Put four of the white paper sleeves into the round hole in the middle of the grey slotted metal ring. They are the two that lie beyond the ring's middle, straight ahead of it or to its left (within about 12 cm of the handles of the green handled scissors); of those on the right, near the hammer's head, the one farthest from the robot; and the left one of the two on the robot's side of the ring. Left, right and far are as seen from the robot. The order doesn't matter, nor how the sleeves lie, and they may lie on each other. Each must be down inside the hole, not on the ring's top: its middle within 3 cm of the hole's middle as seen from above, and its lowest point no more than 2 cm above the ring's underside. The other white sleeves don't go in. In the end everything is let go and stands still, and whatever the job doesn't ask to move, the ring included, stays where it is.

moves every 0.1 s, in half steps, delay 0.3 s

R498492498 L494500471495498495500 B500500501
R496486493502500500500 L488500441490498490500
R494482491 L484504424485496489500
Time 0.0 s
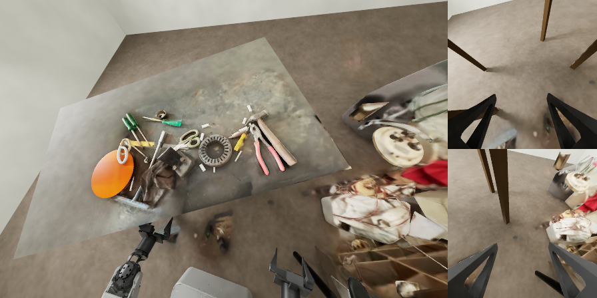C568 R541663195527560576596483478090e499634049 L397665225509562578596515477090e372634074 E500536

R492478489504500499500 L485508417485496489500
R491476486 L491502420487496488500
R491472486502500502500 L490500422487494488500
R489466486504500501500 L490496422487494488500
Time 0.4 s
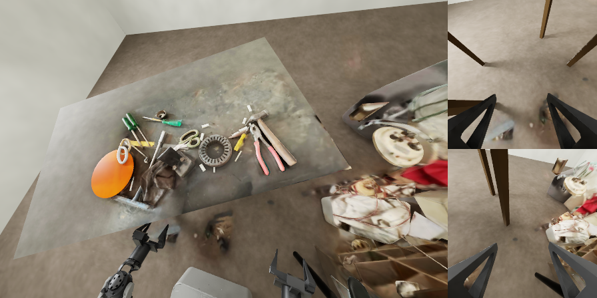C568 R540659195528557577596483478090e499634048 L394664215511566575597508478090e371634067 E500536

R488462484506500499500 L492490424487494488500
R491476486 L495494446491496494500
R491474486502500502500 L503484465494496499500
R488464484502500502500 L506472470493496504500
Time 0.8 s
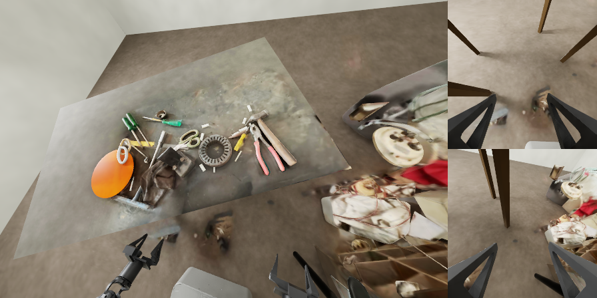C568 R539651193528554579596483478090e498634046 L392662201514570570598499482090e372633055 E500536

R486452482506500499500 L521438473496494509500e325474535
R486452482506500499500 L526418470495494517500e291468565
R486462482504500501500 L518404470495490526500e294462588
R488468484504500501500 L533394464493492526500e323464603
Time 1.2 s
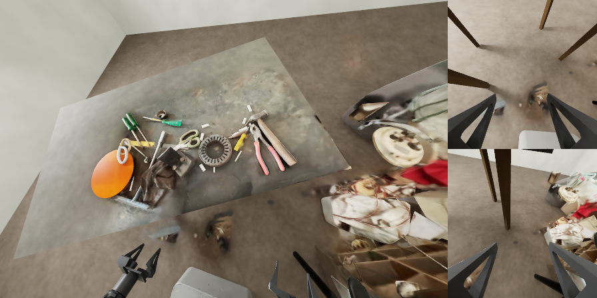C568 R537644191528552581596483477090e497634043 L394658194513573567599495486090e371631051 E500536

R491472488 L541394463491494526500e360470609
R491468486502502500500 L538388467498498527500e397456591
R494478489 L523412475493498526500e436444565
R491470486502500500500 L525416482502504520500e466436540
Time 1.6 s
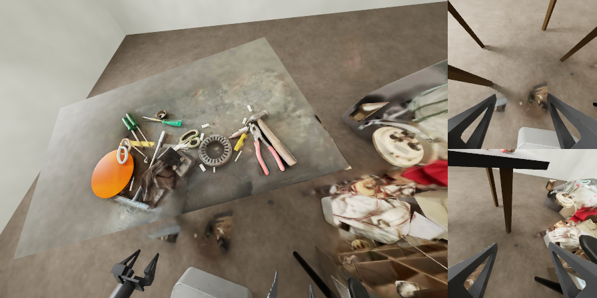C568 R534635188528548583596484477090e496633040 L397649192506574567600501491090e352629057 E500536

R492476489 L512442499502502512500
R496488493 L497468505496496509500
R492476491502500502500 L510466498496504509500
R494478489 L510466498494504509500
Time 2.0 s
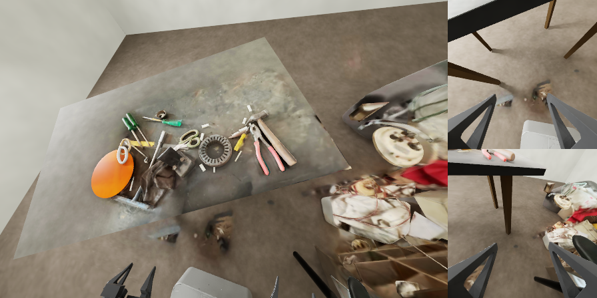C568 R534630187529546584596484476090e494628038 L402634188497574567599513490090e341621067 E500536

R489464486 L509446502501510512500
R492476489 L499456506499504513500
R491466488502500500500 L507452503500510510500
R494476491 L506464501496506509500
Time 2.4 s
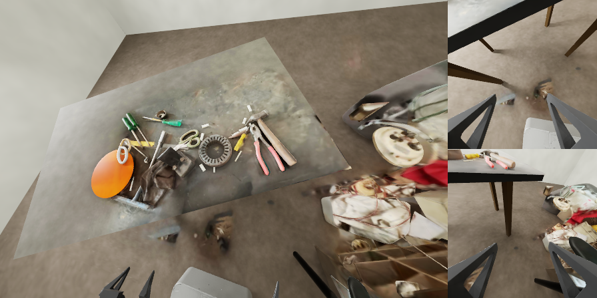C568 R533626186529544585596484475090e492619035 L405631186496575565598516488090e342613067 E500536

R491468488502500500500 L514452499496512511500
R488456484504500499500 L519442504495518507500
R489464486 L512452508493510508500
R489462486502500500500 L512444516494510509500
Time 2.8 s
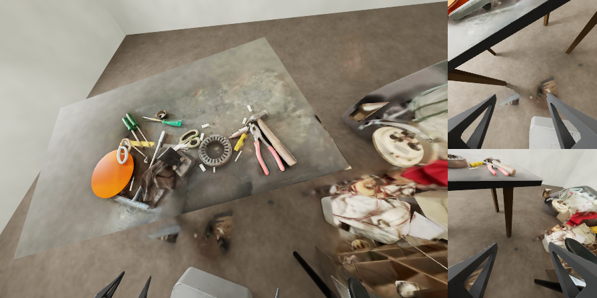C568 R532621184529542586596484475090e491607032 L407624186495575565596523481090e338600072 E500536

R488454484502500500500 L534446515490518502500
R489464488 L533458509486514503500
R489462488502500502500 L514444536495512505500
R494476489 L510462520493506508500
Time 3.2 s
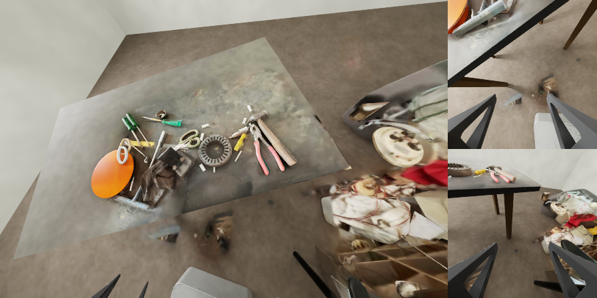C568 R530615183530540587595484475090e489598030 L410617187497577564593526474090e333589079 E500536

R491466486502500500500 L532458516485512505500
R487456484504500499500 L535444529484516503500
R489468486 L532454524486512503500e496408587
R489464486 L523444540485510507500e495396603
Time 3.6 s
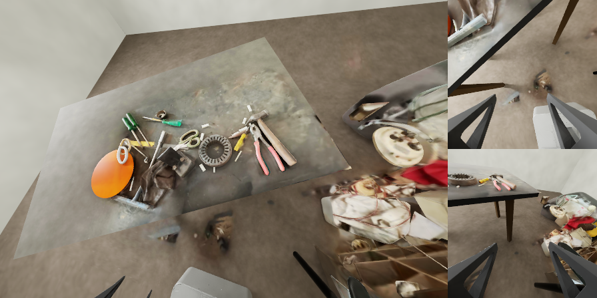C568 R528607181530537588595484474090e488586027 L418611187505583556589522460090e329573093 E500536

R488456484502500500500 L528440537481512506500
R489458486 L527446529481512506500e495378613
R492474489 L519454531485508505500e495398603
R496486493500502500500 L512466530489506504500e494420589
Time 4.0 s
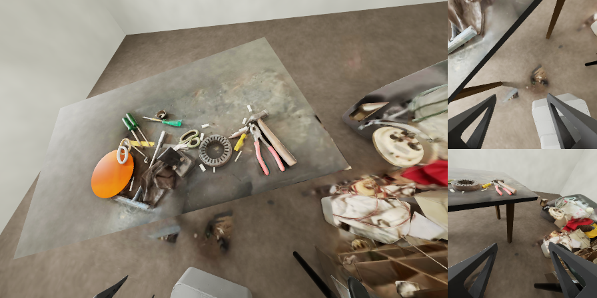C568 R527601179530535589595484474090e486576025 L425606189508589545585517450090e328559107 E500536

R497492495 L506474527491504504500e489428584
R495496495 L503476526493502504500e485414593
R494494493e504496491 L501472526495502503500e486410597
R496494493500500500500e504502491 L502472528496502503500e489426584
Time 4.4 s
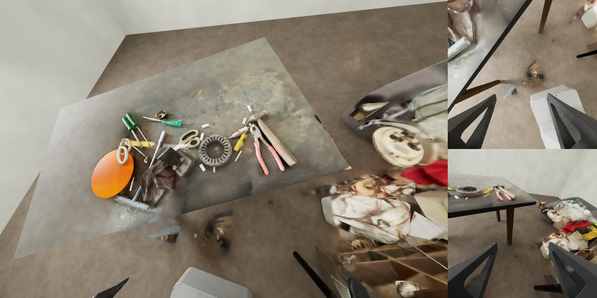C568 R526595178531532590595484473090e486569023 L430600190510593536581513443090e327544122 E500536

R495498495 L499476525e490436570
R499506496 L497482523e493456546
R499508496 L495486524e495476526
R501508496 L494492518
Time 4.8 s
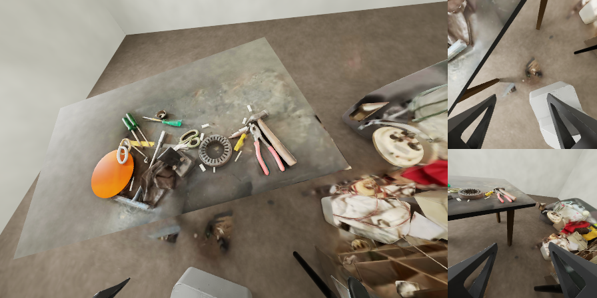C568 R525593177531531590595484473090e485568022 L431598190510594531580511441090e326535133 E500536

R501508496 L495502507
R500506498 L496506501
R500504498 L496506501
L496506501
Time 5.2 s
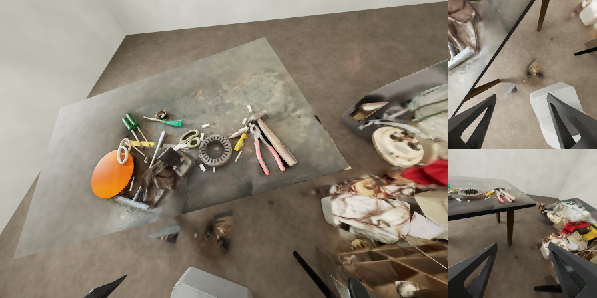C568 R524593177531531590595484473090e485568022 L432595194510594532580512441090e326529139 E500536

L496506501
L498504500
hold
B505500500
B510499500
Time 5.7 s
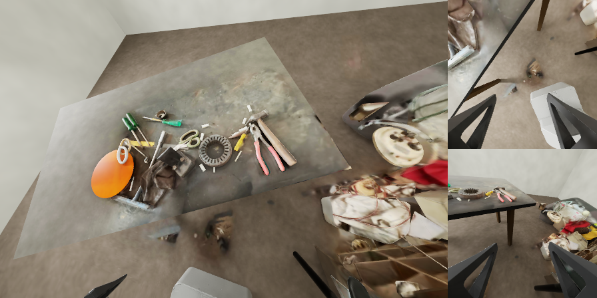C568 R524594177531532590595484473090e485568022 L431595194510594532580512441090e326529139 E500536

B514499500
B518498500
B519498500
B519497500
B519497500
B519497500
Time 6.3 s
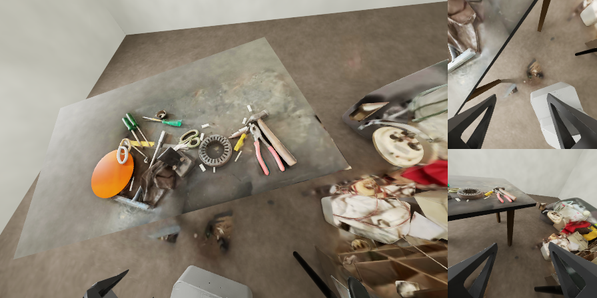C568 R525594179531532590595484473090e486567024 L432595196510594532580512441090e326529141 E500536

B520497500
B520498500
B520498500
B520498500
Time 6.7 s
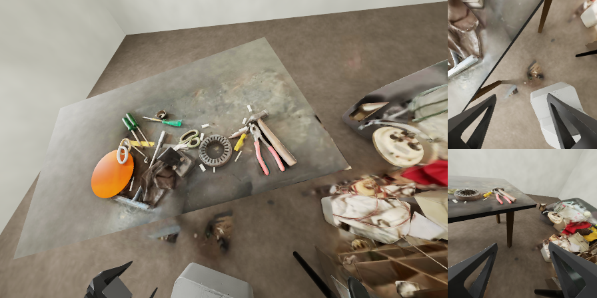C568 R527594184531532590595484473090e487567029 L433595201510594532580512441090e328529146 E500536

B519497500
B519497500
B519497500
B519497500
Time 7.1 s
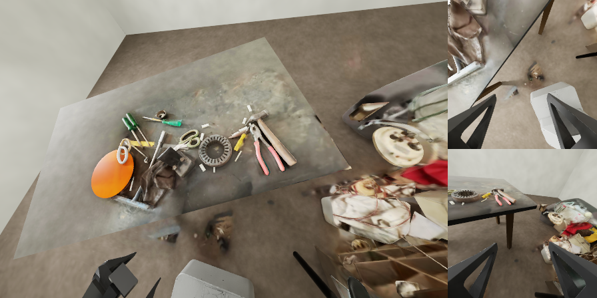C568 R528594189531532590595484473090e489567034 L435595206510594532580512441090e329529151 E500536

B519497500
B520497500
B520497500
B520497500
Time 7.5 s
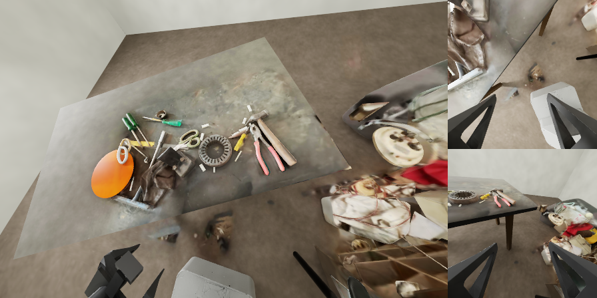C568 R530594194531532590595484473090e490567039 L436595211510594532580512441090e331529156 E500536

B520498500
B519498500
B519498500
B519497500
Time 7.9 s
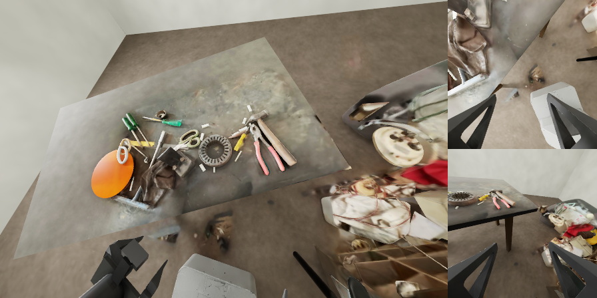C568 R531594198531532590595484473090e492567044 L438595215510594532580512441090e332529161 E500536

B519497500
B519497500
B519497501
B520497501
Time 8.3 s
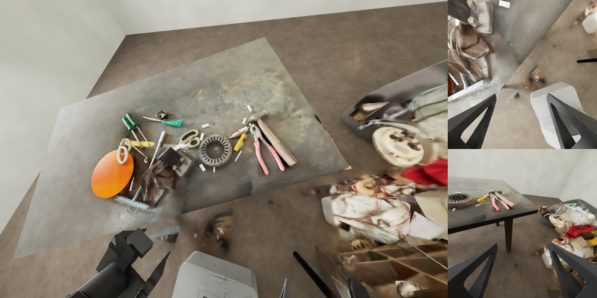C568 R532594203531532590595484473090e493567048 L439595220510594532580512441090e334529165 E500536

B520497500
B520497500
B520497500
B519498500
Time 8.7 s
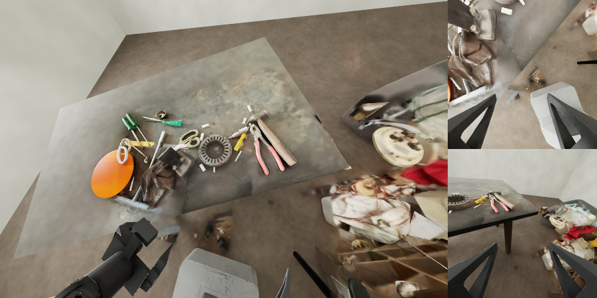C568 R534594207531532590595484473090e495567052 L441595224510594532580512441090e335529169 E500536

B519498500
B519498500
B519497500
B519497500
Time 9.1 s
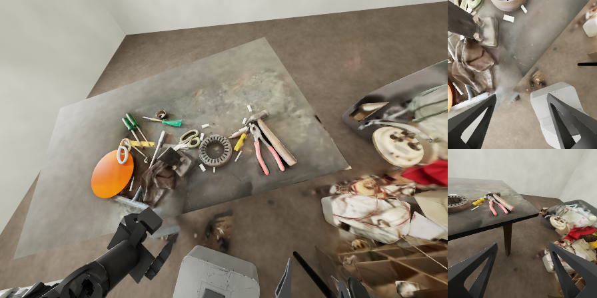C568 R536594213531532590595484473090e496567058 L442595229510594532580512441090e337529175 E500536

B520497500
B520497500
B520497500
B520497500
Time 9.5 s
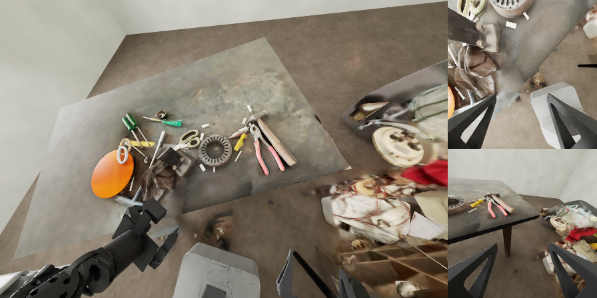C568 R537594217531532590595484473090e498567062 L444595234510594532580512441090e338529179 E500536

B519497500
B519497500
B519497500
B519498500
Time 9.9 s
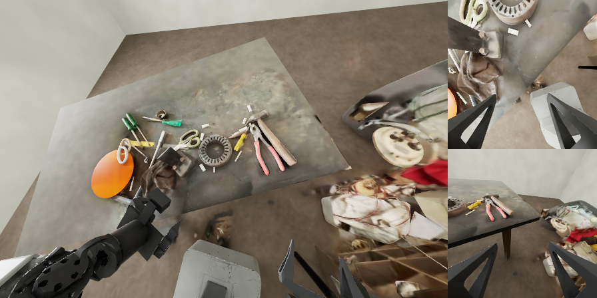C568 R538594221531532590595484473090e499567066 L445595238510594532580512441090e339529184 E500536

B520498500
B520498500
B520497500
B519497500
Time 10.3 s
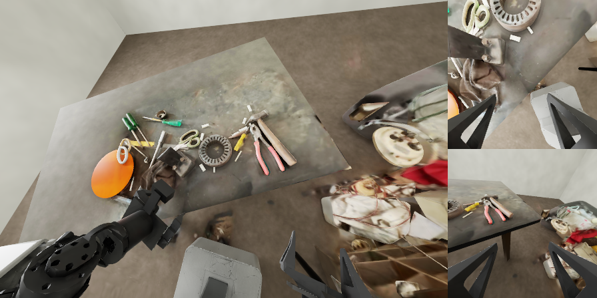C568 R540594227531532590595484473090e501567072 L447595243510594532580512441090e341529189 E500536

B519497500
B519497500
B519497500
B520497500
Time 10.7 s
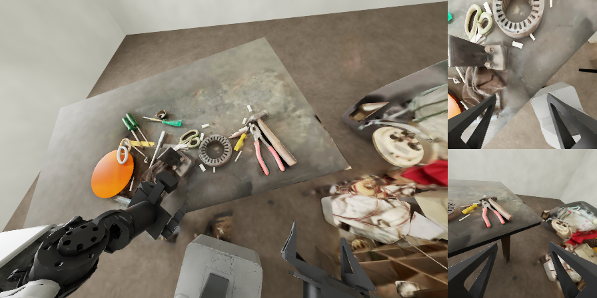C568 R541594231531532590595484473090e502567076 L448595248510594532580512441090e343529194 E500536

B520497500
B520497500
B519498500
B519498500
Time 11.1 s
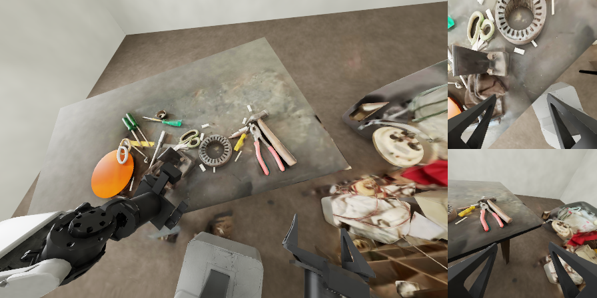C568 R543594236531532590595484473090e504567081 L450595253510594532580512441090e344529198 E500536

B519498500
B519497500
B520497500
B520497500
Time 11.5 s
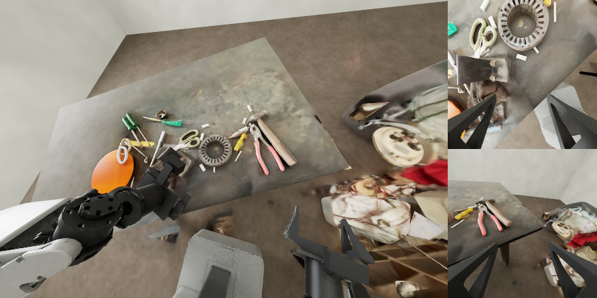C568 R544594241531532590595484473090e505567086 L451595258510594532580512441090e346529203 E500536

B520497500
B520497501
B519497500
B519497500
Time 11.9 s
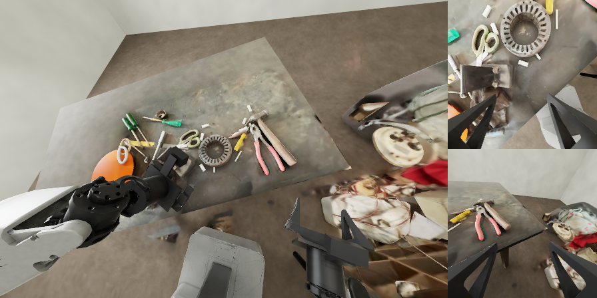C568 R546594245531532590595484473090e506567090 L452595262510594532580512441090e347529207 E500536

B519497500
B519498500
B519498500
B519498500
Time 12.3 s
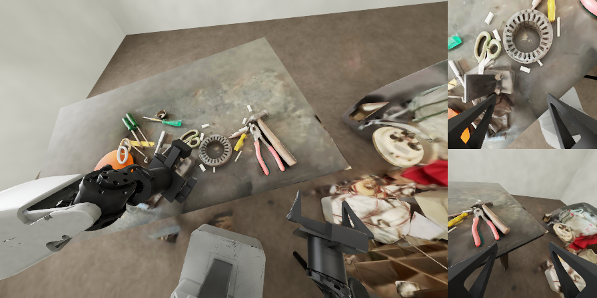C568 R547594250531532590595484473090e508567095 L454595267510594532580512441090e349529212 E500536

B520497500
B520497500
B520497500
B520497500
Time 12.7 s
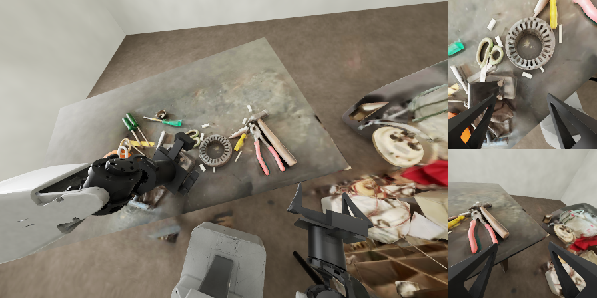C568 R549594255531532590595484473090e509567100 L456595272510594532580512441090e350529217 E500536

B519497500
B519497500
B519497500
B519497500
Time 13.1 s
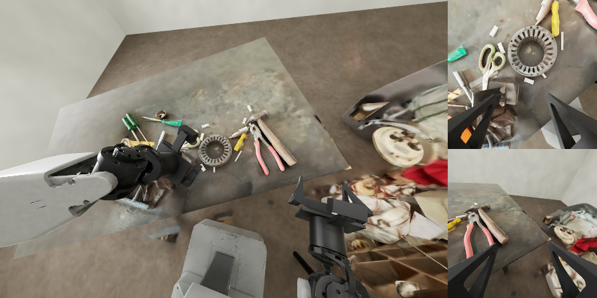C568 R550594259531532590595484473090e511567104 L457595276510594532580512441090e351529221 E500536

B519497500
B520498500
B520498500
B520498500
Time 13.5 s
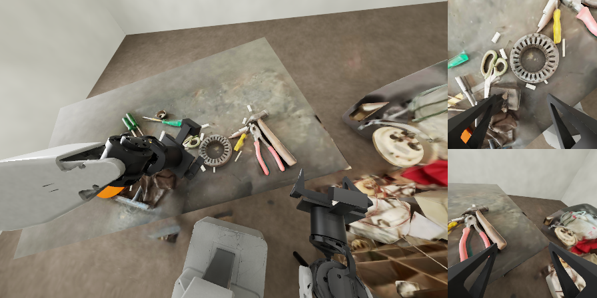C568 R552594264531532590595484473090e513567109 L459595281510594532580512441090e353529226 E500536

B520497500
B514498500
B509498500
hold
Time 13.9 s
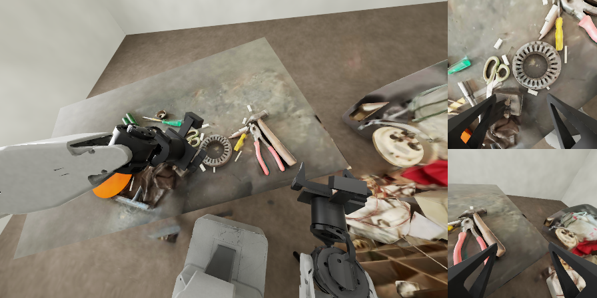C568 R553594269531532590595484473090e514567114 L460595286510594532580512441090e354529231 E500536

hold
hold
hold
L498514482494510499467
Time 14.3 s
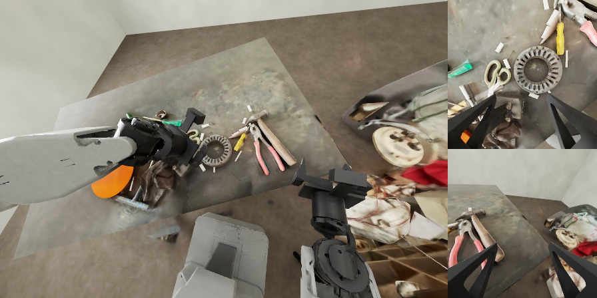C568 R554594271531532590595484473090e515567116 L461596288510594532580512441090e355529234 E500536

L498526464491520498467
L492540455489524498481e478470511
L491540457491524498500e481464518
L494522479496518499500
L495508507500512500500
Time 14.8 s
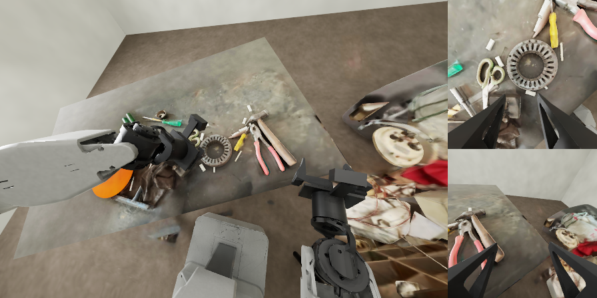C568 R554594271531532590595484473090e515567116 L461600283514596526575507434055e354528233 E500536

L502516498498512498500e501472526
L499524486496512499500e502468528
L501514494498510498500
L501502516502506500500
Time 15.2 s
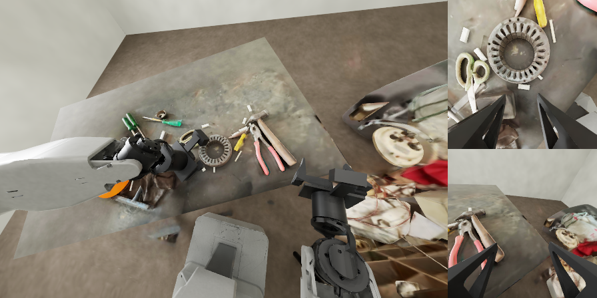C568 R554594271531532590595484473090e515568116 L461605277518597519566503425055e351523235 E500536

L501508516
L501516504500504500500e505492513
L500518498e505490513
L505512505500504498500
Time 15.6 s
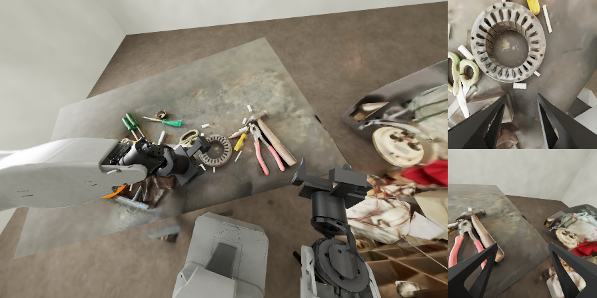C568 R554594271531532590595484473090e515568116 L460609274519597515561500421055e352519239 E500536

L509502512
L506500507
L505500503
L504500501
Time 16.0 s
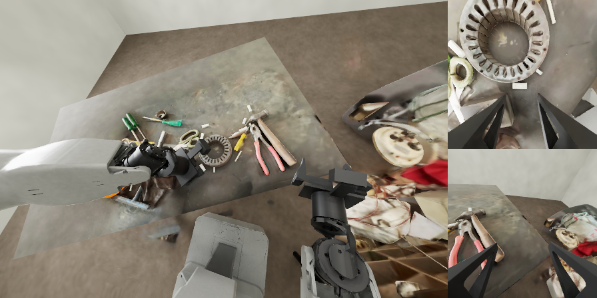C568 R554594271531532590595484473090e515568116 L459613273519597513559499420055e352518240 E500536

L504500501
L504500501
L504500501
hold
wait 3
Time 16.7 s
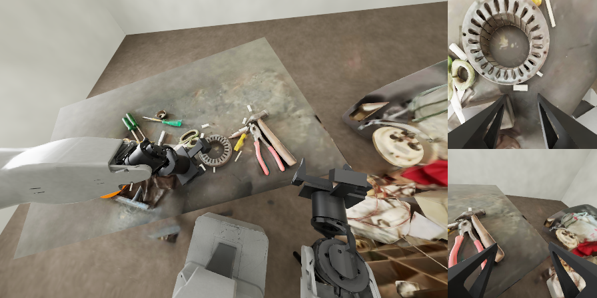C568 R554594271531532590595484473090e515568116 L460613274520597513559499419055e352518240 E500536

L500508500500504500500
L500514500502506500500
L498516500
L498516498
L500518500500502500500
L500518498
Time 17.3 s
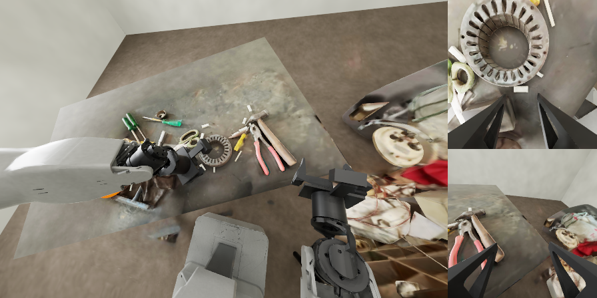C568 R554594271531532590595484473090e515568117 L460614274520597514557500418055e353518240 E500536

L499518496
L499518496
L500518498
L499520496
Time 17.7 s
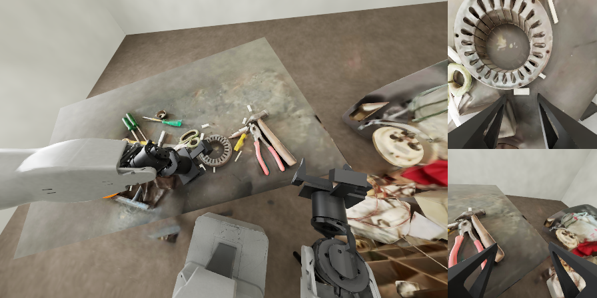C568 R554594271531532590595484473090e515568117 L460616275521597514556500417055e353518241 E500536

L499522494e504520489
L498520492e504520489
L498522488
L498518490
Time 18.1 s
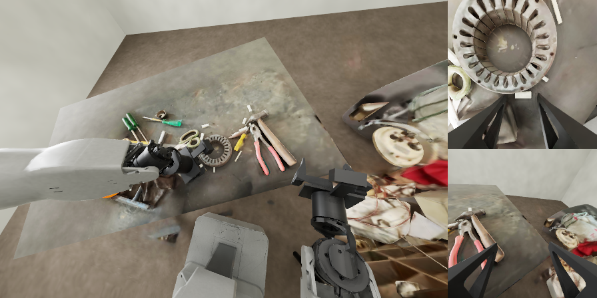C568 R554594271531532590595484473090e515568117 L460618276521597515556501417055e354519241 E500536

L498518492
L496518491
L494520491
L494520489
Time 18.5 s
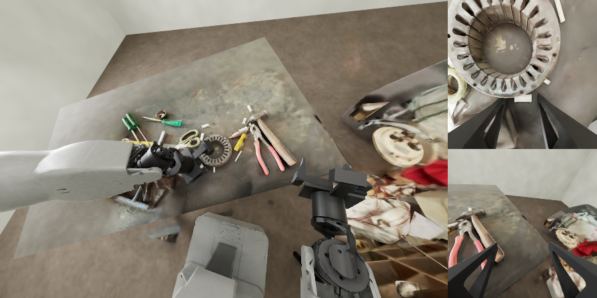C568 R554594271531532590595484473090e515568116 L460620276521597515556501417055e355521240 E500536

L494522489
L500500500500500500500
hold
hold
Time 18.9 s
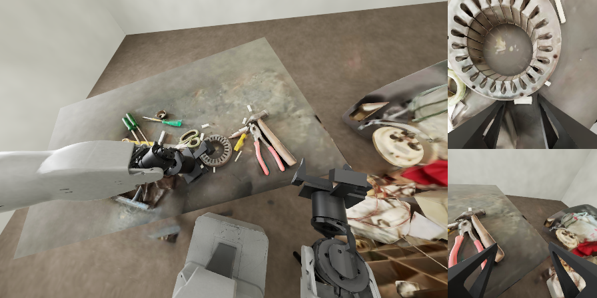C568 R554594271531532590595484473090e515568116 L461620276522596516556501417055e355521240 E500536

L497506496
L495506495
L493504495
L495506495500500500466
L499508496500500500466
L497510495500500500481
L498508492498500500494
L495498495498500500494
L493486497498500500493
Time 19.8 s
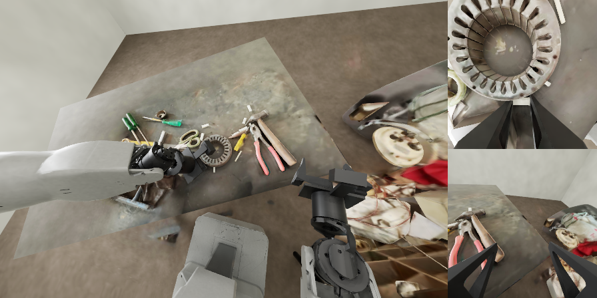C568 R554594271531532590595484473090e515568117 L461620277522596516556501417029e355521240 E500536

L492472500
L490464502500500500504
L493456508
L495452507500500500490
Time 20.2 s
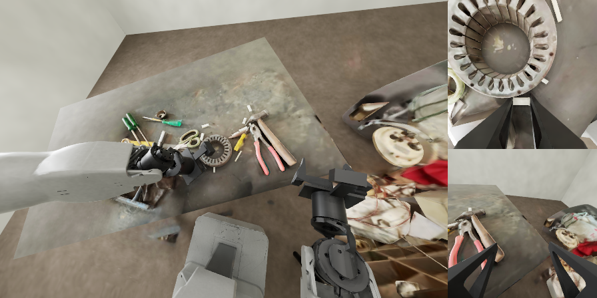C568 R554594271531532590595484473090e515568117 L461619275522596515555500417029e354521240 E500536

L496470503
L496490503500500500504
L496502501
L496504499
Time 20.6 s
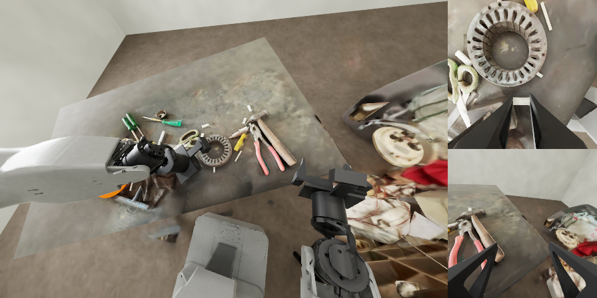C568 R554594271531532590595484473090e515568117 L460612275522596515555500417029e352518240 E500536

L496504499
L496504499500498502490
L498504500
L500504500500500500504
hold
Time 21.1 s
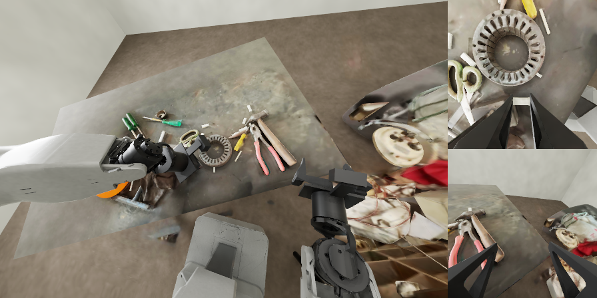C568 R554594271531532590595484473090e515568116 L460609276522596515555500417029e351517240 E500536

hold
hold
L500502500500500500490
L500502500500500500504
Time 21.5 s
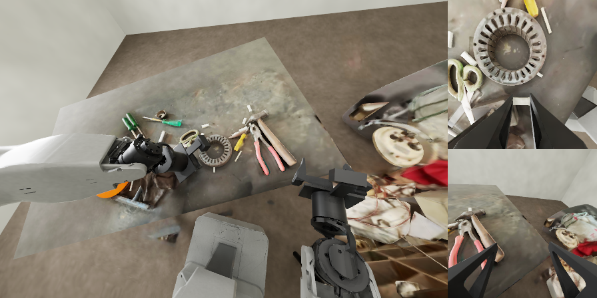C568 R554594271531532590595484473090e515568116 L460609276522596515556500417029e351517240 E500536

L521500522500490500500
L540498545500478500500
L540498536500484500490
L550502526498488498490e547510529
L548506533496482499504e552506534
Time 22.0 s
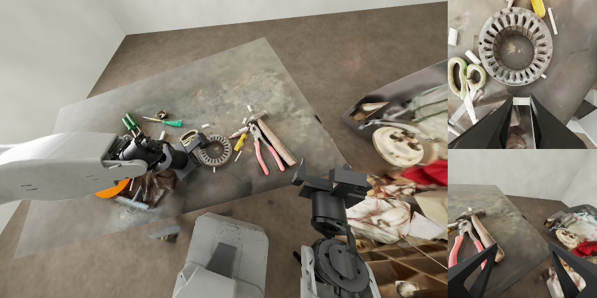C568 R554594271531532590595484473090e515568117 L460609280519597517561502421029e352518240 E500536

L547498560500478500500
L553500556504476499500
L546522533500474500500
L529542504496486499490e542514514
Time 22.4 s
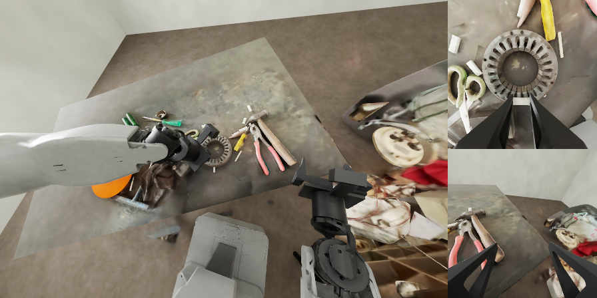C568 R554594271531532590595484473090e515568117 L467611286517597516571500429029e362521245 E500536

L516550487e524508509
L505532495500500500504
L502516510
L503512505502500500514
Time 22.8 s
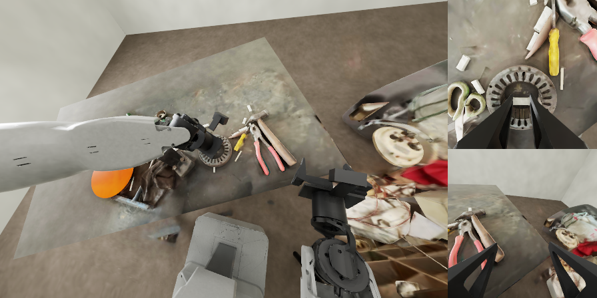C568 R554594271531532590595484473090e515568117 L475615292515597519579500439029e371524248 E500536

L502510502500500500510
L504504499500500500505
L504504497
L502492498
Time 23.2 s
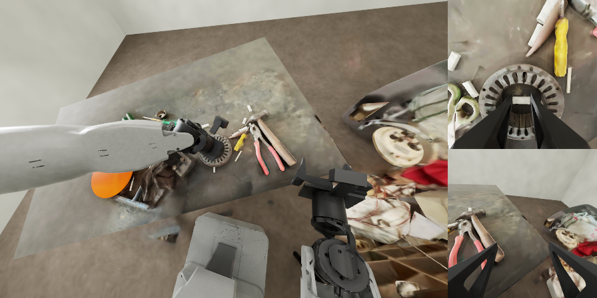C568 R554594271531532590595484473090e515568117 L475618293515597520580500440036e372524248 E500536

L498478500
L496458501
L493444504
L492460512
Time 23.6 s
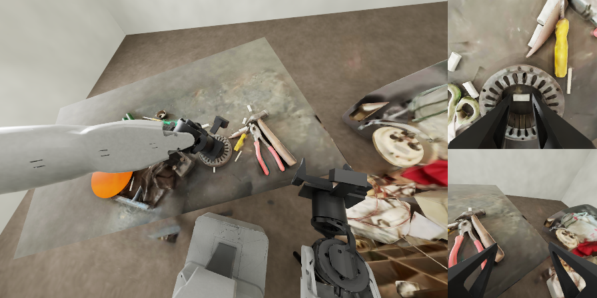C568 R554594271531532590595484473090e515568117 L475618293514597520580501440038e372525248 E500536

L496484509
hold
L499506496
L499506496
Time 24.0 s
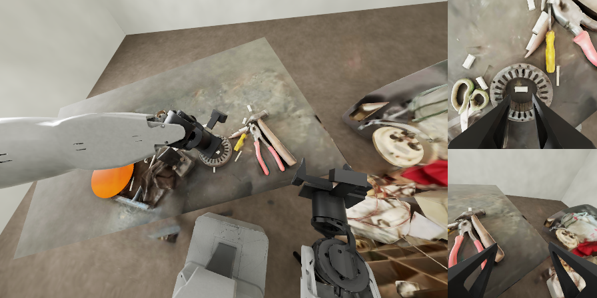C568 R554594271531532590595484473090e515568117 L475609294515597520580500440038e369521249 E500536

L500504498
L500504498
L500504498
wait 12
L480500521498490500487
L460498541496480501487
L444496557496474503494
L441498559498474502500e483476508
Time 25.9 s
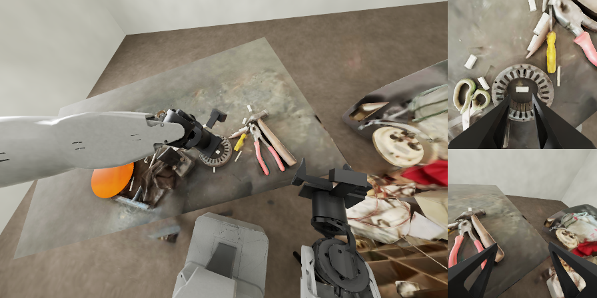C568 R554594271531532590595484473090e515568117 L474609293515597520580500440034e369521249 E500536

L453500547500480502500e488474511
L474494532502490502500
L485488534502490500500
L483494528500488500500
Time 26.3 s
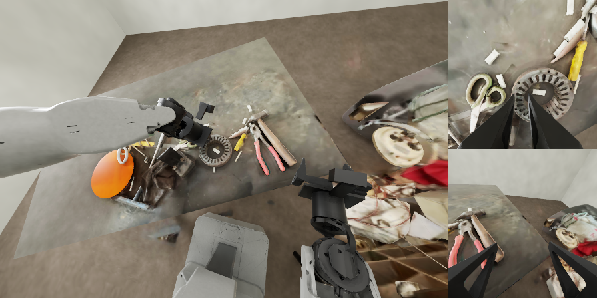C568 R554594271531532590595484473090e515568117 L464610301510598518589499454024e367519249 E500536

L479500527500488500500
L481500525500492500500
L484500520500492500500e499490506
L487500515500494500500e500490508
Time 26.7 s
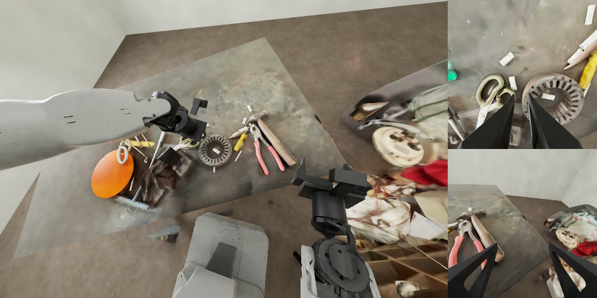C568 R554594271531532590595484473090e515568117 L461609306509598518592499460024e366517250 E500536

L495500515500494500500
L497506513500492500500
L498512511500492500500
L501510506
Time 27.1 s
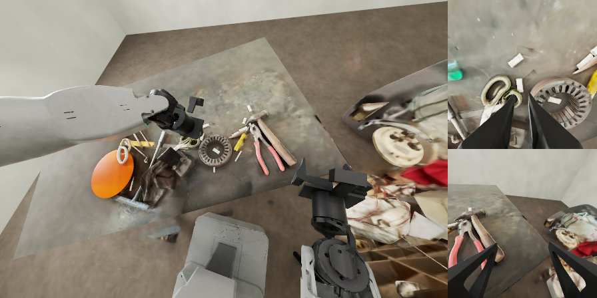C568 R554594271531532590595484473090e515568117 L458610308507598517594499465024e365516250 E500536

L504504501
L506502499
hold
hold
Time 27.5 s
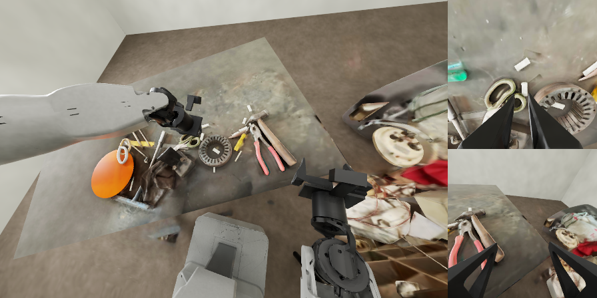C568 R554594271531532590595484473090e515568117 L456611310506598518595500469024e366516250 E500536

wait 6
L502508500502512502500
L502514500502526502500
L500514500500524502500
L497510505500512502500
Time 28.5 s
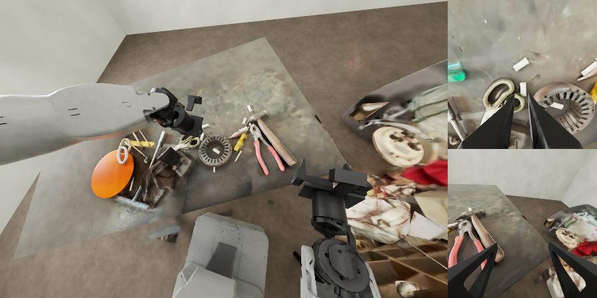C568 R554594271531532590595484473090e515568117 L457611310507598518595499468024e366516251 E500536

L500506510502508502500
L502506508502506500500
L501510504
L496516503
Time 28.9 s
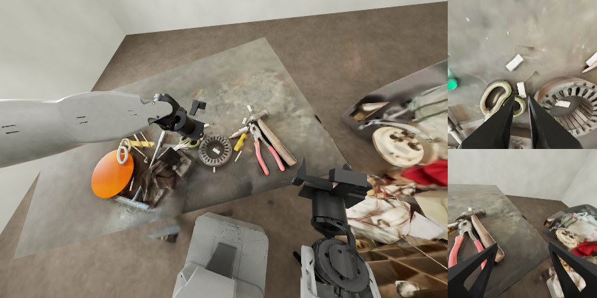C568 R554594271531532590595484473090e515568117 L457615309509598517590500456024e366516251 E500536

L496514503
L498508500
L500504498
L498504500
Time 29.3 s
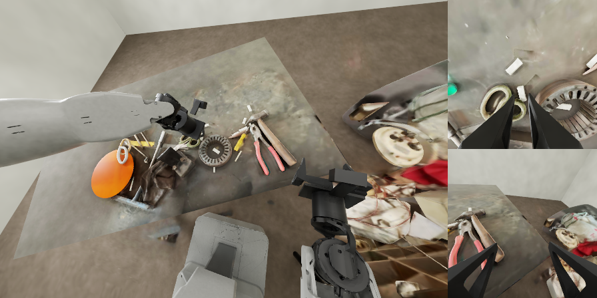C568 R554594271531532590595484473090e515568117 L457616310509598517589500454024e367517251 E500536

L498504500
hold
L498504498
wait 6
L500502502
L501502504498502500500
L498508502
L499512504
L503510504
L504512501e507518492
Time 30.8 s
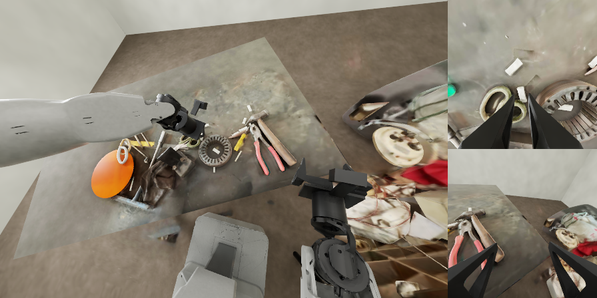C568 R554594271531532590595484473090e515568117 L457617310509598517589500454024e368517251 E500536

L504514499e505520493
L501518494
L501516494
L502512500
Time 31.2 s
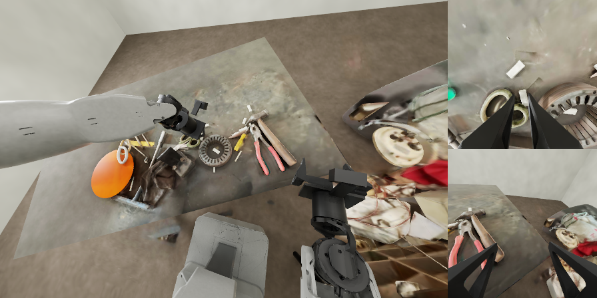C568 R554594271531532590595484473090e515568117 L457618311509598517588500453024e368518251 E500536

L502510502
L502510500
L500500500
hold
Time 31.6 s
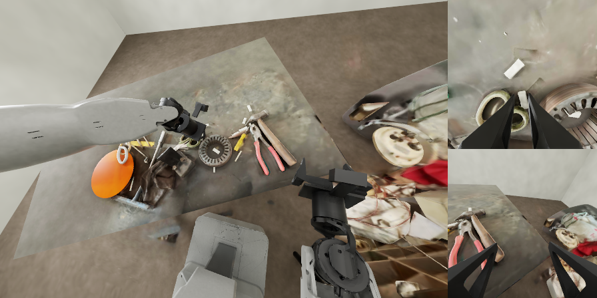C568 R554594271531532590595484473090e515568117 L457620311509598517588500453024e369519250 E500536

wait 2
L502504500500500500482
L500506500500500500482
L502506498500500500493
L499506496500500500494
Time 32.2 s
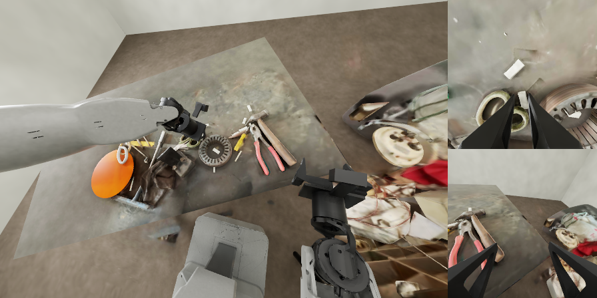C568 R554594271531532590595484473090e515568117 L457620311509598517588500453018e369520250 E500536

L498496498498500500494
L492484502
L493470504
L493460506
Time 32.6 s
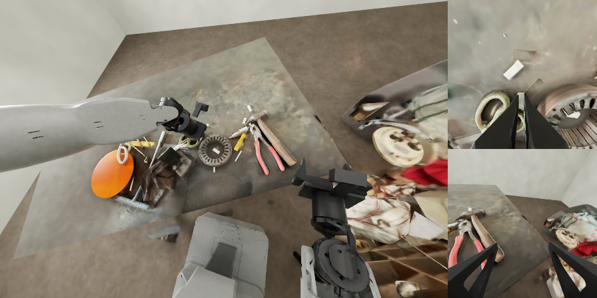C568 R554594271531532590595484473090e515568117 L457620311510598517588499453009e369519250 E500536

L494450511
L497444513
L498464509
L499484506
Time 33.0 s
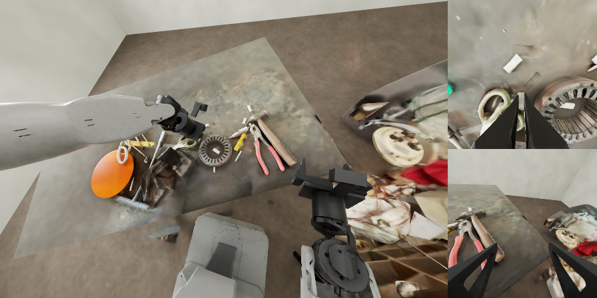C568 R554594271531532590595484473090e515568117 L457616309509598515588499453009e367518250 E500536

L496498503
L496500503
L496500503
hold
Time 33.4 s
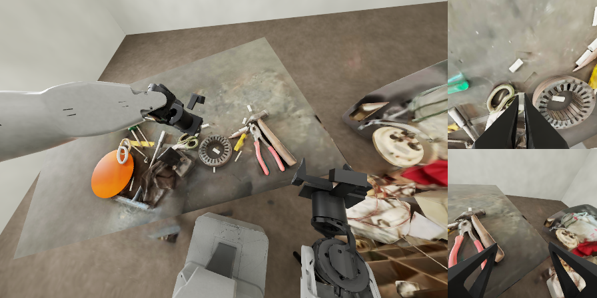C568 R554594271531532590595484473090e515568117 L457609310510598516588499453009e365515251 E500536

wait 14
L519502482505498497492
L537500464509496496492
L554500444509496494492
L556508437509494494492
L547508449505498495492
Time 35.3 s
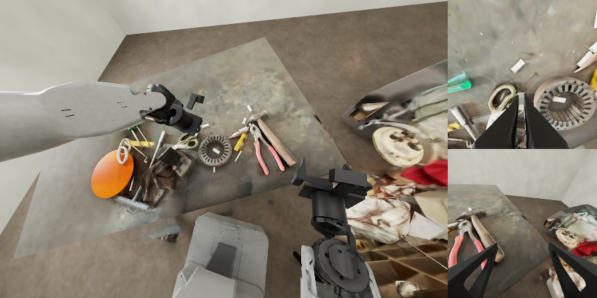C568 R554594271531532590595484473090e515568117 L457608310509598520589501454009e365516250 E500536

L549510449505498495492
L551508450509494494492
L542508458507496494492
L539522461505500495492
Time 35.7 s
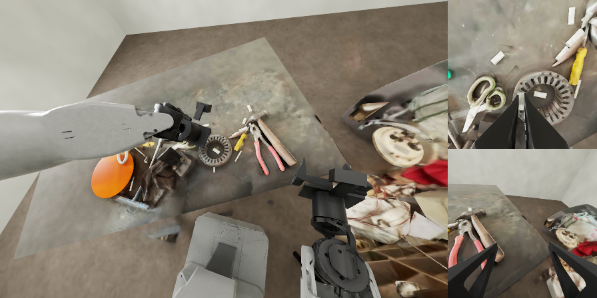C568 R554594271531532590595484473090e515568117 L466608301511596526591501458009e366519248 E500536

L527532474509496494492
L517540482505496497492
L508546482
L507536492
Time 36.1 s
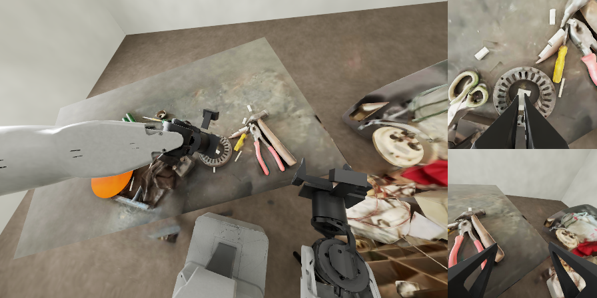C568 R554594271531532590595484473090e515568117 L474609295514594533592500461009e368523247 E500536

L505526497
L505516497500502500514
L505510497500502500509
L505508497500500498507
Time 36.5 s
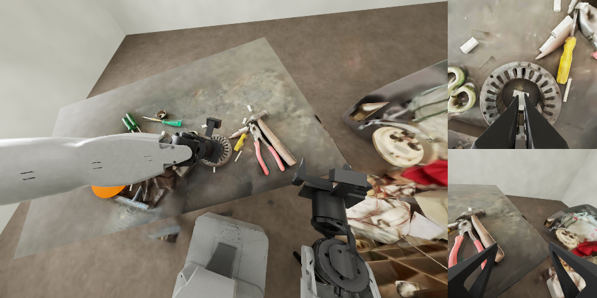C568 R554594271531532590595484473090e515568117 L474616293513593533593500462009e370526246 E500536

L505508497e502514491
L502494498
L497482496
L498462498
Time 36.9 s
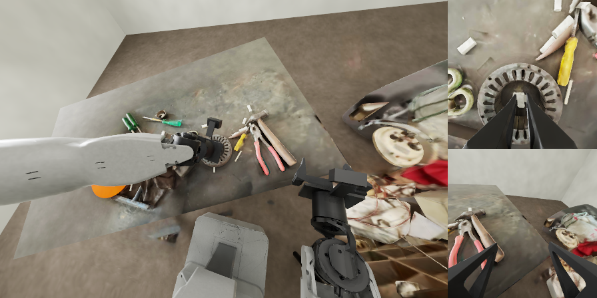C568 R554594271531532590595484473090e515568117 L475617293514593534593500462018e370527246 E500536

L496450503
L498464509
L500486508
hold
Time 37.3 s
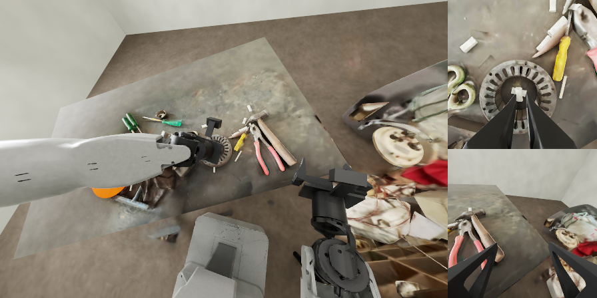C568 R554594271531532590595484473090e515568117 L475613292514594533592500462018e369527245 E500536

L499504496
L501504496
L500504498
L500504498
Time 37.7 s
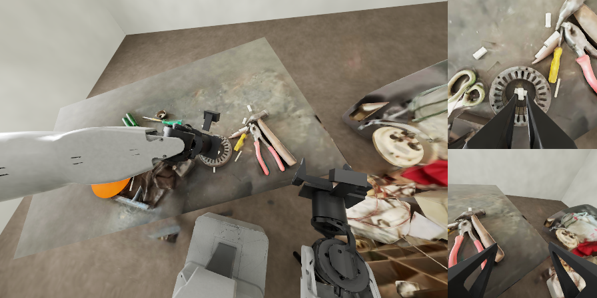C568 R554594271531532590595484473090e515568117 L475608294515593534593499462018e368525246 E500536

L500504498
L500504498
L500504498
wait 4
L518502525502494502524
L535500550502488502524
L536498544502490500513
L549492539503492495500
L547492549504488497500e555496529
L542496565504484499500e562492534
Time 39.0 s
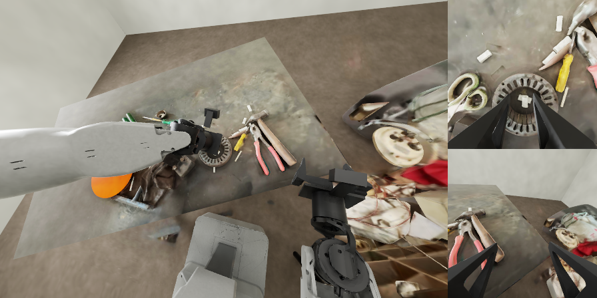C568 R554594271531532590595484473090e515568117 L475610299510593535594502467041e372526247 E500536

L553484569506486499500
L559484567506486499500
L555492560504488499500
L553496558502488498500
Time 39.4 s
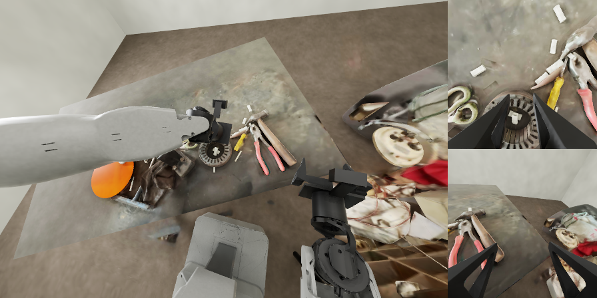C568 R554594271531532590595484473090e515568117 L481611306508593536597501475041e380526251 E500536

L552494561502486498500e576492521
L550492561504486499500e576488521
L554486564506486499500
L557492559504486497500
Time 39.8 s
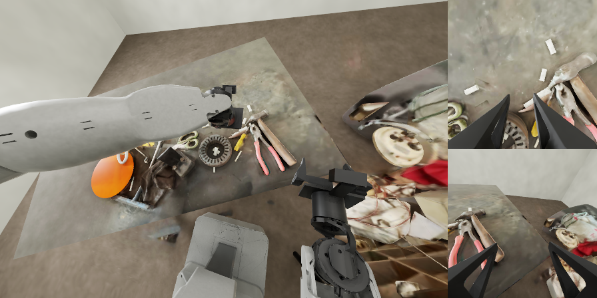C568 R554594271531532590595484473090e515568117 L491610320504592539599501486041e395526255 E500536

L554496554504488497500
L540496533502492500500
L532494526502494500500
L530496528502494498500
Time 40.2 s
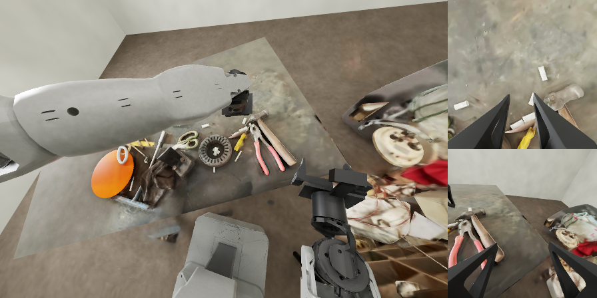C568 R554594271531532590595484473090e515568117 L498610332500591541600502496041e410525257 E500536

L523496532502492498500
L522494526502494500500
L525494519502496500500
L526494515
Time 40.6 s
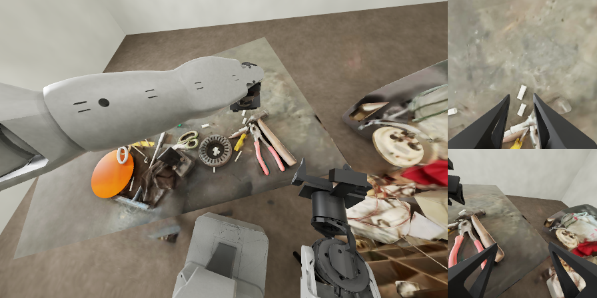C568 R554594271531532590595484473090e515568117 L503610338498591542600501501041e420525257 E500536

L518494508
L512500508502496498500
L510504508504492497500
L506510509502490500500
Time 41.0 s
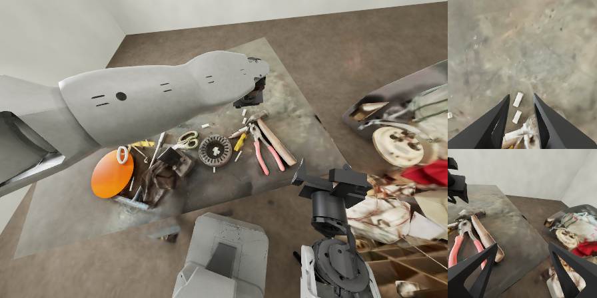C568 R554594271531532590595484473090e515568117 L506611341497591542600502504041e426524256 E500536

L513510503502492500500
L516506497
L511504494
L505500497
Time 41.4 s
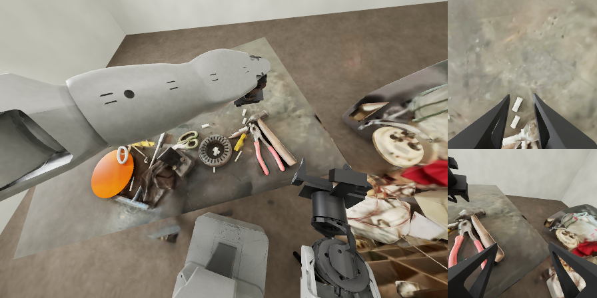C568 R554594271531532590595484473090e515568117 L506611344495590544600501509041e429524256 E500536

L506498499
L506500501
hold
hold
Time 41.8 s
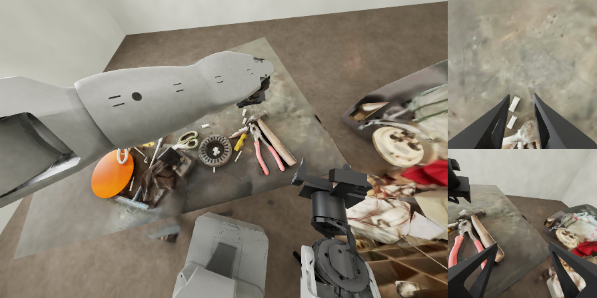C568 R554594271531532590595484473090e515568117 L507612343495590544599501511041e431525255 E500536

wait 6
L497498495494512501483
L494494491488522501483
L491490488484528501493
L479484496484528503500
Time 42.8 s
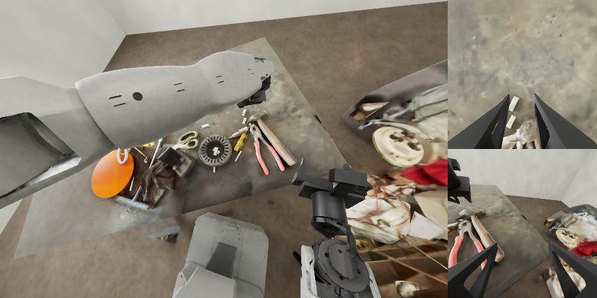C568 R554594271531532590595484473090e515568117 L508612343495590543600501509037e431524255 E500536

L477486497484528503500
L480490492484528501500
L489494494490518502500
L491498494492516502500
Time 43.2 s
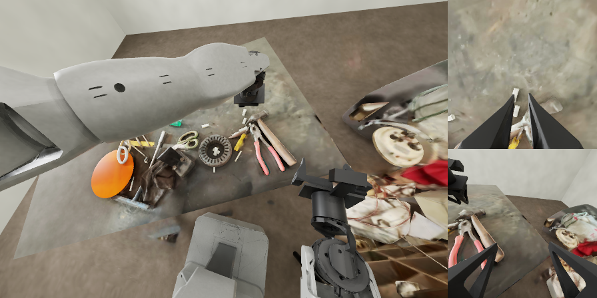C568 R554594271531532590595484473090e515568117 L508611339502594534600502491024e427523257 E500536

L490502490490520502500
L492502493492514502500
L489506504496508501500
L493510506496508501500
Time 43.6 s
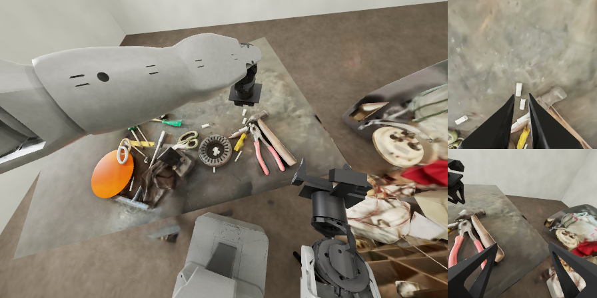C568 R554594271531532590595484473090e515568117 L506610336506597523596500474024e423520260 E500536

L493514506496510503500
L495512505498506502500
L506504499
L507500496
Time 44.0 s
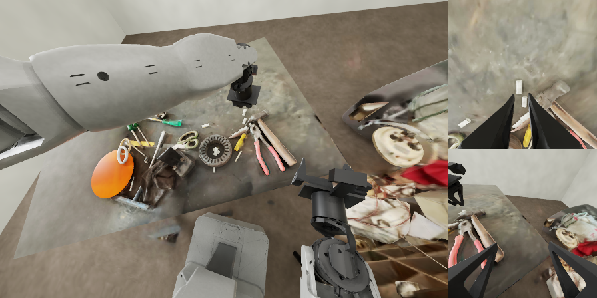C568 R554594271531532590595484473090e515568117 L504611336507598518594499467024e423519260 E500536

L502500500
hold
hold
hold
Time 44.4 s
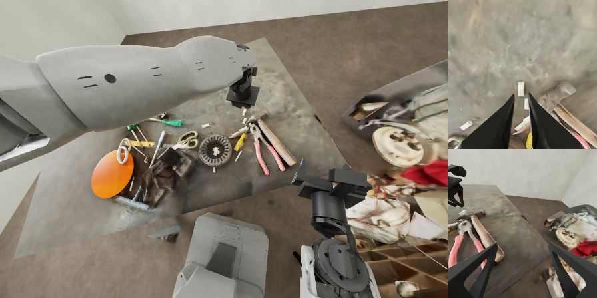C568 R554594271531532590595484473090e515568117 L504612336507598518594500465024e424519260 E500536

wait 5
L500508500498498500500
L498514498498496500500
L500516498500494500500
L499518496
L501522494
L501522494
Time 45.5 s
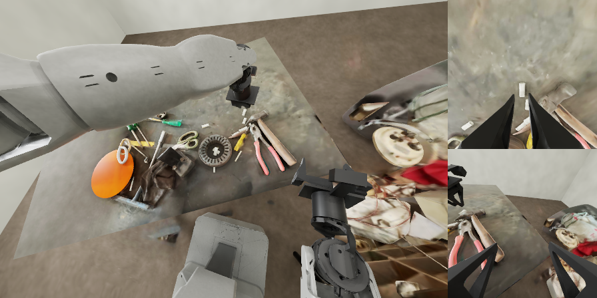C568 R554594271531532590595484473090e515568117 L504612337506598518594500466024e425519260 E500536

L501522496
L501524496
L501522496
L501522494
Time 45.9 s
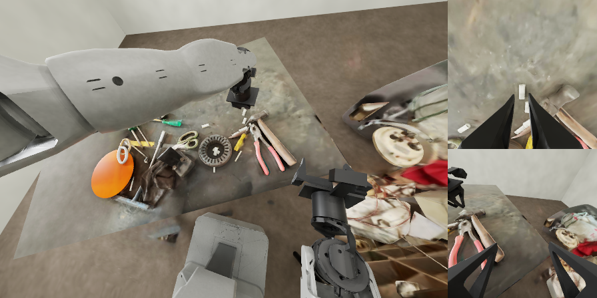C568 R554594271531532590595484473090e515568117 L504614337507598518594500467024e426520259 E500536

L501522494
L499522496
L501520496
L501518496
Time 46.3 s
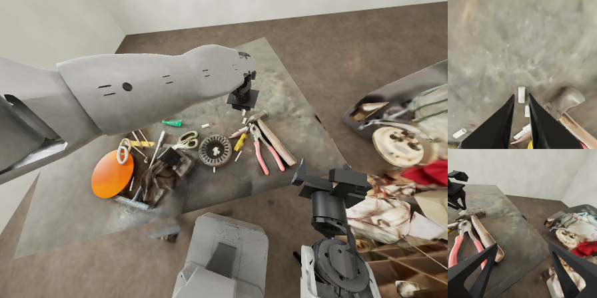C568 R554594271531532590595484473090e515568117 L504617337507598518594500467024e428521258 E500536

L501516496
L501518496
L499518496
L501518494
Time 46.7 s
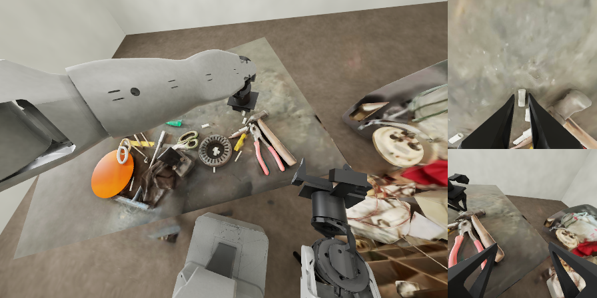C568 R554594271531532590595484473090e515568117 L504619337507598518594500467024e430521258 E500536

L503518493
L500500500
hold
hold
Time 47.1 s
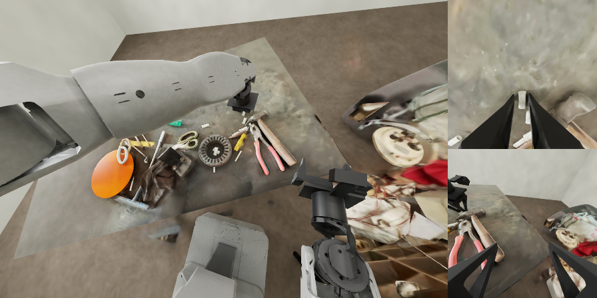C568 R554594271531532590595484473090e515568117 L504620337506598518594500467025e431522257 E500536

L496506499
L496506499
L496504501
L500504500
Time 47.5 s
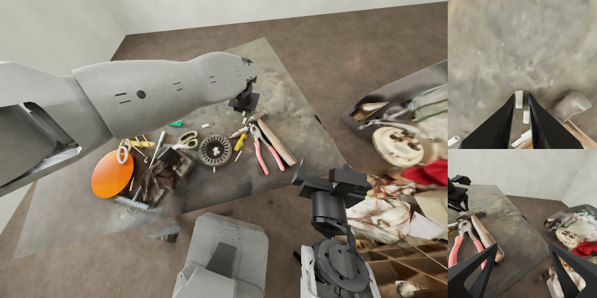C568 R554594271531532590595484473090e515568117 L505620336507598518594500466025e431522257 E500536

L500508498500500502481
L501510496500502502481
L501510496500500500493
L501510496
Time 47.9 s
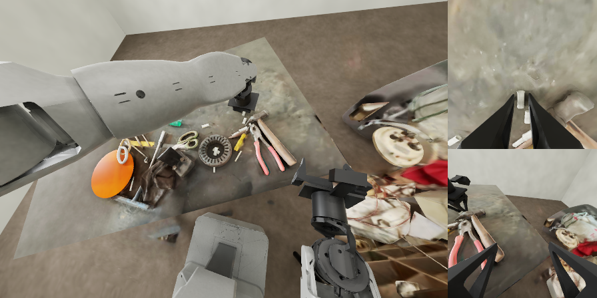C568 R554594271531532590595484473090e515568117 L505620337506598518594500467019e431522257 E500536

L498498498
L494486501
L496472499
L491464504
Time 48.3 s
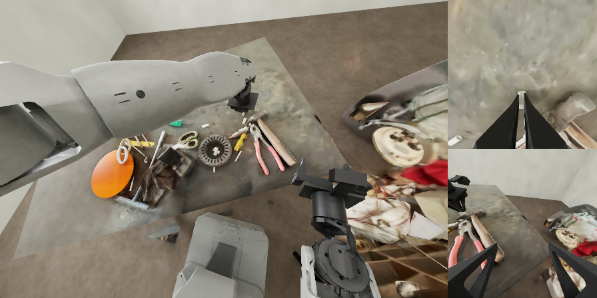C568 R554594271531532590595484473090e515568117 L504620337506598518594500467008e431522257 E500536

L491456508
L496450509
L501468506
L503488504
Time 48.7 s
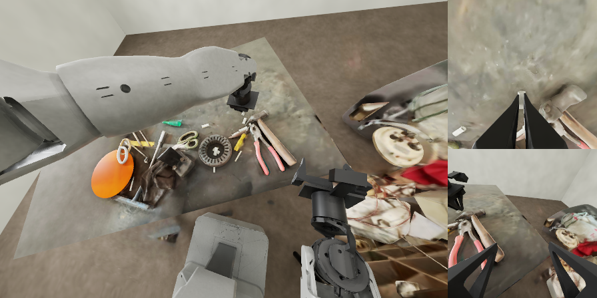C568 R554594271531532590595484473090e515568117 L504616336505598518594501467008e426521259 E500536

hold
hold
hold
hold
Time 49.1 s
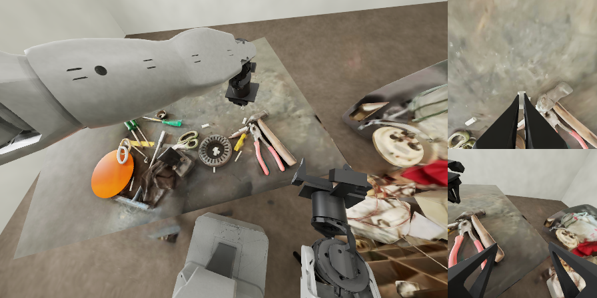C568 R554594271531532590595484473090e515568117 L504609337506598519594500467008e422518261 E500536

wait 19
L482502475502510500500
L463502453504518497500
L462502465504514497500
L447506470504510499500
L450504457505516497500
L461502441503518495500
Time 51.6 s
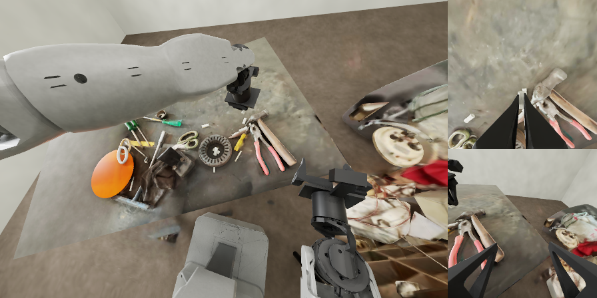C568 R554594271531532590595484473090e515568117 L503609330509598518591499459008e414518261 E500536

L454504444504518497500
L450504445505518497500
L452500449505516495500
L452502447503516495500e421508476
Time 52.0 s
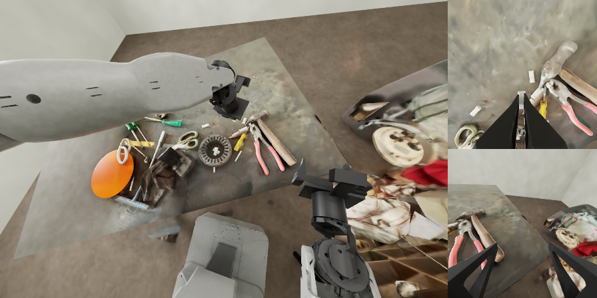C568 R554594271531532590595484473090e515568117 L494609322513597521586499449008e398518261 E500536

L453502442504518497500e422512469
L455506440504518497500
L454510438504518497500
L453506440503518495500
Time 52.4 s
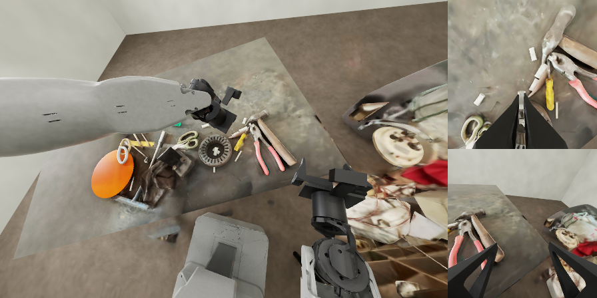C568 R554594271531532590595484473090e515568117 L486608312519596523579499438008e383517258 E500536

L456502448503516495500
L465516460505518497500e450514468
L478530466505520497500e466526466
L488542470502510498500
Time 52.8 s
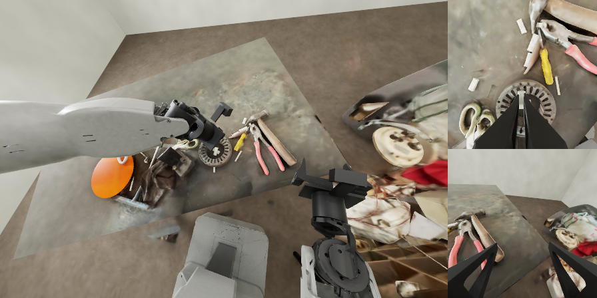C568 R554594271531532590595484473090e515568117 L478609299524594522569499428008e371516253 E500536

L495540477
L507526492
L507520503
L507512503500500500510e505524487
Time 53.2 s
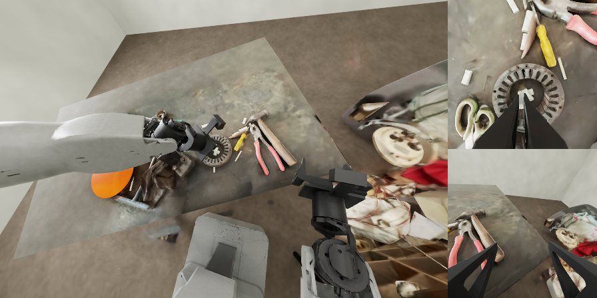C568 R554594271531532590595484473090e515568117 L473613295527593523562501421008e364518248 E500536

L504508499500502500510e501522485
L502512489498500498507
L499514488
L498494498
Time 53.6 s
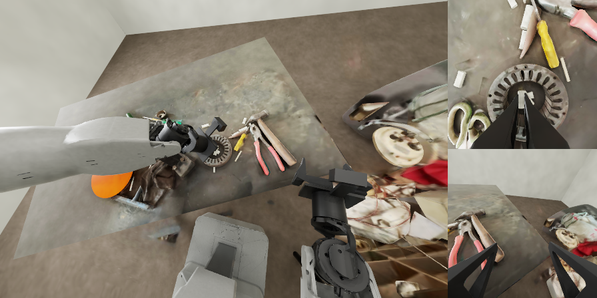C568 R554594271531532590595484473090e515568117 L474616295528593523562501421013e365521247 E500536

L497476505
L497462505
L494450509
L494464511
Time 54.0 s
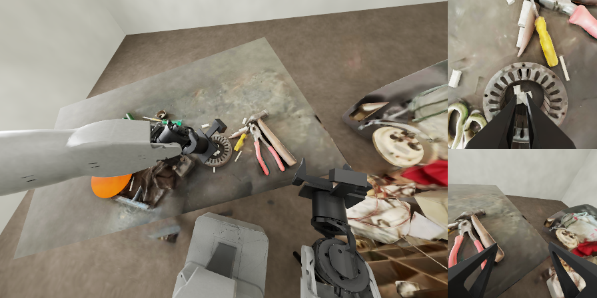C568 R554594271531532590595484473090e515568117 L474617293528593522561500421017e365522246 E500536

L497486507
hold
hold
hold
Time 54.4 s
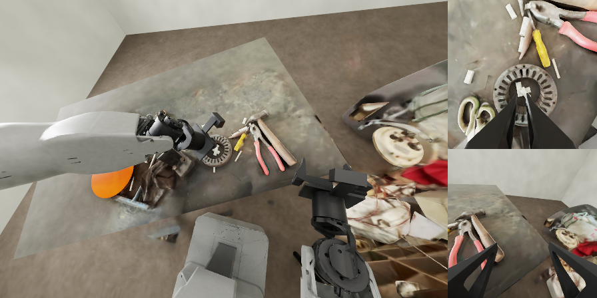C568 R554594271531532590595484473090e515568117 L474609294529593522561499421017e363520246 E500536

hold
L489498525500510500520
L477496548500518500520
L464492579505520503510
L462484594506520501500
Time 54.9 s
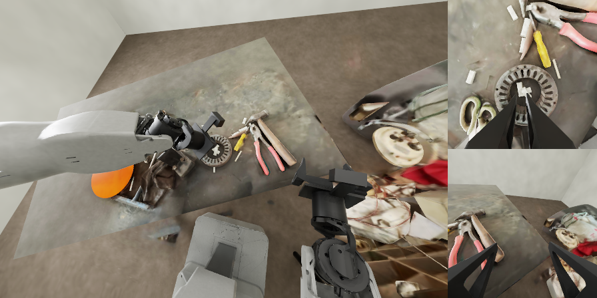C568 R554594271531532590595484473090e515568117 L474609294530593521560498420021e363519247 E500536

L474486571506514501500
L474490563504514501500e504492507
L479496556502518500500e505500503
L472508551500514502500
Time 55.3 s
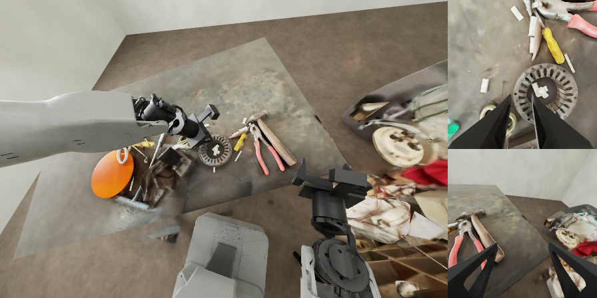C568 R554594271531532590595484473090e515568117 L468609305532593516548499412036e363513251 E500536

L483508528500506502500
L493500524502506500500
L501494526502510498500e508512498
L493496534502510500500e508516498
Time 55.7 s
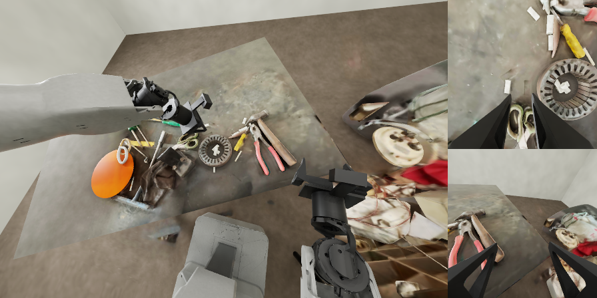C568 R554594271531532590595484473090e515568117 L463609314533593513539500408036e363511252 E500536

L487504527502506500500
L489516506498506500500
L495510505
L502508508500506500500e507518496
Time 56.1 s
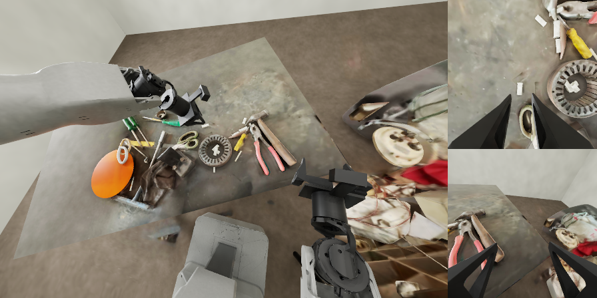C568 R554594271531532590595484473090e515568117 L461606321534593514534502406036e364511253 E500536

L503512505500508500500e509522494
L502520502500508500500
L500526490498508500500
L499516496
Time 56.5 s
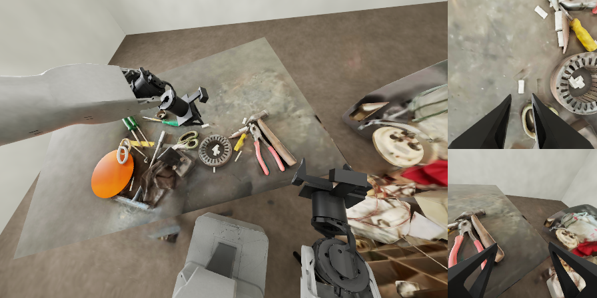C568 R554594271531532590595484473090e515568117 L459608323535593512529501404036e365512253 E500536

L502504500
hold
hold
hold
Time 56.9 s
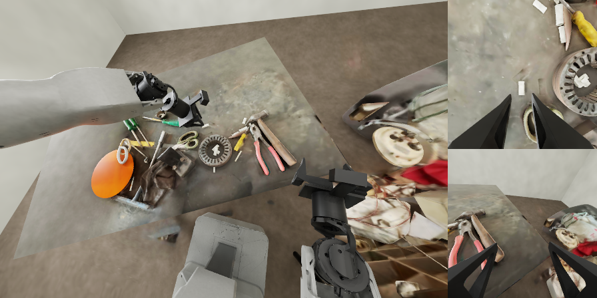C568 R554594271531532590595484473090e515568117 L459611322535593510526500403036e366513253 E500536

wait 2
L504508499500498500500
L508514498500494500500
L507518496498494500500
L504516491
L499516496e504522491
L497518496498496500500e504524489
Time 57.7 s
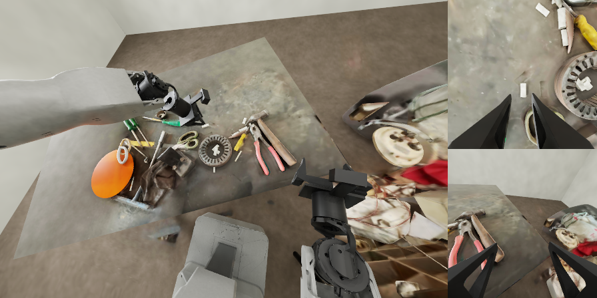C568 R554594271531532590595484473090e515568117 L460611323535593511527502404036e367514253 E500536

L496526493
L498528488
L499524494
L500518498
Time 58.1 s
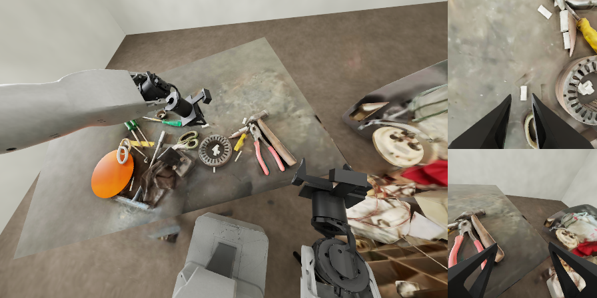C568 R554594271531532590595484473090e515568117 L461613324535593512529501404036e368517251 E500536

L498518498
L499522496
L497522496
L499520496
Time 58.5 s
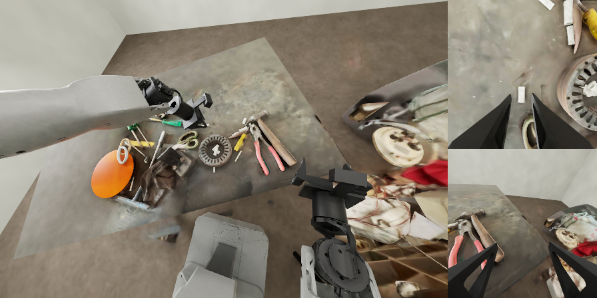C568 R554594271531532590595484473090e515568117 L461616323535593511530500404036e369518251 E500536

L499516496
L500514498
L497516496
L497516496
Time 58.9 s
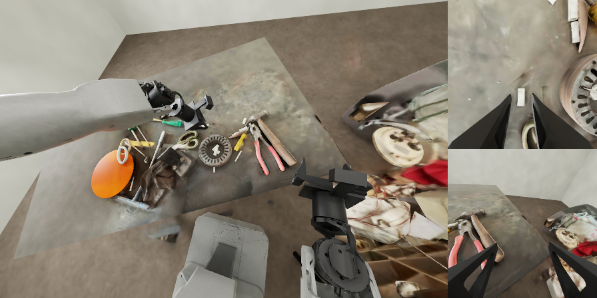C568 R554594271531532590595484473090e515568117 L461619323535593511530500405036e370519251 E500536

L497518496
L500500500
hold
hold
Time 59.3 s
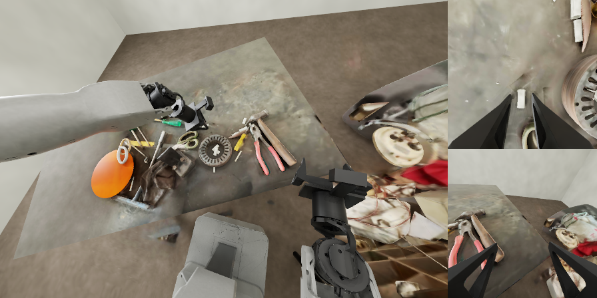C568 R554594271531532590595484473090e515568117 L461620323535593511530500405036e371520251 E500536

L498504498
L498508498500500500470
L498512498500500500470
L499510496498500500484
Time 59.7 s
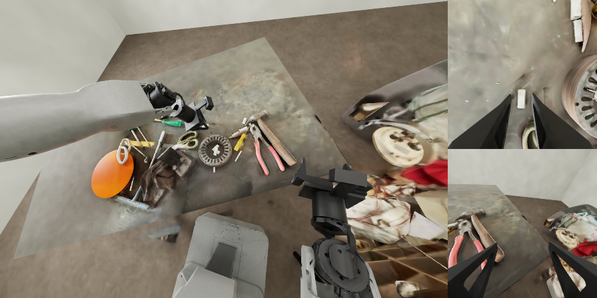C568 R554594271531532590595484473090e515568117 L461620323535593510530499405036e371520251 E500536

L501510494
L499492496
L498474498
L496448501
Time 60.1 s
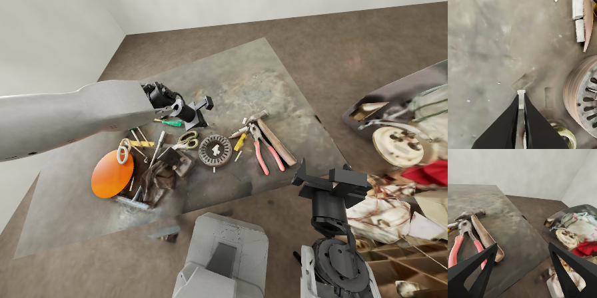C568 R554594271531532590595484473090e515568117 L461620323535593511530500405009e371520251 E500536

L493428508e467476499
L489446515e475486497
L490480510
L492506500
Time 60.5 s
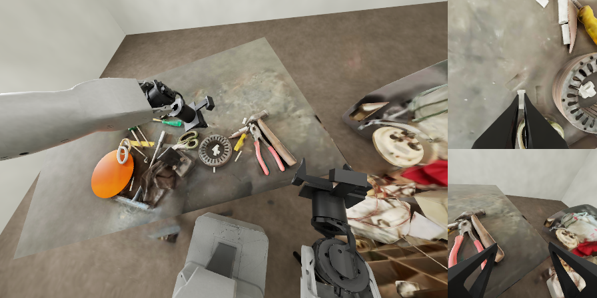C568 R554594271531532590595484473090e515568117 L462615321534593509529498404009e369518251 E500536

L495510495
L497508496
L496504499
L498504498
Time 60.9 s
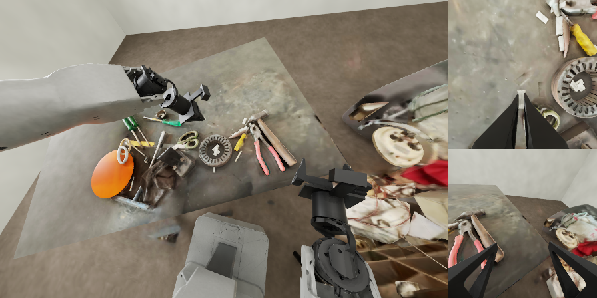C568 R554594271531532590595484473090e515568117 L461608323535593511530500404009e366516251 E500536

L498504498
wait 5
L513500475
L526500450
L538502429
L535504425500502498500
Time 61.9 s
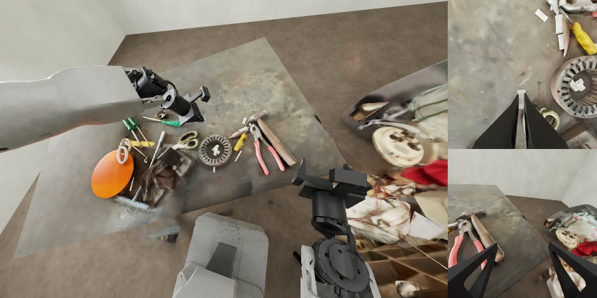C568 R554594271531532590595484473090e515568117 L461609323534593511530500405009e366517251 E500536

L525504442
L521502444
L525500442e491504494
L525500444e493500497
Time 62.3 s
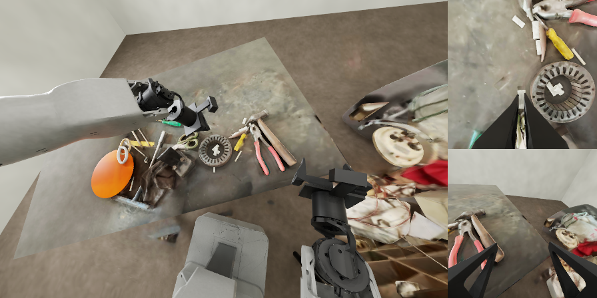C568 R554594271531532590595484473090e515568117 L467609312535593511529500404009e365519248 E500536

L528502441
L532498446
L530500449
L524520450500500498500e504506501
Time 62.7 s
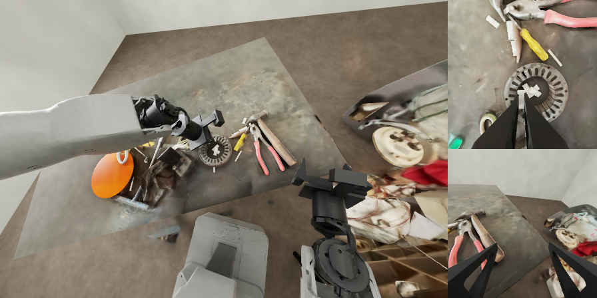C568 R554594271531532590595484473090e515568117 L473609298535593510529499404009e363521246 E500536

L518536461e509506504
L515532483
L515520505
L508516507502500498510
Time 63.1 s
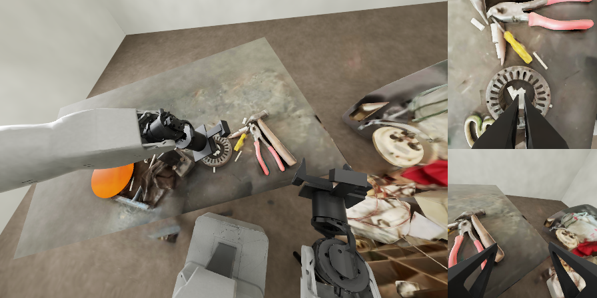C568 R554594271531532590595484473090e515568117 L476612288535593511530500405009e363523245 E500536

L503512504500500500510
L500508500500500500507
L504508497
L500492500
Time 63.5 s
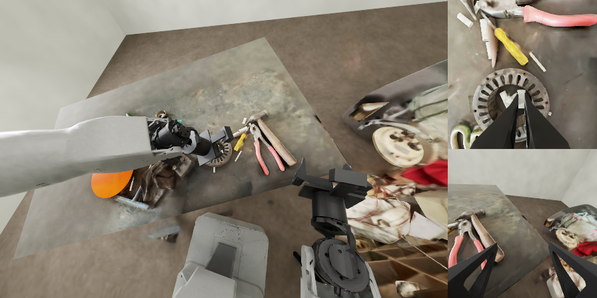C568 R554594271531532590595484473090e515568117 L478615289536593512530500405014e365524245 E500536

L498478500e492482510
L497468505e488476513
L501458504
L502442508502500498540
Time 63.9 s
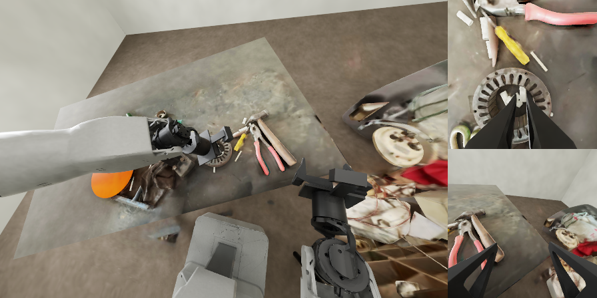C568 R554594271531532590595484473090e515568117 L478615288535593512530501405017e365524245 E500536

L498432509502500500540
L496436509502500500528
L498442511502500500508
L497468507e492476512
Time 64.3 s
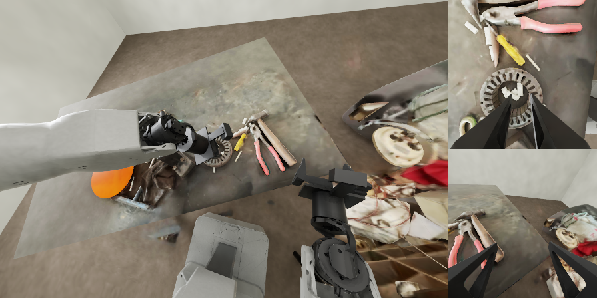C568 R554594271531532590595484473090e515568117 L478609287536593510529499404032e363520246 E500536

L499488504e498484511
L499496506
L500496508
hold
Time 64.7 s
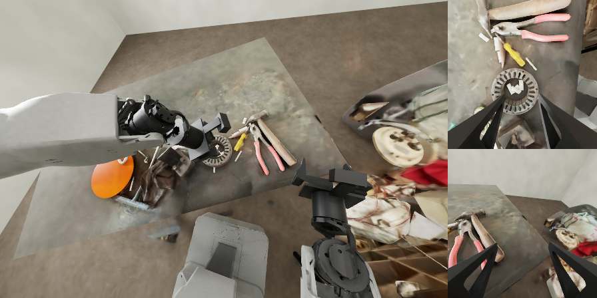C568 R554594271531532590595484473090e515568117 L478598288536593510529499404059e361516248 E500536

L499500504
hold
hold
hold
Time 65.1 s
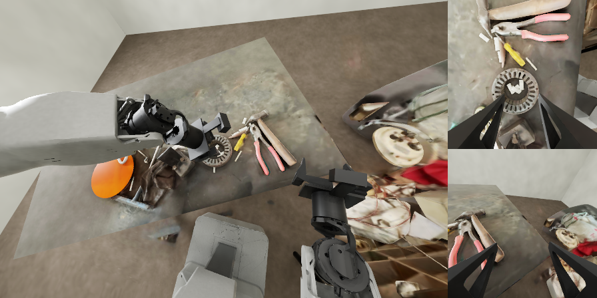C568 R554594271531532590595484473090e515568117 L478598288536593510529500404059e361515248 E500536

hold
hold
hold
hold
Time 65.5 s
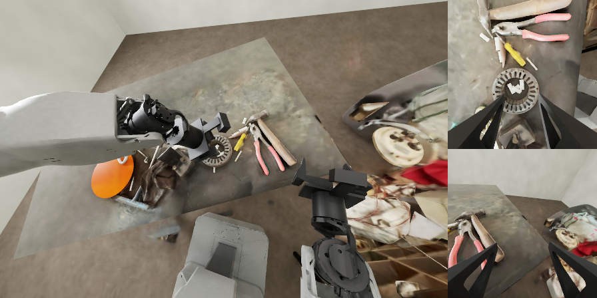C568 R554594271531532590595484473090e515568117 L478598288536593511529500404059e360515248 E500536

hold
hold
hold
hold
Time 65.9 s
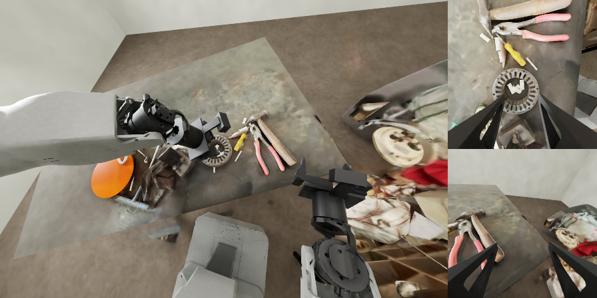C568 R554594271531532590595484473090e515568117 L478598288536593511529500404059e360515248 E500536

hold
hold
hold
hold
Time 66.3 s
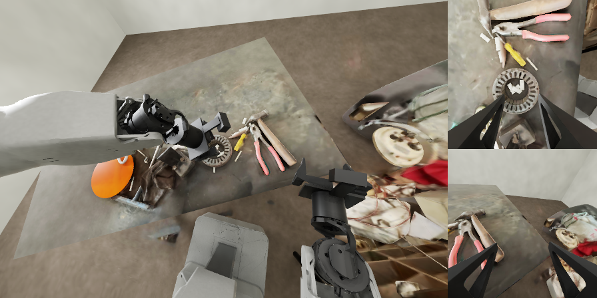C568 R554594271531532590595484473090e515568117 L478598288536593511529500404059e360515248 E500536

done
